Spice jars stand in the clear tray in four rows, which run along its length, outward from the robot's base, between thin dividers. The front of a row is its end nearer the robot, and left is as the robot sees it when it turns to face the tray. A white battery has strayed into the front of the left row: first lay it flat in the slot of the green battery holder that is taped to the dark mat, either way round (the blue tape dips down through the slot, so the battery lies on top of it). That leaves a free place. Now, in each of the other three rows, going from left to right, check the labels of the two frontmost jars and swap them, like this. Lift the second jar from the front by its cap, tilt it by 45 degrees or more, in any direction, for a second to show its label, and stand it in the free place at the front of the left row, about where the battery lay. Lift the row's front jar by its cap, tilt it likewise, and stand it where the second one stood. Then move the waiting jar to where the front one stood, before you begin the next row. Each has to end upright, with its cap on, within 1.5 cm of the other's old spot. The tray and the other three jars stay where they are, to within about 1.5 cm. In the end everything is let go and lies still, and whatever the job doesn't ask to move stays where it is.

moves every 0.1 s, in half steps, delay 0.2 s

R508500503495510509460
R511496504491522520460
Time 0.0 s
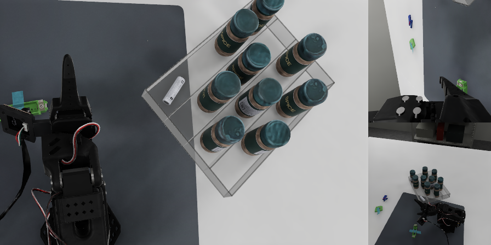C572 R491655296487558580505581442114

R529498508480544531460
R541500511473558539460
R549502512471566538460
R553504513472568536462
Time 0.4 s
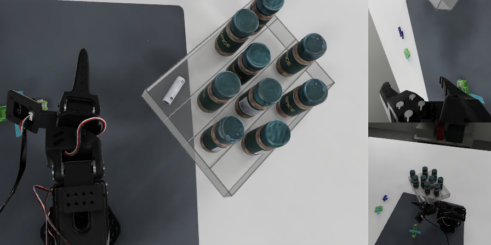C572 R497657296496570572474569432060

R559506513472570535477
R561508514471572532490
R562508512474572531500
R564508513476572530500
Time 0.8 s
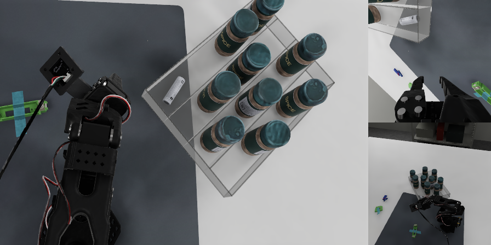C572 R509659299510584553429543445023

R562510512476574530500
R560510511476574530500
R557510508475574527500
R555510507476574525500
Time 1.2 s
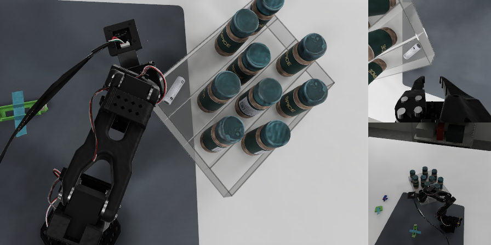C572 R522661301512595529403517484023

R549508505477576523500
R543508505478576520500
R528504504484558513500
R518502502491540507500
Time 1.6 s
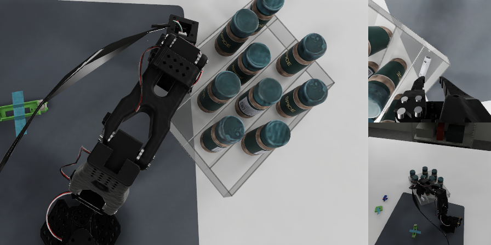C572 R532664301503600505406501535023

R508500503497522501500
R501498503500508500500
hold
hold
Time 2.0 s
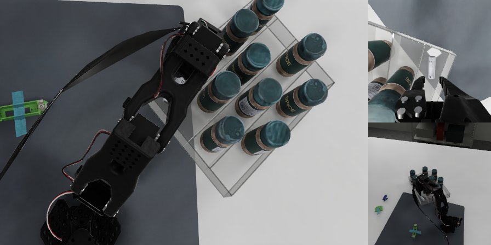C572 R534665301500600500413500550023

hold
hold
R500518500
R502536501500504500500
R500544500
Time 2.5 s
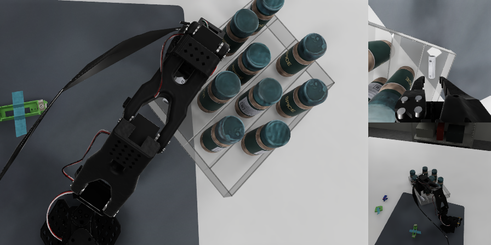C572 R534665301500600501414500551023

R499542497
R501534496500502500494
R504530495500502500494
R504522495500502500494
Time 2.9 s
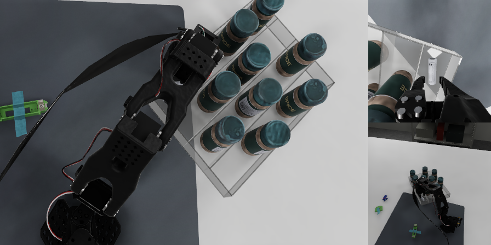C572 R534673301500600501414500552021

R501516496
R501508498500502500483
R501504498500502500484
R500502500500500500487
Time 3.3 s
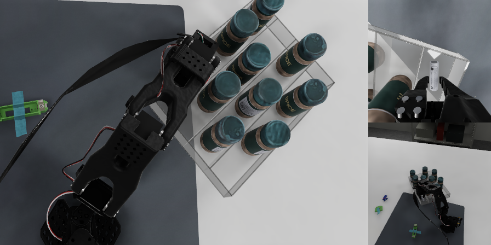C572 R535676301500600501415500553014

R501504498500502500487
R501504498500502500487
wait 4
R497488503500496500490
R492472505500492500490
R492448505500492500490
R494430504500494500490
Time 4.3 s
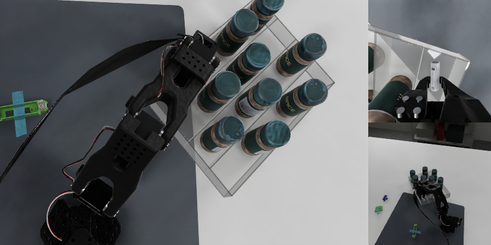C572 R535676301500600500415500553014

R483430513506466496490
R461446513505436498490
R438462511503420499490
R431474509503420497490
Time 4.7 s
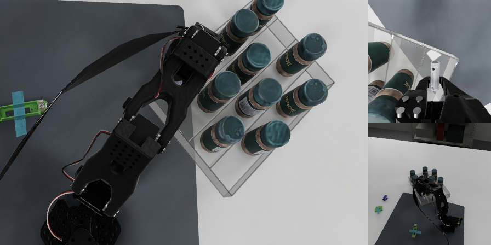C572 R531665301500600500406500535014

R423482506503420499490
R418486502499420502490
R413494500497418501490
R411498497497418501490
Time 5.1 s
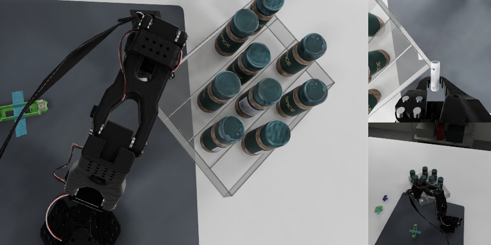C572 R516662301499600496402498481014

R410504490499418502490
R410508488501420503490
R412512485501420503490
R414512484503418503490
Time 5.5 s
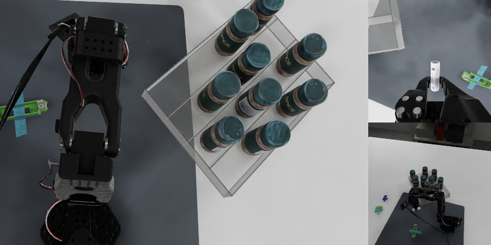C572 R498664299500600493427495432014

R418512480505418504490
R423512478507418505490
R429512478509418505490
R435510478511420506490
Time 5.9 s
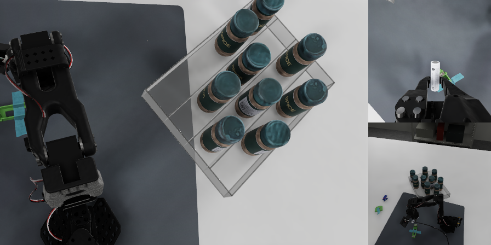C572 R484668296502600494468495405014

R453506483509436505490
R466500488507452505490
R481494495505474504490
R490492498505488504490
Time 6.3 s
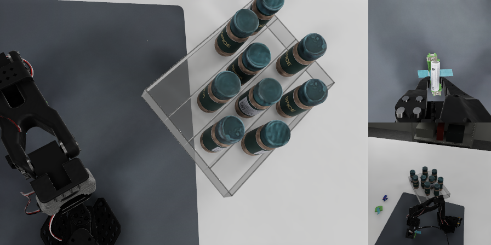C572 R473672292501600498518498402014

R493492502505494504490
R493492502504494501490
R493492502504494501490
R493492502504494501490
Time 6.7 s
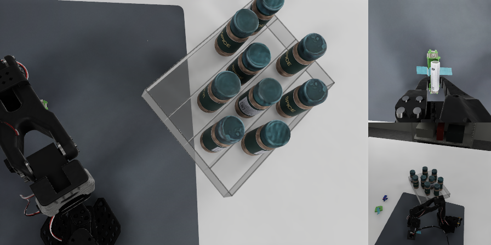C572 R473672291501600499521499402014

R496494500
R497496501
hold
hold
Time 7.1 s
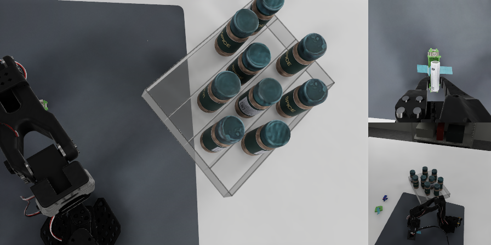C572 R472671291500600500523500403014

hold
R500506500498498499490
R499516497
R501518496
R501516498
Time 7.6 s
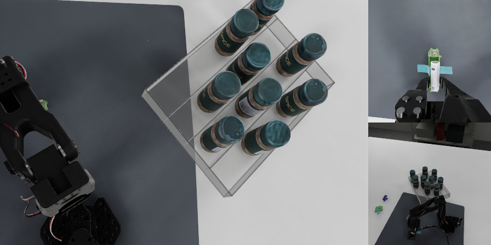C572 R472671292499600502524502403014

R503512497
R503506497
R503504499
R501504498
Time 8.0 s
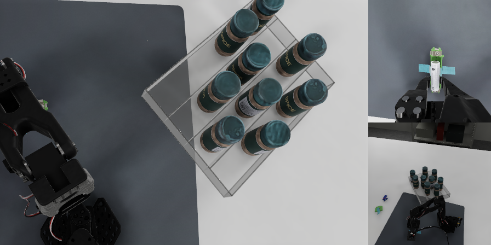C572 R471673292499600502524502403014

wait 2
R500502500498500499514
R500500500500500500507
R500490500500500500505
R498482499
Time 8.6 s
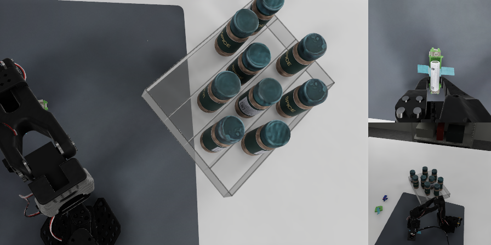C572 R472673292499600501524501403021

R498468499
R497452501
R525450513508538507528
R551454523515574512528
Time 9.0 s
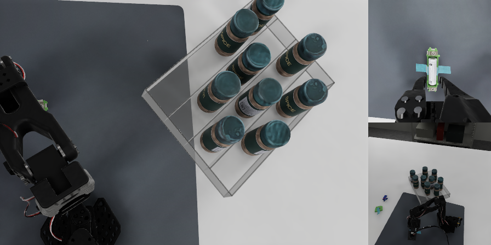C572 R472668291500600499525499403021

R578458531517588513520
R591462531516584510505
R606462537518584509500
R613460541523584506500
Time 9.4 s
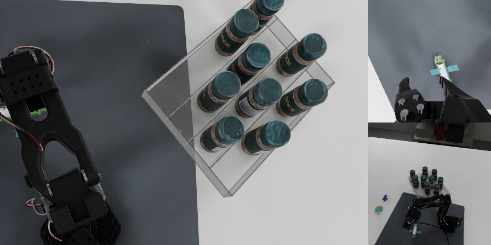C572 R484659298495599515473513404048

R620468540521584506500
R625474537522584504500
R627480532522584504500
R629482530524584505500
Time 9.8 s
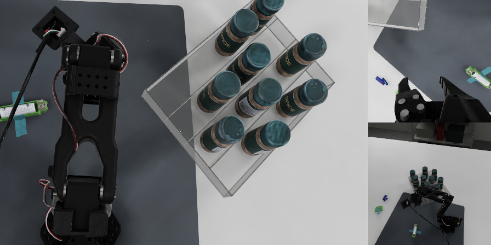C572 R505653304503596528430522432048

R631484527526582505500
R630486522526582505500
R624488516527580508500
R619488512529580508500
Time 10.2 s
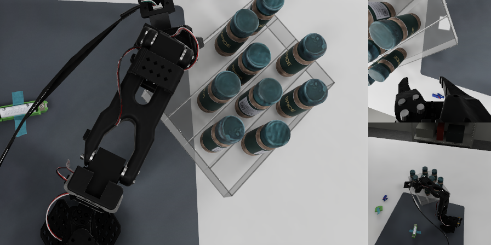C572 R534650311521591537403525493048

R605492504532578512500
R589494496536576513500
R554494492531562515500
R529494491526550516500
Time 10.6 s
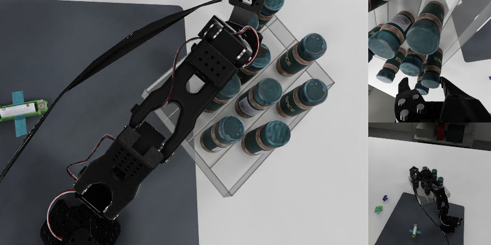C572 R555648313537583543414512550048

R513496494514528509500
R509500493503510503500
R505500493
R505502493
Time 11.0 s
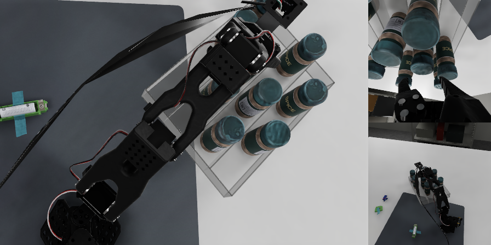C572 R558647313540580544426500567048

R505500493
R504500495
R501500496
hold
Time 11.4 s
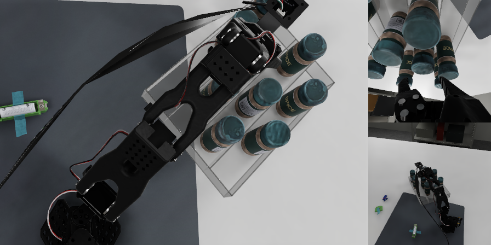C572 R559647313541580544426500568048

hold
R501512498
R501524498
R502526494
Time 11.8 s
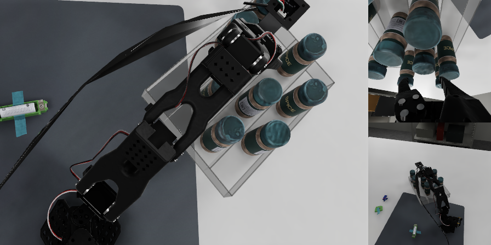C572 R559649312539582542427500568048

R505520493
R507512494501502498496
R506506496
R505500498501502498477
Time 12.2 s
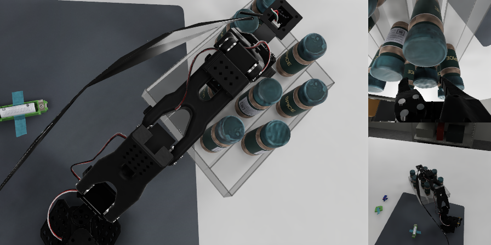C572 R559654311540582541428500569048

R503498499501500498479
R500498500501500498486
R500496500501500498489
R500498500501500498489
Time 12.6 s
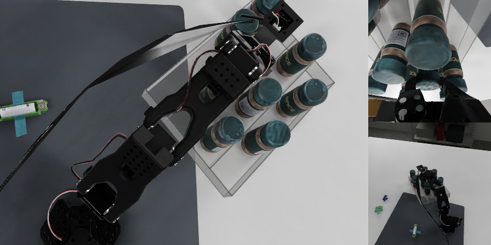C572 R560654311540582541428500570037

R502498501501500498489
R500488500
R500482500499500502490
R498450495507506498490
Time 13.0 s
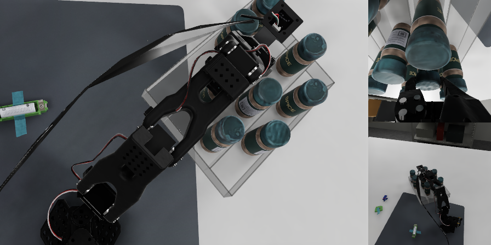C572 R560654311540582541428500570037

R498418489519514494490
R490402479529526498490
R484400475534532500490
R473414475541534504490
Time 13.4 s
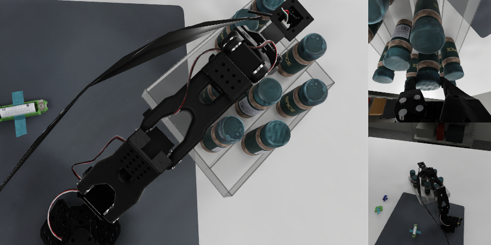C572 R559642308544578544436493577037

R463420478547534505490
R452442487554532509490
R450460497564528511490
R451480499567522510490
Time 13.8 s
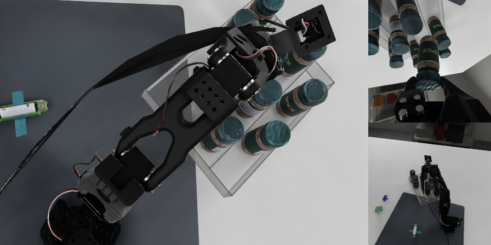C572 R553626302555564554461462584037

R452492502569516510490
R463500501552508509490
R475502504534502506490
R488500504518500502490
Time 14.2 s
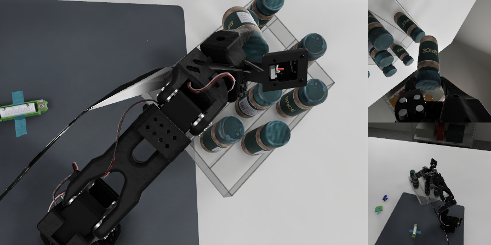C572 R546624302560542568475429566037

R492494504507498498490
R494494504
R494492504
R494492504
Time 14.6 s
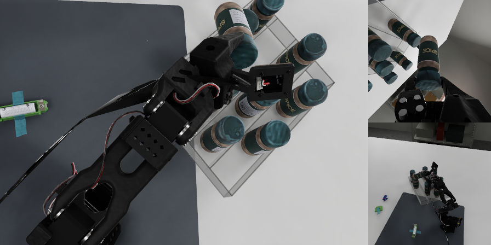C572 R544625302561537570478423560037

R494494504
R497494503
R499496502
hold
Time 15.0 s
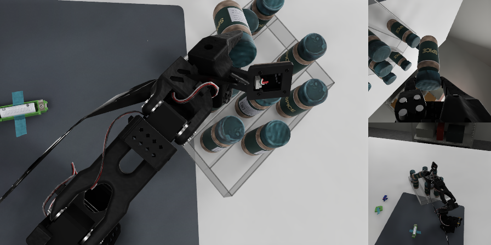C572 R543625302560537571477422559037

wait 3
R496512500482492496490
R493526502462484493490
R485524499446474484490
R479522499441464481490
R474520497441460481490
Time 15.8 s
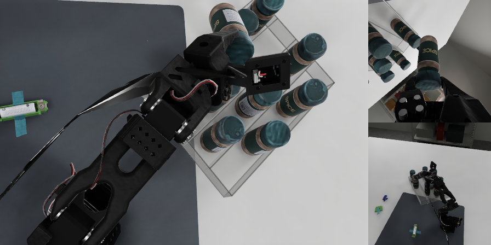C572 R542626302556546570466436569037

R472524494440456482490
R470530493442452485490
R471534492443452486490
R473546492445448486490
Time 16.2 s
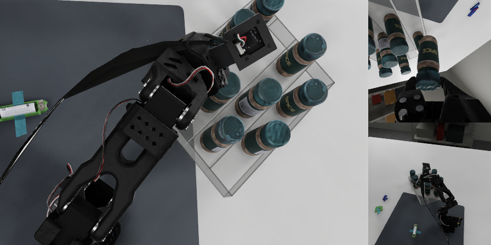C572 R536630301543566562437473572037

R474554495447446487490
R485562494468468495490
R495568496487490500490
R499564497
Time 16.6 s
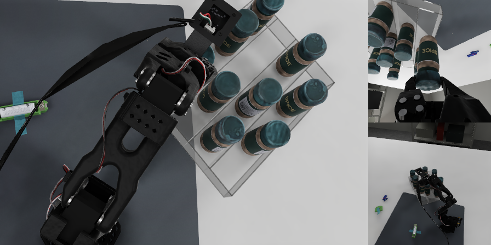C572 R531639301531580551415499553037

R500552496
R498546495
R498542495493498502490
R498534495493498502490
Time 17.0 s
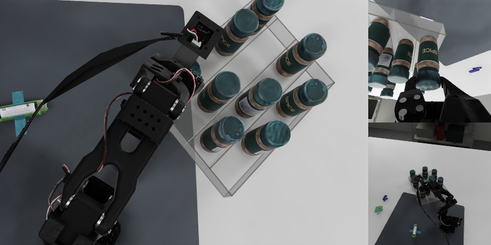C572 R531650301530581550415499553037

R500528496494498500490
R500518496
R498512495493498502490
R500508496
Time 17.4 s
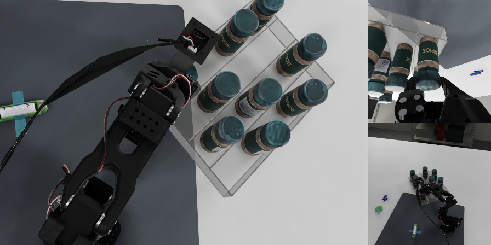C572 R531653301531580551415499553037

R500508496
R498510495
R500510496
R499506497
hold
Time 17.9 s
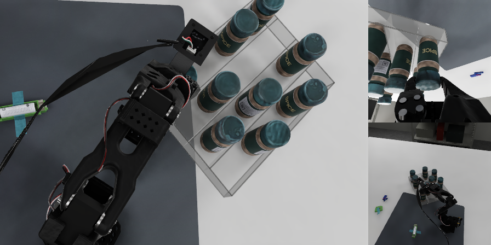C572 R531654301530581550415499552037

hold
hold
R500500500500500500514
R500498500500500500513
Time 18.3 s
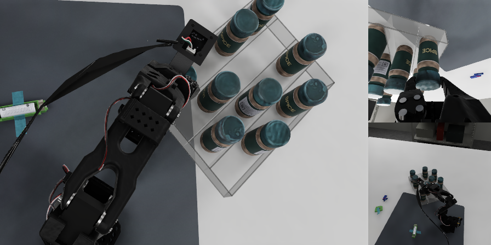C572 R531654300530581550415500552037

R497488503503498499510
R493480508505496498500
R493470506
R496460505
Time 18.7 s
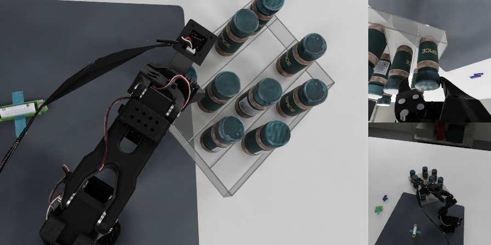C572 R530654301529582550414500551048

R526466499505512498500
R557480495505526498500
R574492491506532496500
R578502490506530496500
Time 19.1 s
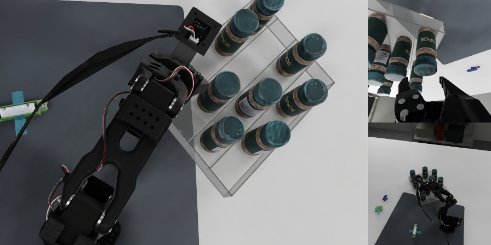C572 R534647302533579551417500555048

R560502494506522496500
R540502496506514496500
R520502497503508497500
R510500497
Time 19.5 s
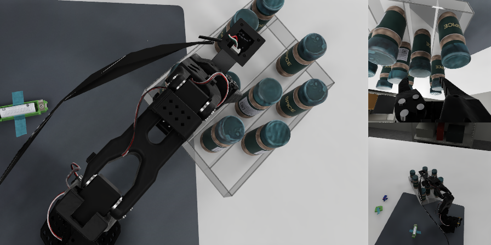C572 R545648300541578547425500566048

R504498500
hold
R504500500
R504500500
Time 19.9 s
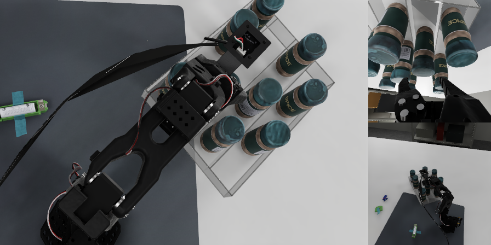C572 R546648300543577547426500568048

hold
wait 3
R501512498
R501526498498498499500
R500530496
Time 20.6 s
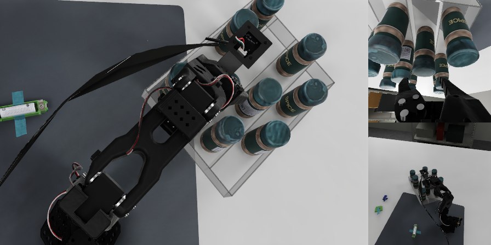C572 R547648301544575548427500568048

R501530492497502501500
R503520492
R503516491497502503500
R500510494497502503477
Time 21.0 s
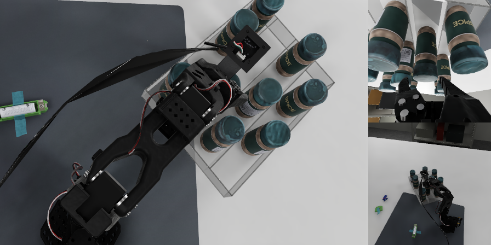C572 R548652300545575548427500569048

R500506496497500501477
R499504497497500501483
R497504497497500501488
R497506497497500501488
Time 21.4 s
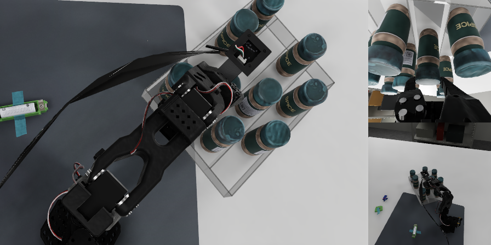C572 R548653299545576547428500569037

R496506499497500501488
R498486499500500500490
R500468500501500496490
R514442503520516497490
R528424504538532495490
R525406503554542498490
R512406502561542503490
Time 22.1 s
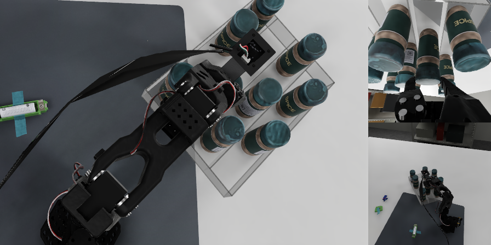C572 R550649299547574548432496574037

R501408509568538506490
R494412511569532508490
R490434511568526512490
R488444515572522512490
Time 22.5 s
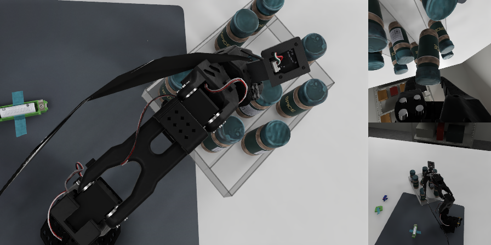C572 R552632300560555558462455581037

R490468509555516512490
R493482508541508509490
R493484506525504503490
R492484504511500498490
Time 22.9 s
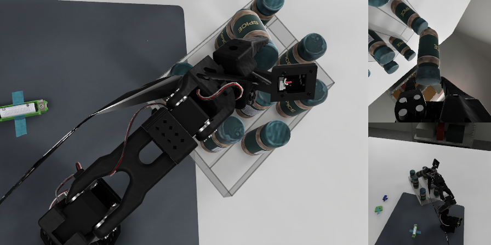C572 R552625301567534565479424562037

R492486504505498498490
R494486504505498498490
R494486504507498498490
R495486502507498498490
R496488500
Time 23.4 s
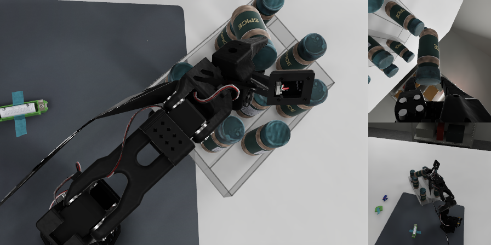C572 R552626301567534566480423560037

R497494501
R499496502
hold
hold
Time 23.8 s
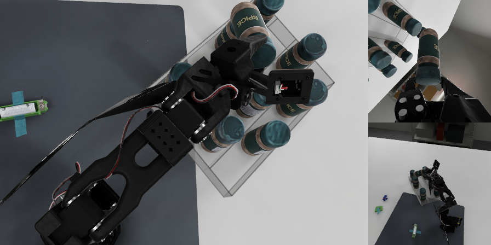C572 R551625302567532567479422559037

hold
hold
R503510497483498500490
R508520495468494501490
R515516495446488497490
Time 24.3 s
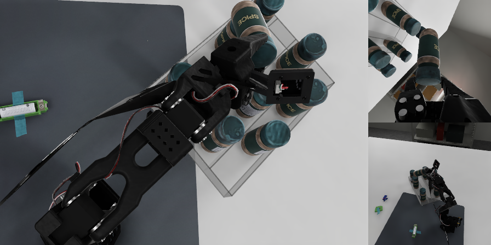C572 R551623302567532567478422559037

R521508495433480492490
R524502505434472489490
R526510512435466491490
R525532524438460488490
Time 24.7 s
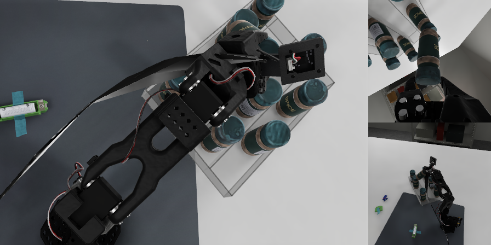C572 R553624303559555559463454580037

R521544535446452484490
R517562536451454488490
R516566531459458489490
R508564520476474495490
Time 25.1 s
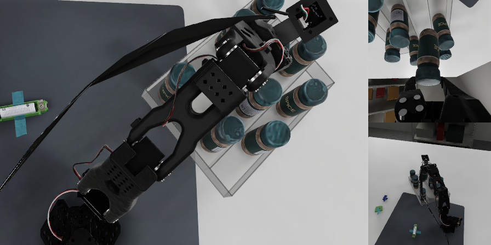C572 R559633308549572549437491577037

R504564508489492500490
R498560499494498504490
R497552497
R497544497
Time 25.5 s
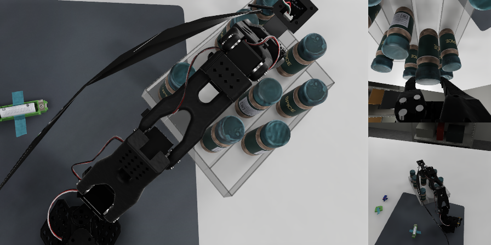C572 R560646311545577546429499570037

R499536497
R499528497
R499526497
R497516497
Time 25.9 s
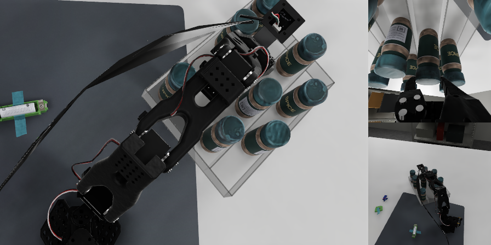C572 R560653311545577546429499570037

R497514497495498502490
R497512497495498502490
R497512497495498502490
R497512497495498502490
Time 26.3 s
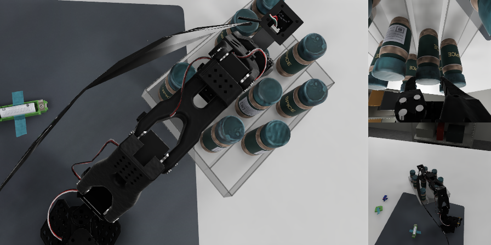C572 R560653311546575547429499570037

R497512497495498502490
R497510497
R497508497
R499506497
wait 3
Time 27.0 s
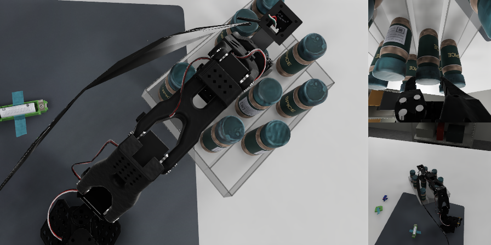C572 R560653311546575547429500570037

R500502500500500500514
R500500500500500500513
R497492503500498500510
R495482509
R495472509501496498500
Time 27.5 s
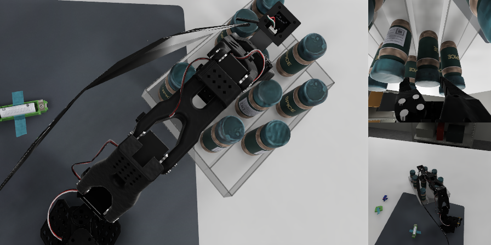C572 R559653311545576547428500570048

R495466507
R472468494499494502500
R447472483496490505500
R420480473491484507500
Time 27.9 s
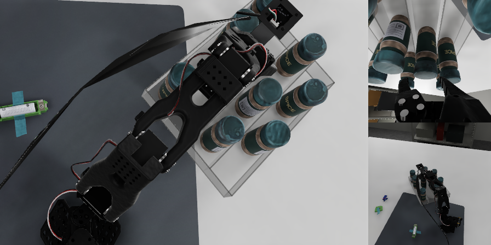C572 R557649311543577547426500568048

R408494466490482509500
R407500464491480507500
R413504464491478507500
R439504475493484506500
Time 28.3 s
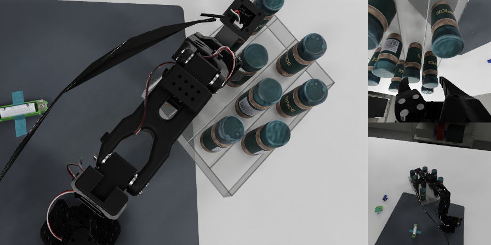C572 R542647306534581547419500559048

R463502484497490503500
R484498492
R494496498
R499496502
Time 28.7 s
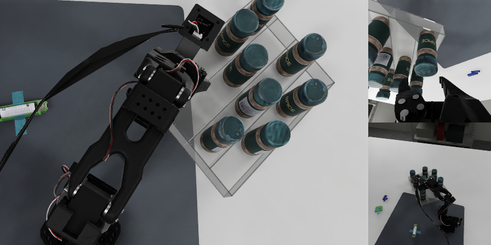C572 R530648302527585546414500550048

R499496502
R498496499
R498496499
R500496500
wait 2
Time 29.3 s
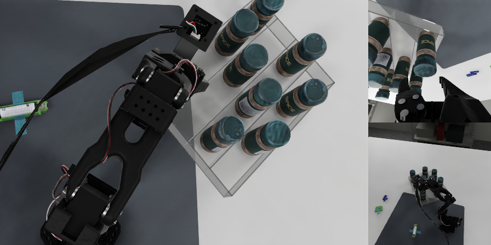C572 R530648302527585546413500550048

R499512502
R497524501500498500500
R504532495498502499500
R513530494498506499500
R514520492497508501496
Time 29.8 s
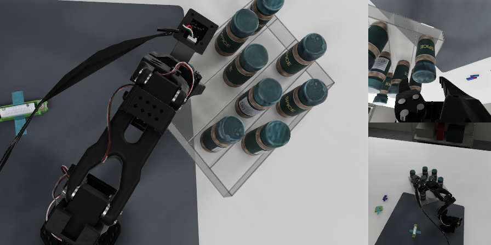C572 R530652301525586544413500550048

R511510493499506502500
R510504495500506500477
R507504498500502500479
R504504500500502500486
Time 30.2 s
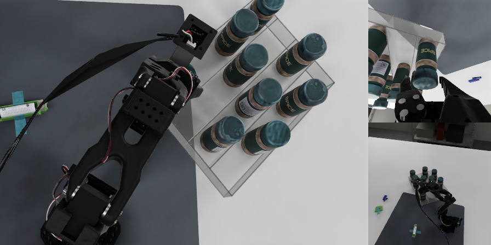C572 R530654301526586545414500551039

R504502500500502500488
R507502498500502500488
R505504498500502500488
R504486500503502499490
R504468501503502497490
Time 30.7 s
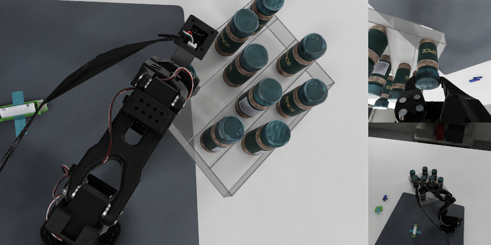C572 R531653301527585545414500551037

R512440502506510500490
R523414506510518502490
R549418501507524498490
R569436493501524496490
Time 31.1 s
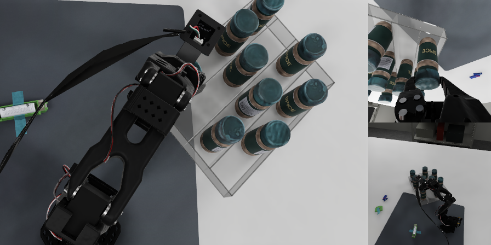C572 R532647301527585544416499554037

R572468490503522492490
R565494492505518491490
R535530492502508494490
R510546495504502495490
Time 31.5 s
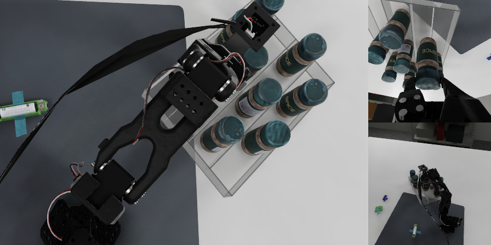C572 R546639299535586538428499569037

R496552494
R498540499
R500532500
R500526500501498498490
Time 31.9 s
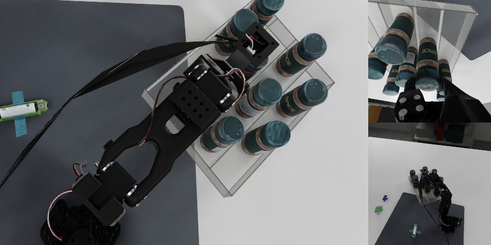C572 R547650298536585538428500570037

R500520500
R502514501
R500510500
R498504499
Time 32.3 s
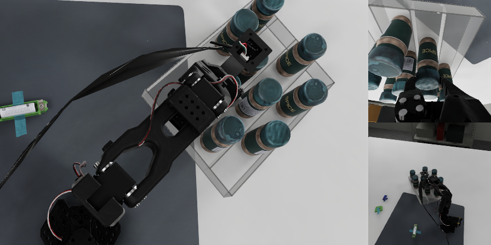C572 R547654299538583540428500570037

hold
hold
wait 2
R500502500497500501514
R501502498499500502513
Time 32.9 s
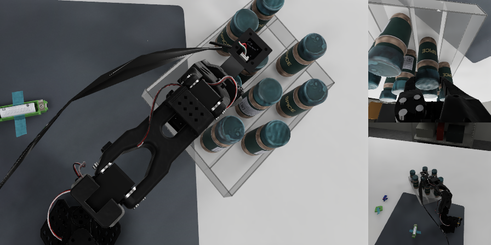C572 R548654299539583540428500570037

R493488508501496498510
R487474517504492495500
R493462514504494495500
R496452511504496495500
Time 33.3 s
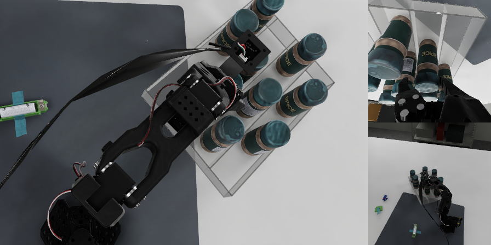C572 R547655298537584539428500569048

R529464502503508499500
R557480495499518502500
R573494493497522503500
R577494492500522500500
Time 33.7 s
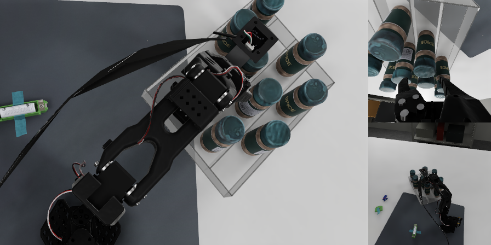C572 R551648300538584538429500571048

R560496494500516500500
R540496496501510498500
R520494499
R509494499
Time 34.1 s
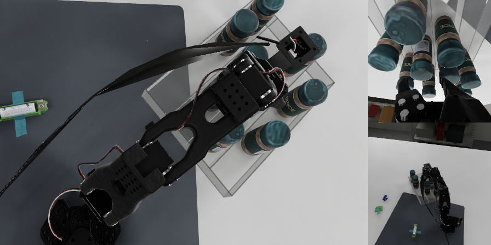C572 R562649299541585532438500578048

R504494500
R503496499
R503496499
R503496499
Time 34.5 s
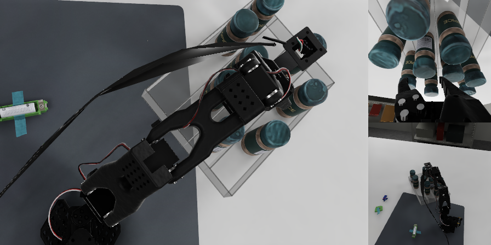C572 R563649299541585532438500579048

hold
hold
hold
hold
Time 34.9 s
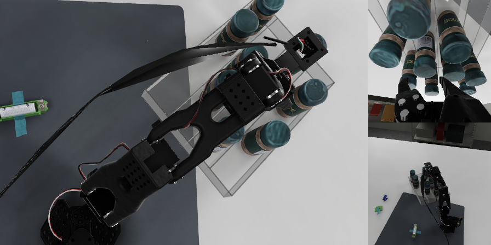C572 R563648298542585533438500579048

hold
R497508501502502501500
R497520501503502499500
R500524500
R503518497503504499500
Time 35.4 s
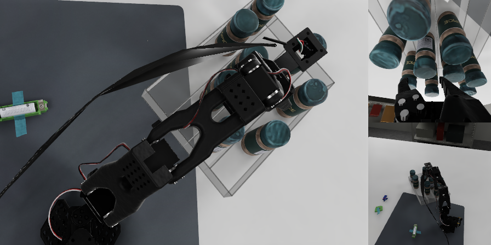C572 R563650298541586532438500579048

R507508494503504499496
R507502494503504499500
R503498497503504497477
R503498499503502497479
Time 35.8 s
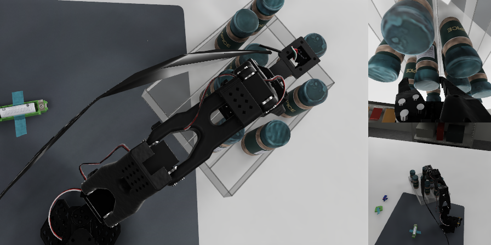C572 R564654297541586531440500580046

R502498501503502499486
R501496503503502499488
R502496501503500499488
R500496500503500499488
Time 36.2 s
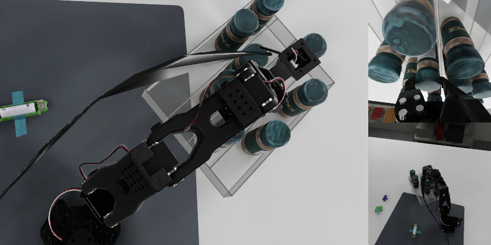C572 R564654297541586531440500580038

R500488500
R500478500500500500490
R498442493507510498490
R496408488517518494490
R494392476528530489490
R492386469535536487490
R479402477545538489490
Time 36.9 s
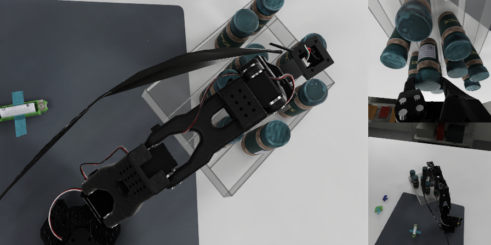C572 R563643295544584532447495585038

R469414491554536488490
R453442506563530491490
R443468517567522497490
R433492526571514505490
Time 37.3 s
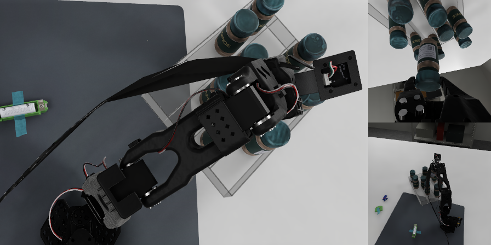C572 R559623290563564544475463590038

R434506529571508509490
R454514521550502510490
R469510514532498505490
R484502509516498502490
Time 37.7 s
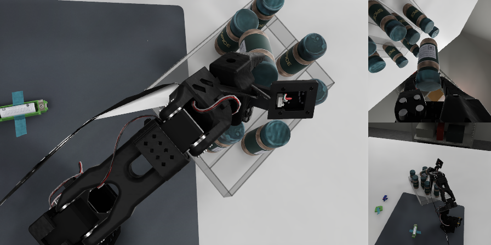C572 R547624295566544562486427567037

R492494505507498498490
R497494503
R497494503
R494494504
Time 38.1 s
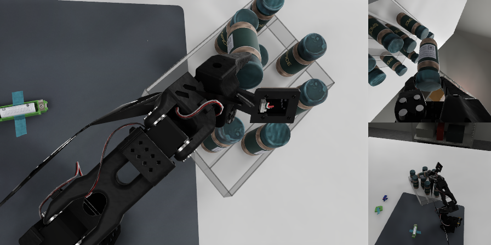C572 R546625295565540564487423562037

R494494504
R497496503
R499496502
hold
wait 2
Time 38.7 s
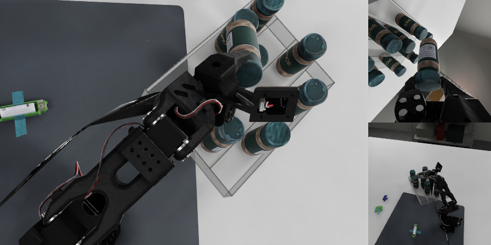C572 R545625296565540565486422561037

R497510501487494501490
R495522502472488500490
R487518506458478497490
R481514510448468496490
R476508513444458490490
R474512512444452490490
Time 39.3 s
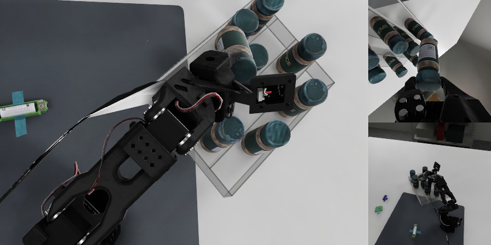C572 R543626297557552563475438575037

R471518511445450488490
R471522511449446488490
R471530509451446488490
R473536505451444488490
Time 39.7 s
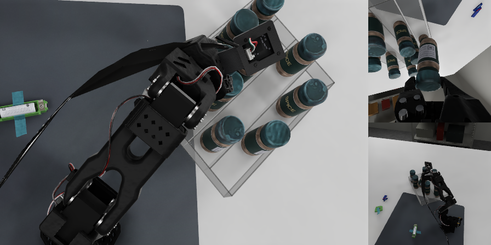C572 R537629299542571557443472577037

R475544504457448490490
R480552503463452491490
R487562500478474496490
R495566496494492500490
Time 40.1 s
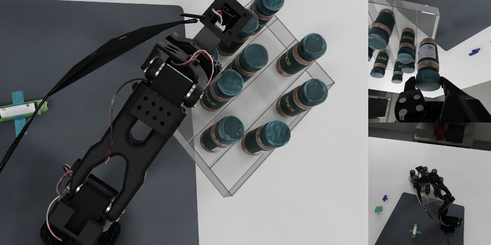C572 R531636300529583547416498555037

R498560495
R497552497
R500544496
R499536497
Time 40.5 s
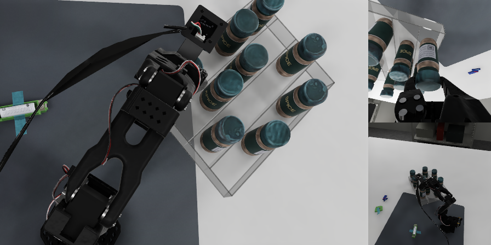C572 R531648300528585546415499553037

R499532497495498502490
R498528495493498502490
R500520496495498502490
R499512497
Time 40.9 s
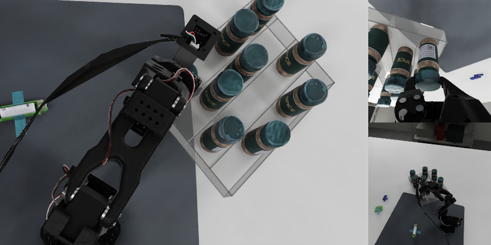C572 R531653300528585546415499553037

R499506497
R499506497
R499508497
R499508497
R501504498
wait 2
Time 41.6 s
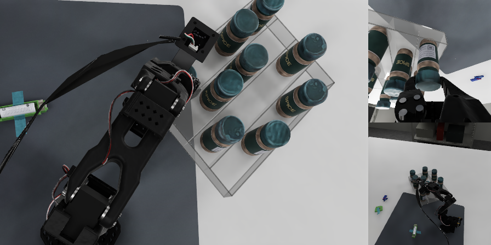C572 R531654300527585545415499552037

hold
R500500500500500500514
R500498500500500500512
R497488503503498499510
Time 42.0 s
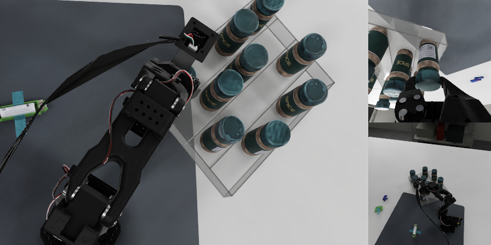C572 R531654300527585545415500552039

R493480506503496499500
R493468506
R494460504503498499500
R519466483503514499500
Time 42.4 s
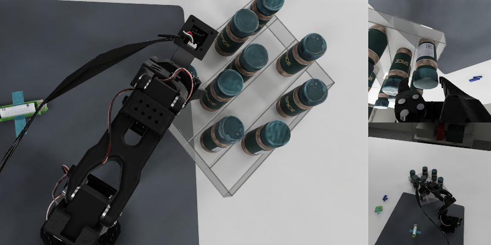C572 R530652301526585545414500551048

R542472460502530501500
R559484445499540502500
R563492440502544501500
R558504440499542502500
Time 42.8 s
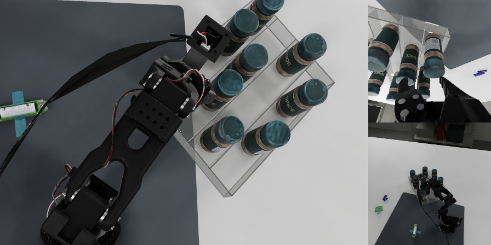C572 R536647295532585541422500562048

R555514443499540502500
R540514459499528502500
R524510475500518500500
R511506487499508502500
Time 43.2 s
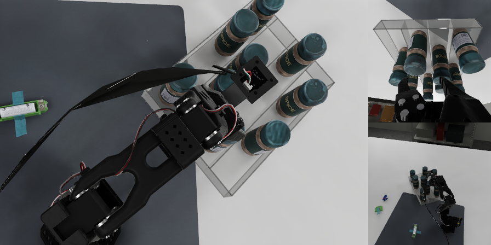C572 R547647285542585532440500580048

R505504493
R501502496
hold
R501502496
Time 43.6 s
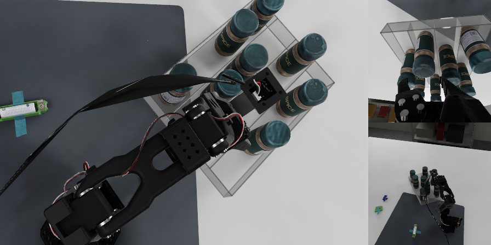C572 R548648284543585531442500581048

hold
hold
hold
hold
hold
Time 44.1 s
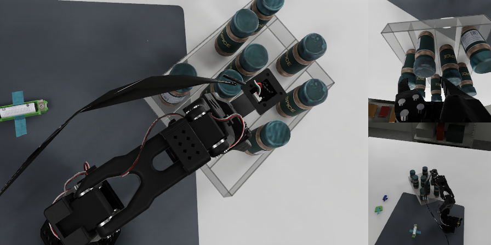C572 R548648283543585530442500582048

R500510500501500498500
R500520500
R501528496
R502528494500504500500
R503518492499504502495
R503510492500504500495
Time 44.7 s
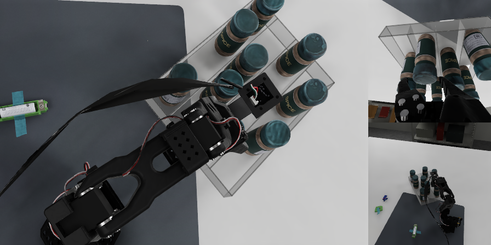C572 R549653283543585530443500582048

R504504495500502500477
R501502498500500500479
R500500500500500500486
R500500500500500500488
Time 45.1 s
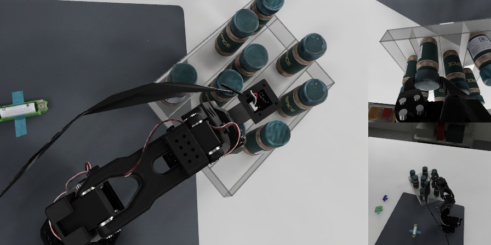C572 R549654282544585529445500583037

R500500500500500500488
R500500500500500500488
R502482501501500498490
R502466501503500497490
R507438494521526495490
R513418488541552494490
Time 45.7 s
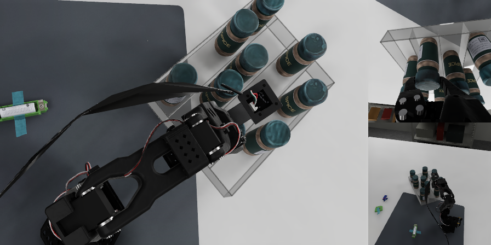C572 R549653282543586529445500583037

R518392485548560490490
R518382485548556490490
R515390506558546481490
R511408523567536475490
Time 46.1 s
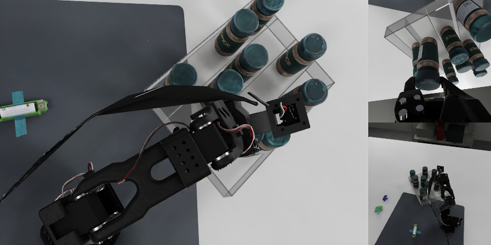C572 R552634279557575533479475595037

R503450539570524483490
R497474548574518484490
R491498537558510494490
R491504520543506499490
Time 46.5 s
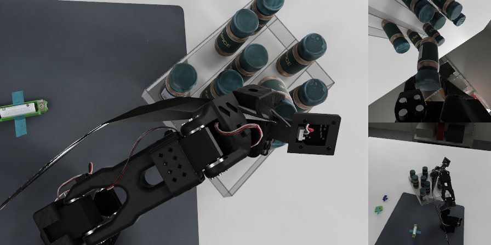C572 R555623285574548547495434575037

R492496510525502496490
R493492506510498497490
R496490505505498498490
R496488505505498498490
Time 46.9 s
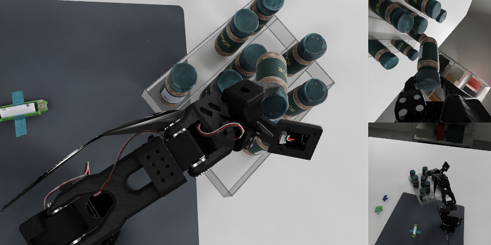C572 R554626286576542551499423564037

R494488504505498498490
R494490504505498498490
R497492501
R499494502
R499496502
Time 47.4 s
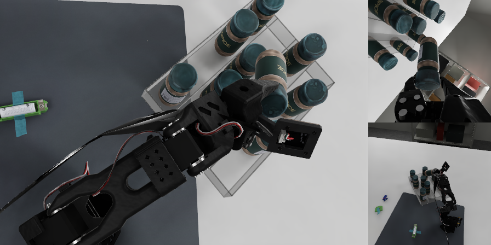C572 R554625287576541551499423563037

R497496501
hold
hold
hold
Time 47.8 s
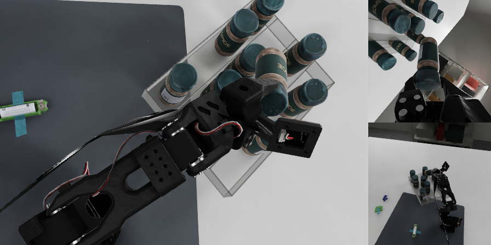C572 R554625287576540552498422563037

hold
R505510498482496502490
R508520496464490506490
R518514496443482505490
R527510497433474503490
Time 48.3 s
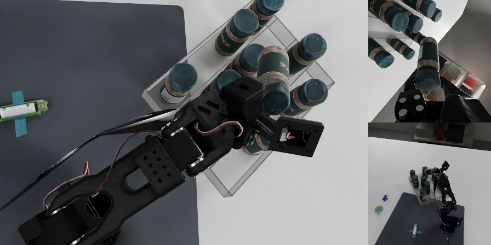C572 R554624287574543551495427569037

R530506507436466500490
R531516514438462505490
R527532525441456504490
R522542538445448503490
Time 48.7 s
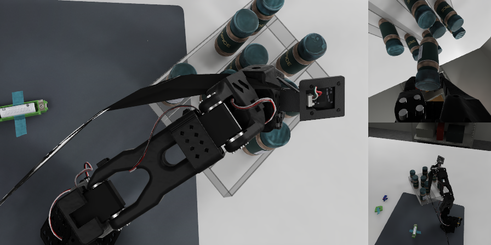C572 R558626290561567542476466591037

R517558536450446503490
R515564535456444499490
R510568521471468504490
R507562511486490508490
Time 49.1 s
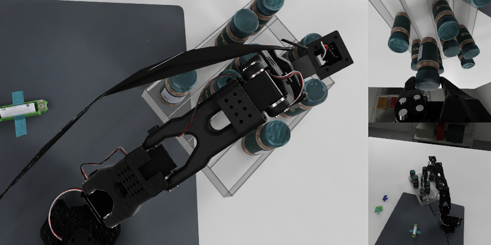C572 R563637296547581535444497583037

R502562501493498508490
R500552500
R497544497
R497538497
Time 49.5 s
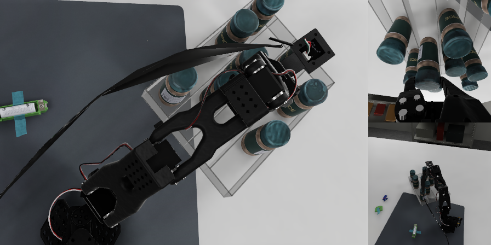C572 R564648297543585532441499581037

R498528499
R498524499
R498514499
R497508497
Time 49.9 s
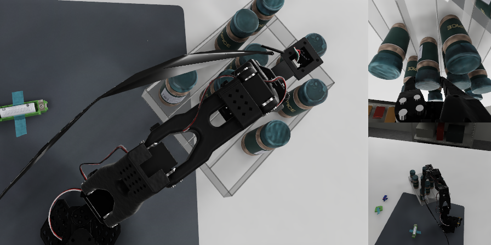C572 R564654297542585532441499581037

R499504497
R501504498
hold
R498506499
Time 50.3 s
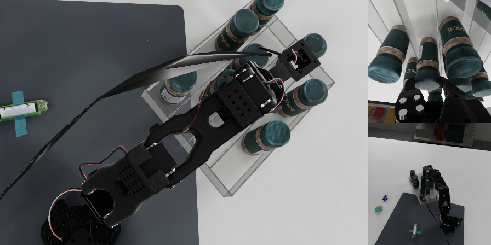C572 R564654297542585531441499581037

R498504499
hold
hold
R501502498500500500514
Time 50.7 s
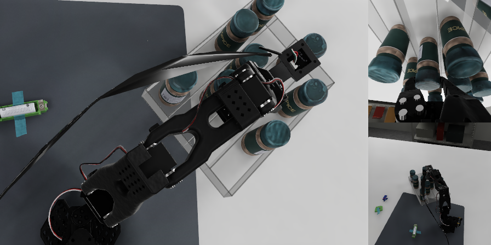C572 R564654297542585532441499580037

R500500500500500500512
R497494503499498502510
R493488508499496502500
R493480506
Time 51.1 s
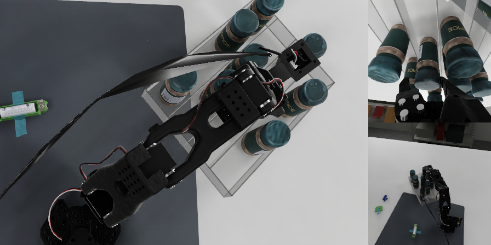C572 R564654297542585532440500580048

R497474503497498503500
R471474504497492501500
R442476508500484500500
R410490507499474502500
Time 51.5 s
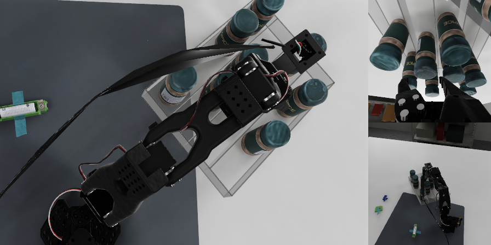C572 R561648298541585533438500578048

R395496508500468500500
R392508505499464502500
R398510505499464502500
R428512504499474502500
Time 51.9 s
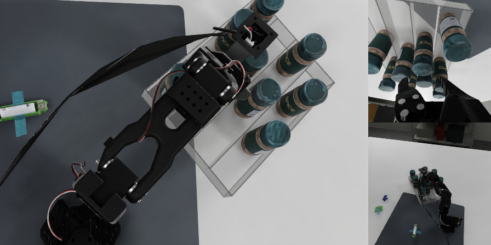C572 R543646300534585540424500565048

R459510502500482500500
R483506500500492500500
R496500500
hold
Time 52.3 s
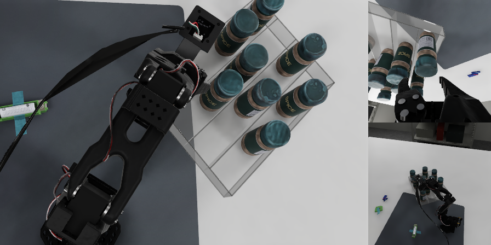C572 R530648301526585545414500551048

hold
R499514502
R499524502503498499500
R504532495497502501500
R510530491497506503500
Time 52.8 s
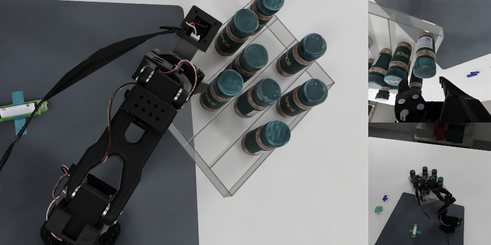C572 R530649301526585546414500550048

R512524490497508503496
R507514492497506501500
R508506495499506502477
R506504496497504501479
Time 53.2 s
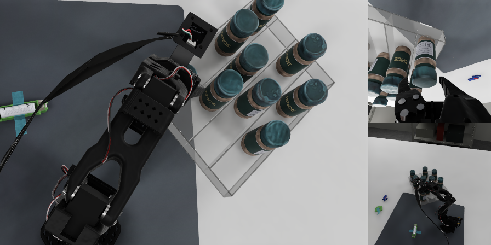C572 R530653301527585546414500550047

R504504495497502501486
R503504497499502502487
R503504497499504502487
R503504497499502502487
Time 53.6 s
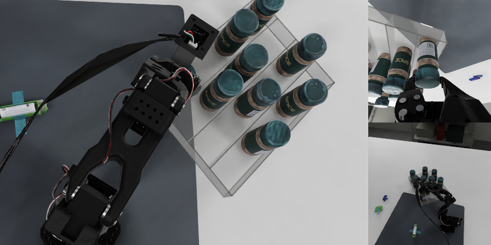C572 R531653301527584546414500551038

R503486499500502500490
R503468499503500499490
R505442498498510506490
R510420502496518511490
R528416482497524508490
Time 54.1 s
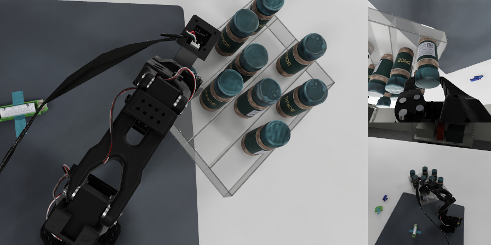C572 R531649300526587542415500553038

R541422458494526504490
R557446438500536496490
R565466432509542488490
R555502437511536483490
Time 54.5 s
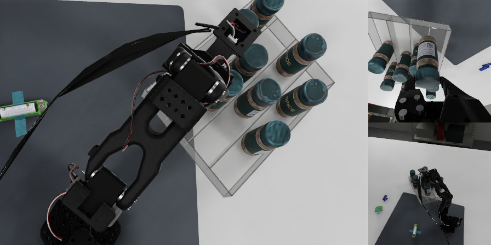C572 R539636292529590532428498570038

R544524450515528478490
R521550472507514488490
R503560491
R496552500
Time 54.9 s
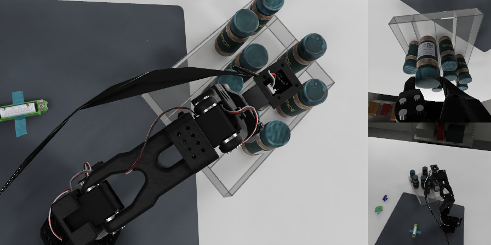C572 R549639282544585530444500583038

R497542501
R499532502
R499528502501500498490
R499522502
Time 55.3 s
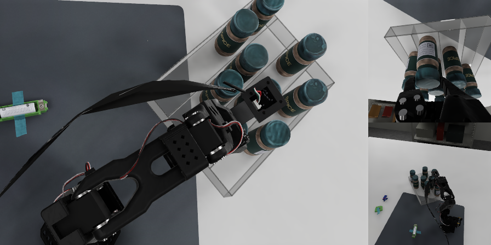C572 R548652281544585529445500583038

R499518502
R498512499
R496506500
R496504500
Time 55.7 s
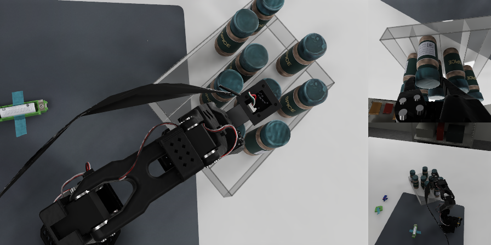C572 R549653282547582531445500583038

R496504499
R496506499
R496506499
R496504500
R496504499
hold
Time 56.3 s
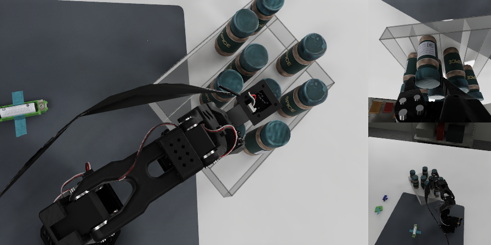C572 R549653282547582532445500583038

hold
hold
R500502500499500502514
R500500500499500502512
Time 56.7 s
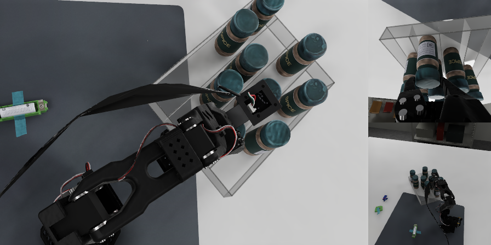C572 R549653282548582532445500583038

R497488509501496498509
R497470520505492491500
R495462513504494495500
R498452510504496495500
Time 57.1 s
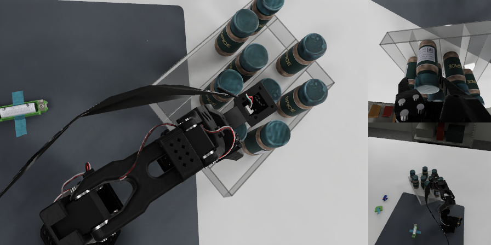C572 R548655282544585530444500583048

R531456515508502490500
R558470523509506486500
R579482533513508483500
R591482542515508478500
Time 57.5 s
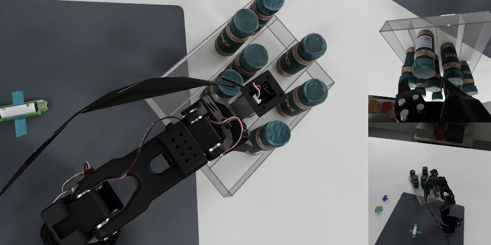C572 R551649285546583532443500582048

R597488544515508478500
R599490543515506478500
R590494539514506480500
R581492534513506481500
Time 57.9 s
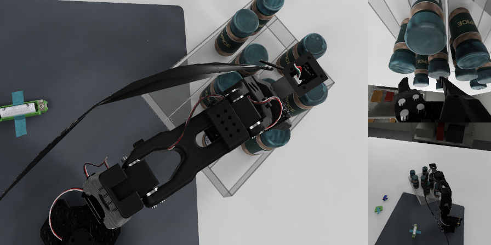C572 R567649293555575536445500584048

R556492523509504486500
R540488513506502489500
R520490503502502494500
R509486499504502495500
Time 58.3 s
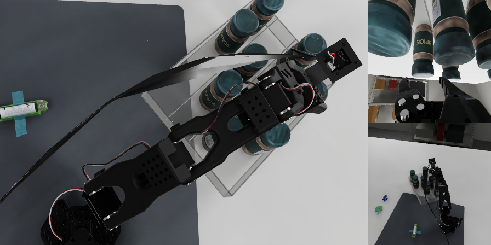C572 R581650300563567539447500585048

R505488498
R503488497
R503488497
R503490497
R503492499
R503496499
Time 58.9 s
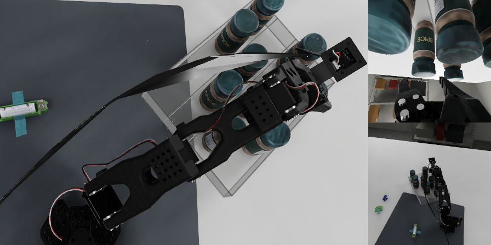C572 R582649300564566539447500585048

R503494499
hold
hold
hold
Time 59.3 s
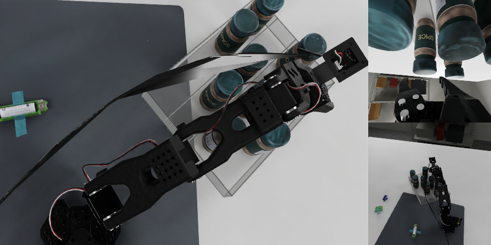C572 R582648300565565540448500585048

hold
R499508502503500499500
R499514504505500498500
R501522498503502499500
R504520495
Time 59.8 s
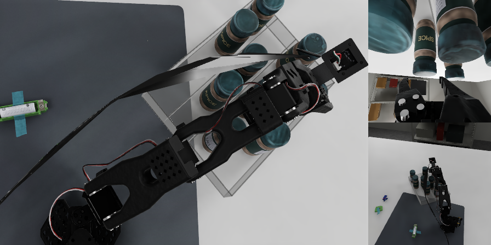C572 R582651300565565540448500585048

R505516493500502500496
R505510491
R503504497501502498477
R503500499503502499479
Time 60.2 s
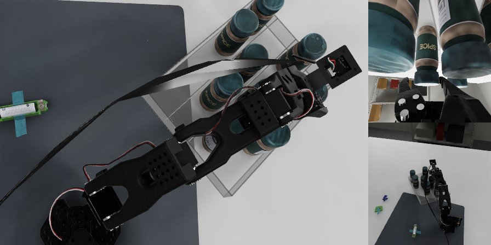C572 R583653299565565539449500586045

R503500499501500498486
R500500500501500498489
R500498500501500498489
R500498500500500500489
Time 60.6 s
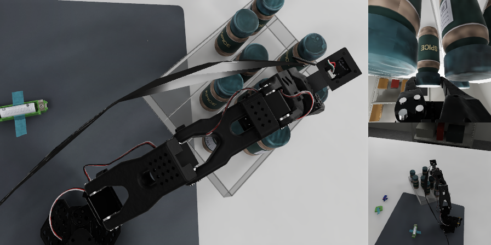C572 R583654298566565539449500586037

R500490500
R500482500
R496448492516510491490
R495416485533518480490
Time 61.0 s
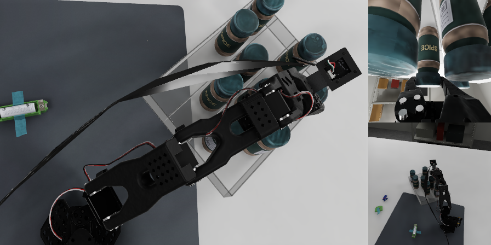C572 R583653298565565539449500586037

R467392490554520479490
R439392499566518488490
R416406501569512498490
R405422503571504503490
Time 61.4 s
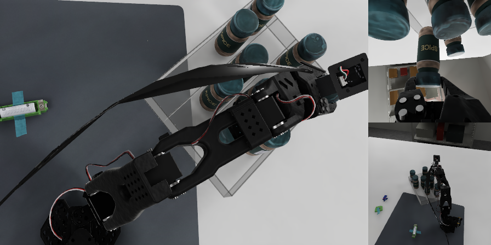C572 R579636295577547544461479590037

R405454510570500513490
R408478513568496523490
R434498512546494521490
R458498510527494512490
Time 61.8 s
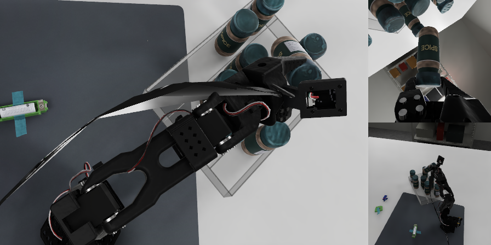C572 R560624295577525559472430566037

R480496508515496506490
R489492507507496498490
R494492504
R494494504
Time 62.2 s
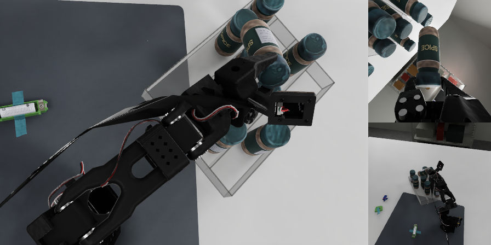C572 R555625296575524562476422558037

R494492504
R496492505
R497494503
R497496501
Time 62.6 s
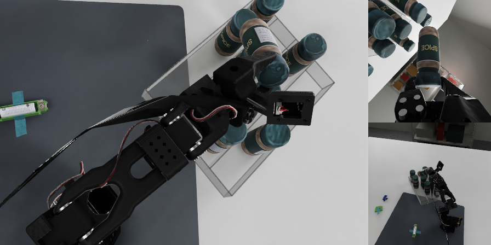C572 R554625296574523563476422558037

hold
hold
hold
R492506504485494499490
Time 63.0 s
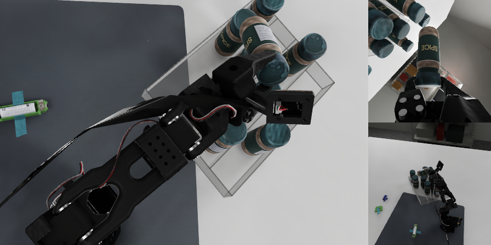C572 R554624297574522563475422557037

R483516506470486495490
R464514512452474487490
R451508516444462479490
R444510514444458477490
R443516509446456480490
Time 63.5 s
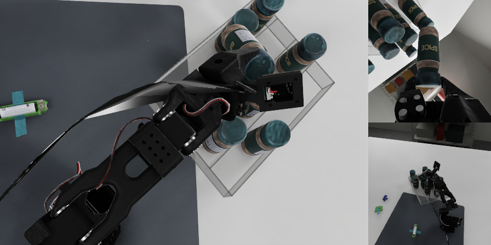C572 R549627299567534566463438569037

R445530505444454479490
R448538502444452479490
R454548498446452478490
R461554496447450476490
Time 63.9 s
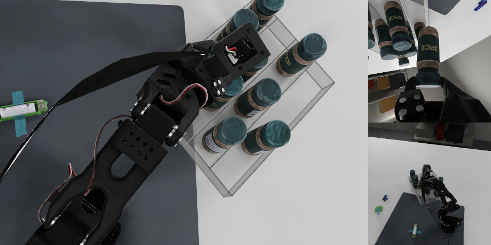C572 R536631301549553569429478567037

R480562497469470486490
R494566500491492497490
R498564499496498500490
R497560497493498502490
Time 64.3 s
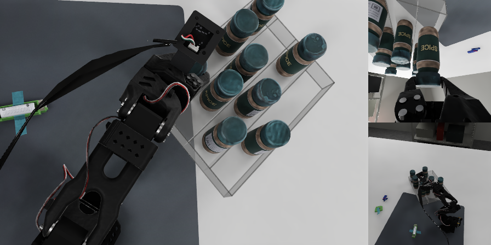C572 R531643301540564566415499553037

R499548497493498502490
R499542497493498502490
R499532497
R497528497
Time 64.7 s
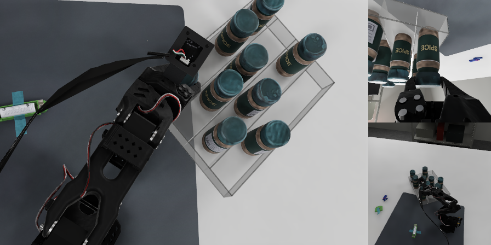C572 R531650301540564566415499553036

R497520497
R499512497
R499506497
R499508497
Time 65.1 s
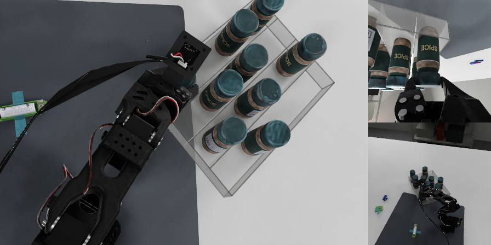C572 R531653301540564566415499553036

R499508497
R499508497
R499506497
R501504498
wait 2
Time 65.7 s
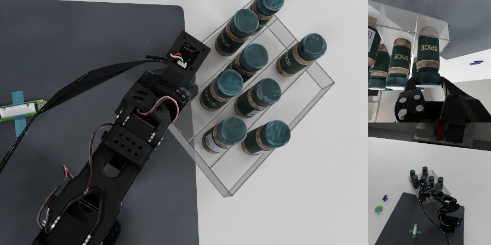C572 R531654301540564565415500552036

R498504499
hold
R500502500500500500514
R500500500500500500513
R497490503503498499510
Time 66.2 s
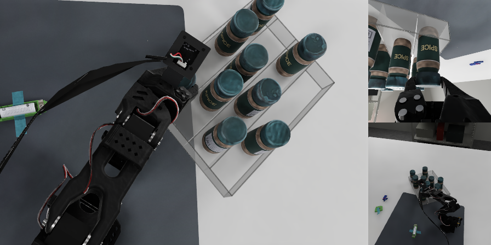C572 R531654301540565565415500552038

R493476508505496498500
R493466506505496498500
R494456504
R523464489503512499500
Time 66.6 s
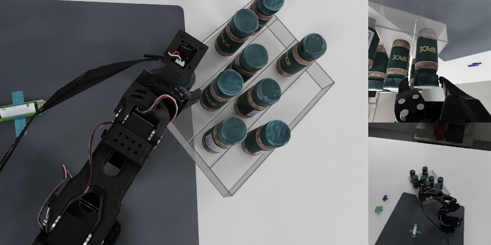C572 R530652301538566565414500550048

R552474474503528499500
R573482463503538497500
R580484461507540494500
R576490462507538494500
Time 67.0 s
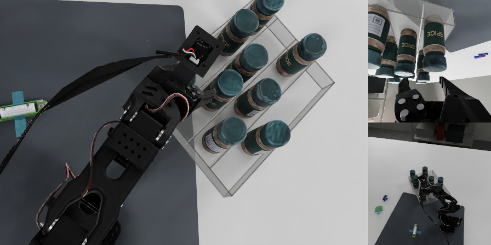C572 R538646298547563561421500561048

R573492463507534492500
R553494472505524493500
R532496482503516497500
R515494493503508497500
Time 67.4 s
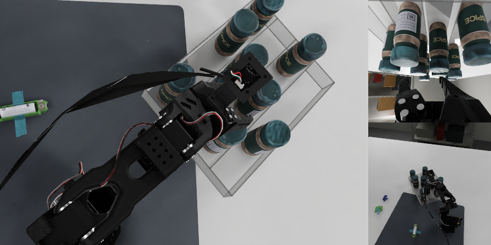C572 R551646291561561550437500577048

R508496495
R505494498
R503494497
R503496497
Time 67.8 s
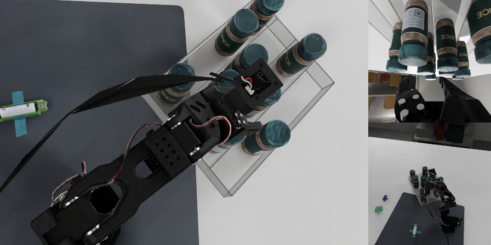C572 R552646290563560549438500579048

R503496497
R503496499
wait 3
R510498495500504500500
R519500490500508500500
R542502479500518500500
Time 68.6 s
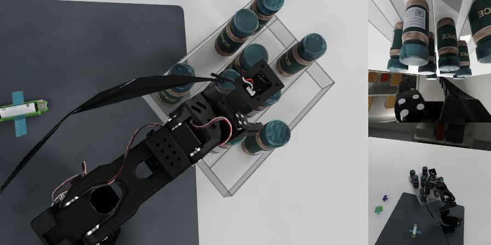C572 R553645290564559549440500580048

R560502471502524501500
R558506470502522501500
R549514477500518500500
R524530487499508502500
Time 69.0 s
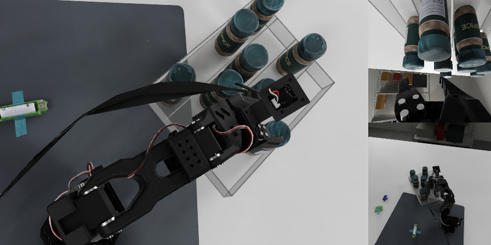C572 R563645284571559539451500587048

R504540495
R497538497499500504500
R496538492497502508500
R501522492
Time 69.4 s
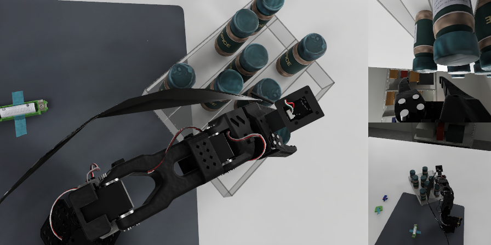C572 R567650283573557537455500589048

R499516491499504504500
R500510496499502504477
R497510497499500504477
R497508497499500504483
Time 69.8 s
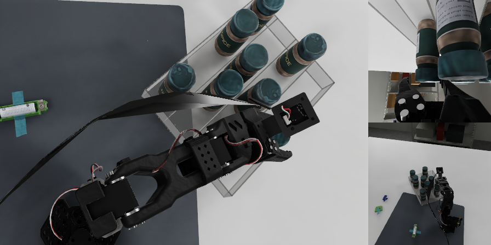C572 R568652282574557536456500590044

R499508497499500504489
R499506497499500502489
R496508499499500504489
R498488499500500500490
R500468500
R511440500518510492490
R519420501535518487490
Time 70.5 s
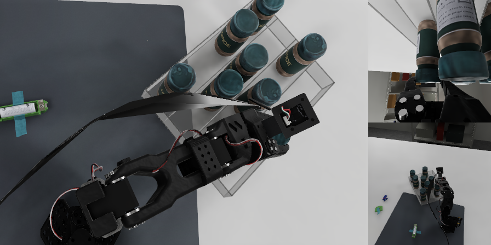C572 R567652282573559535456500590036

R530406505550526480490
R536408507558526481490
R525418518567522486490
R512422530572514490490
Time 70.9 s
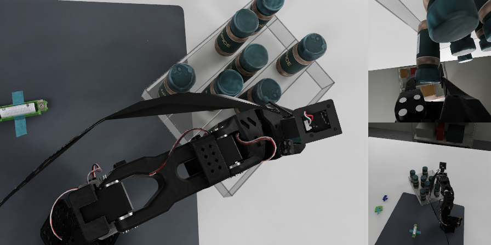C572 R572638282582544537472475593036

R492438533573508499490
R481446529573506503490
R478464526554500503490
R480470518534498500490
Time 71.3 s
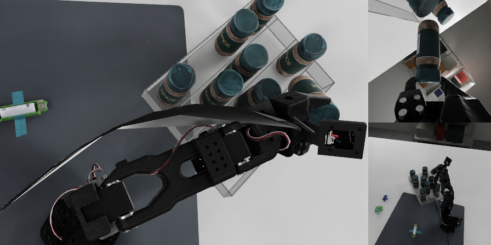C572 R573628285587526542486431571036

R487482512517498500490
R492484510506496496490
R495486507504498495490
R493486506504498495490
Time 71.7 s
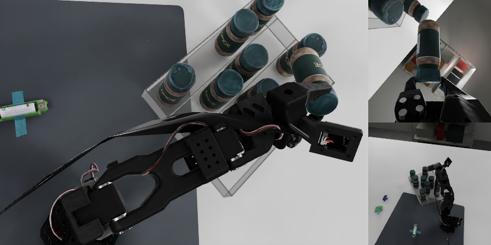C572 R572626287587521545487422562036

R493486506504498495490
R495486507504498495490
R497488503
R497492501
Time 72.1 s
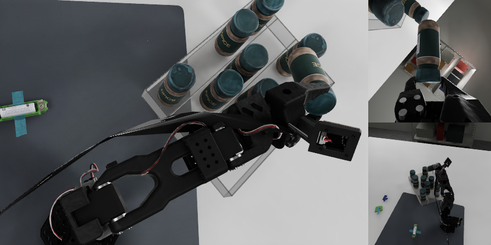C572 R571625287587520545486422561036

R499494502
hold
hold
R503514503486498503490
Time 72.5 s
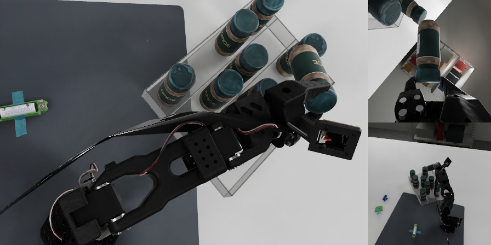C572 R571625288587519546485422561036

R508528507475494506490
R516528514456490503490
R521526518442484502490
R525520524436478496490
R528524527432472494490
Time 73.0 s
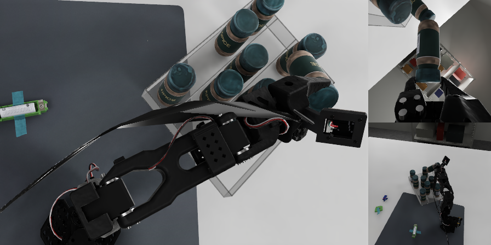C572 R574628290583531546480439577036

R528528527431470496490
R528536527433468497490
R525540524443468498490
R520546520453472500490
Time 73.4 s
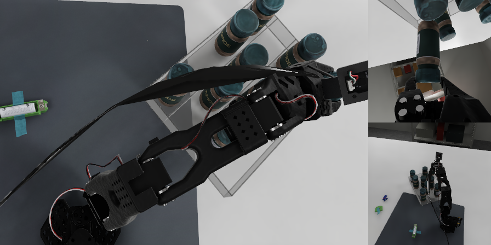C572 R580632296575549544460482590036

R511554510472484500490
R505558504491494501490
R498560499495498502490
R496554499
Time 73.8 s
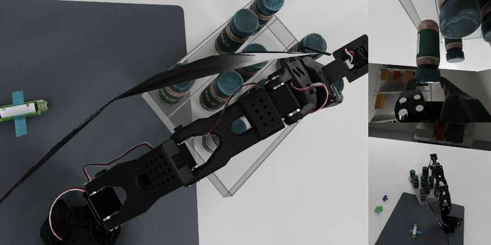C572 R583644298569559541450499586036

R496548499495498502490
R496548499494498504490
R499536497495498502490
R496532499495498502490
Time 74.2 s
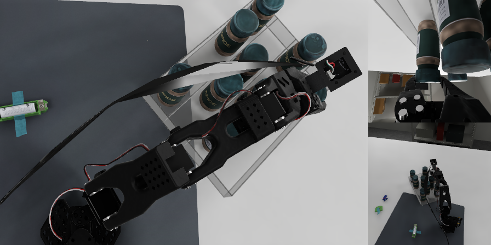C572 R582652298569560541450499586036

R497524497494498504490
R497520497494498504490
R495516496494498504490
R495516496494498504490
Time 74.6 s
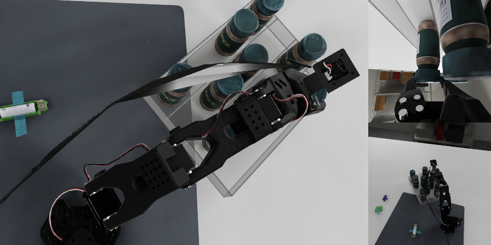C572 R583652299571557542450499586036

R495518496493498506490
R495520496493498506490
R496512499
R498510499
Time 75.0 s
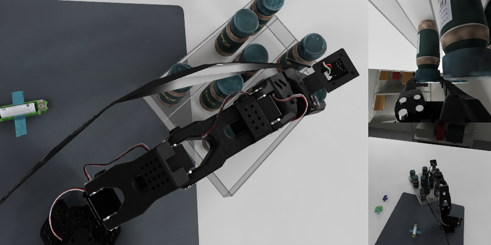C572 R583652299571557542449499586036

R499510497
R499508497
R498506499
R501506498
R501504498
R498504499
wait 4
R500502500500500500514
R501502498500500500513
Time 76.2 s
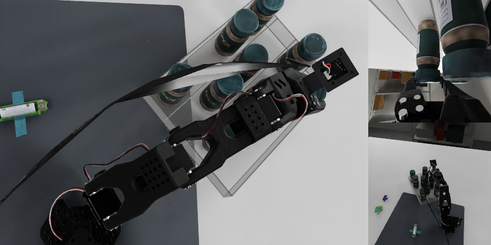C572 R583652299571557542449500586036

R499488504501498498511
R500458511505496491500
R498450510505496493500
R500444511505498493500
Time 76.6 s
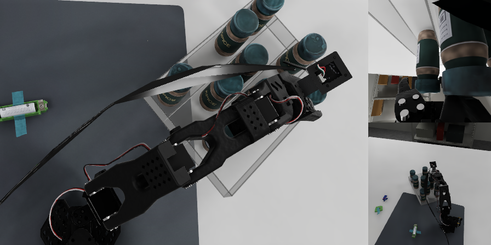C572 R582656298568562541449500586048

R473448509500494500500
R444460507495490507500
R414470507493484512500
R400480506489480517500
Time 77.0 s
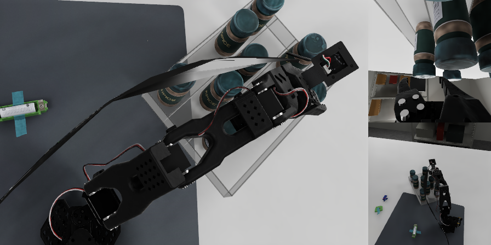C572 R577648300565563543445500583048

R389482506487476517500
R386488503487472517500
R386492503488470515500
R390494504490466511500
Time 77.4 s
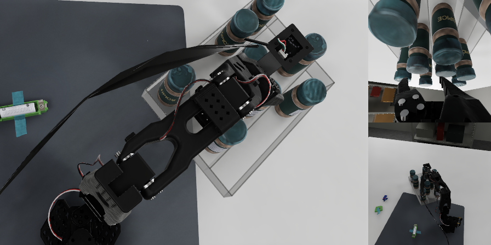C572 R554647300546577544431500573048

R403498503491466507500
R416498501492468505500
R444496501495478502500
R467496503500486500500
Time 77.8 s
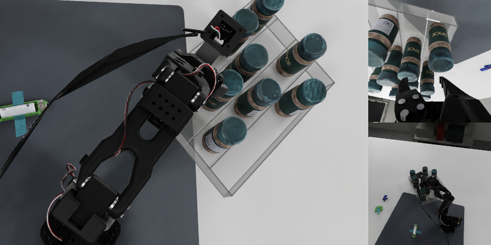C572 R534648301529585545416500555048

R486494503503494499500
R497490503
R501488503
R499488504505500498500
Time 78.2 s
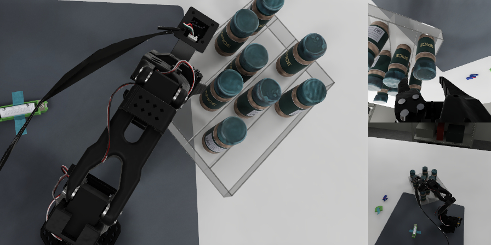C572 R530649301525586544413500550048

R499488504505500498500
R501488503505500498500
R501492503
R499494502
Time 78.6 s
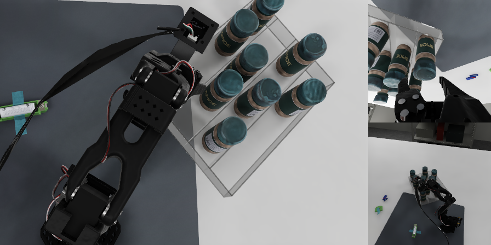C572 R529649301525586544413500550048

hold
hold
hold
hold
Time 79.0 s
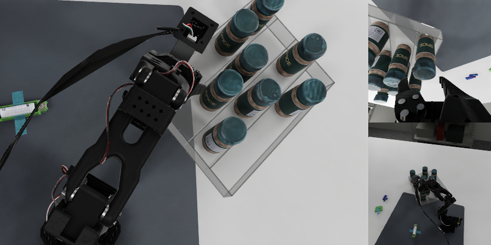C572 R529649301525586544413500549048

R501508503503500497500
R504518506506500496500
R509526499503504499500
R512532491497506501500
R514524492497508501495
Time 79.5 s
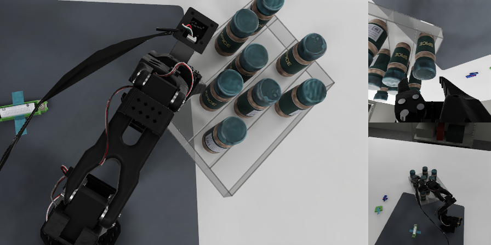C572 R530651301527584547413500549048

R511514493497506501495
R508508495500504500477
R506508496497502501479
R503506497497502501486
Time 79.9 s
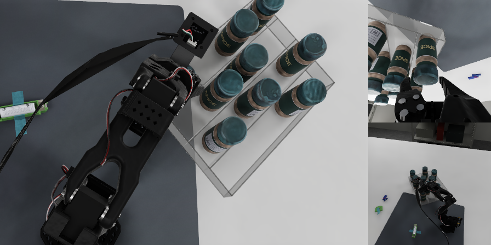C572 R530652301528584547414500551042

R503506497497502501488
R503506497497502501488
R503506497499502502488
R503488497500502500490
R503470499503502499490
R501438492509508499490
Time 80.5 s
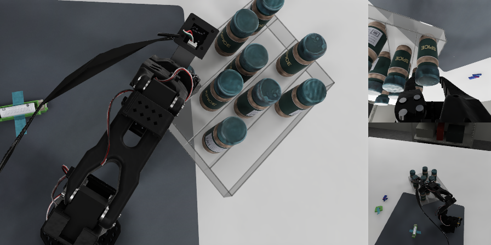C572 R531652301528584547414500551037

R500408489518512496490
R508386479522518493490
R513378471522522493490
R534386466522528487490
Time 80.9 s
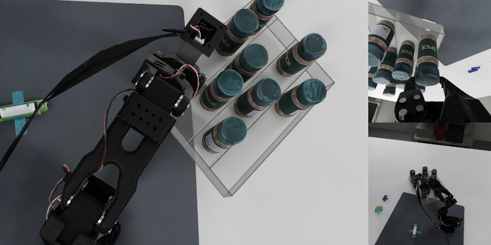C572 R531639298530583547417498556037

R550402463521532484490
R569436462513534483490
R580458461509534480490
R588494462498532489490
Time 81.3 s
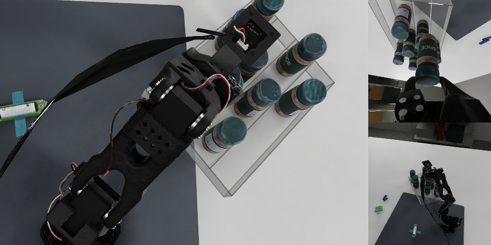C572 R539620291546573550429497571037

R590514465492528497490
R581546472488524510490
R568566478487520517490
R549582488490516522490
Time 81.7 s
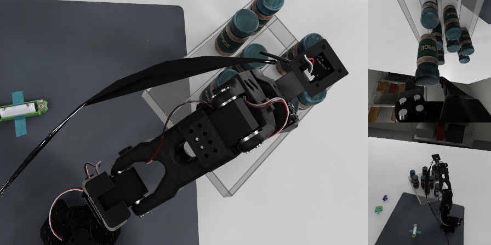C572 R558624283556576533449501586037

R534588493494514523490
R516574497498508512490
R505558498503504499490
R499546497
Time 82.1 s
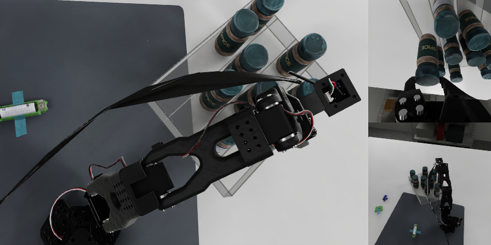C572 R566642282547585523455501589037

R499538497
R500530500
R500524500
R502518501
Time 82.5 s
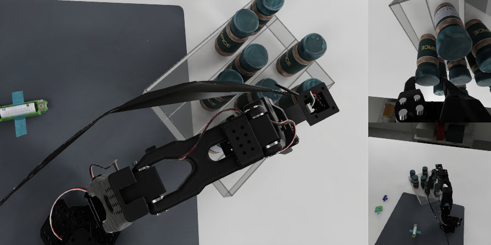C572 R566652281547585523455501589037

R500518500502502501490
R498514499
R498506499
R498506499
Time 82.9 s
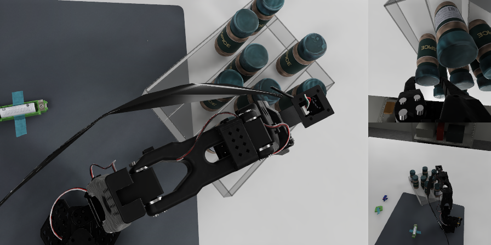C572 R567652282551582525455501589037

R498506499
R498506499
R499508497
R498506499
R498504499
R496504499
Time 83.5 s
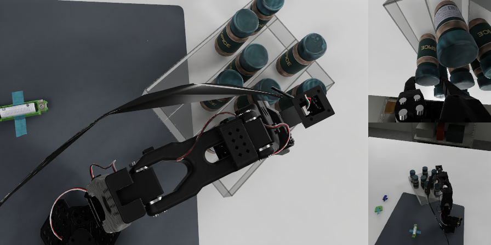C572 R567652282551582525456500590037

R498504499
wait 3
R498502499500500500514
R500500500500500500512
R497490509500496500510
R498466523503492491500
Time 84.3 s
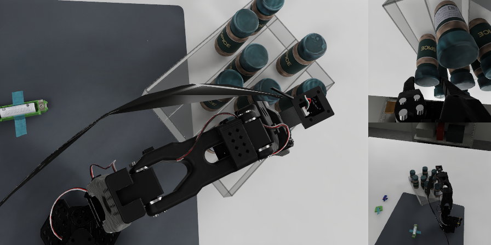C572 R566655281548584524456500590047

R497458520503492492500
R500452513502496494500
R480450491503500492507
R455452471502502494507
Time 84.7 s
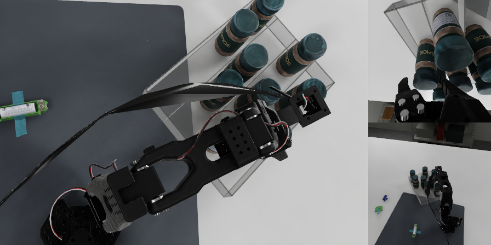C572 R565651282547585524455500589048

R433458456501504496505
R422464450501504496500
R415470447501506496500
R416472446501508496500
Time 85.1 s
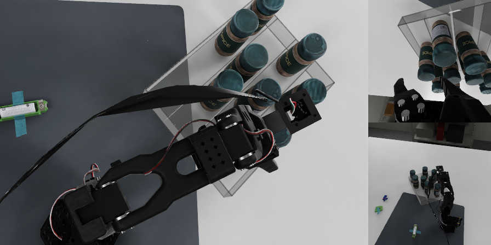C572 R555644276548584524455500589055

R424478451501508496500
R432480458501508496500
R455484473501506496500
R475488482502504494500
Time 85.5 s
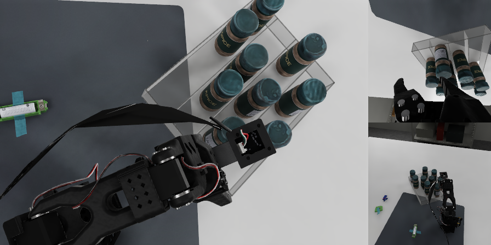C572 R536640265548585521461500592055

R488492491502502494500
R497492497502500494500
R500494500
R500494500
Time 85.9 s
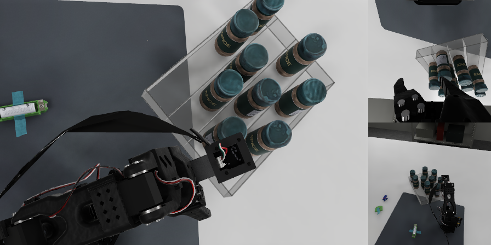C572 R533639262549585520463500593055

R500492500
R500492500502500494500
R500494500
hold
hold
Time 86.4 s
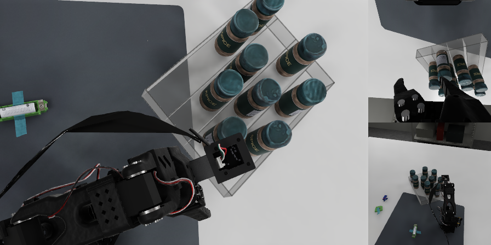C572 R533639262550584520463500593055

hold
hold
hold
hold
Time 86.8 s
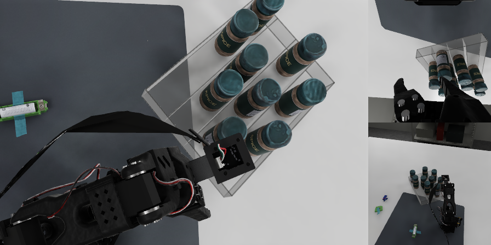C572 R533639262550584520463500593055

hold
hold
hold
hold
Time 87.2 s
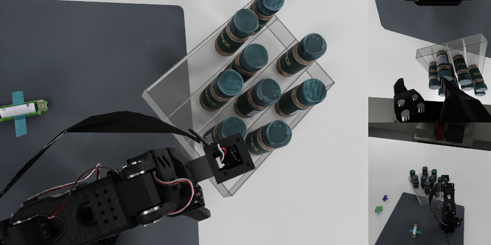C572 R533639262550584520463500593055

hold
hold
hold
hold
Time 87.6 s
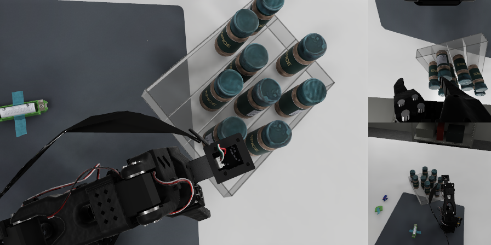C572 R533639262550584520463500593055

done
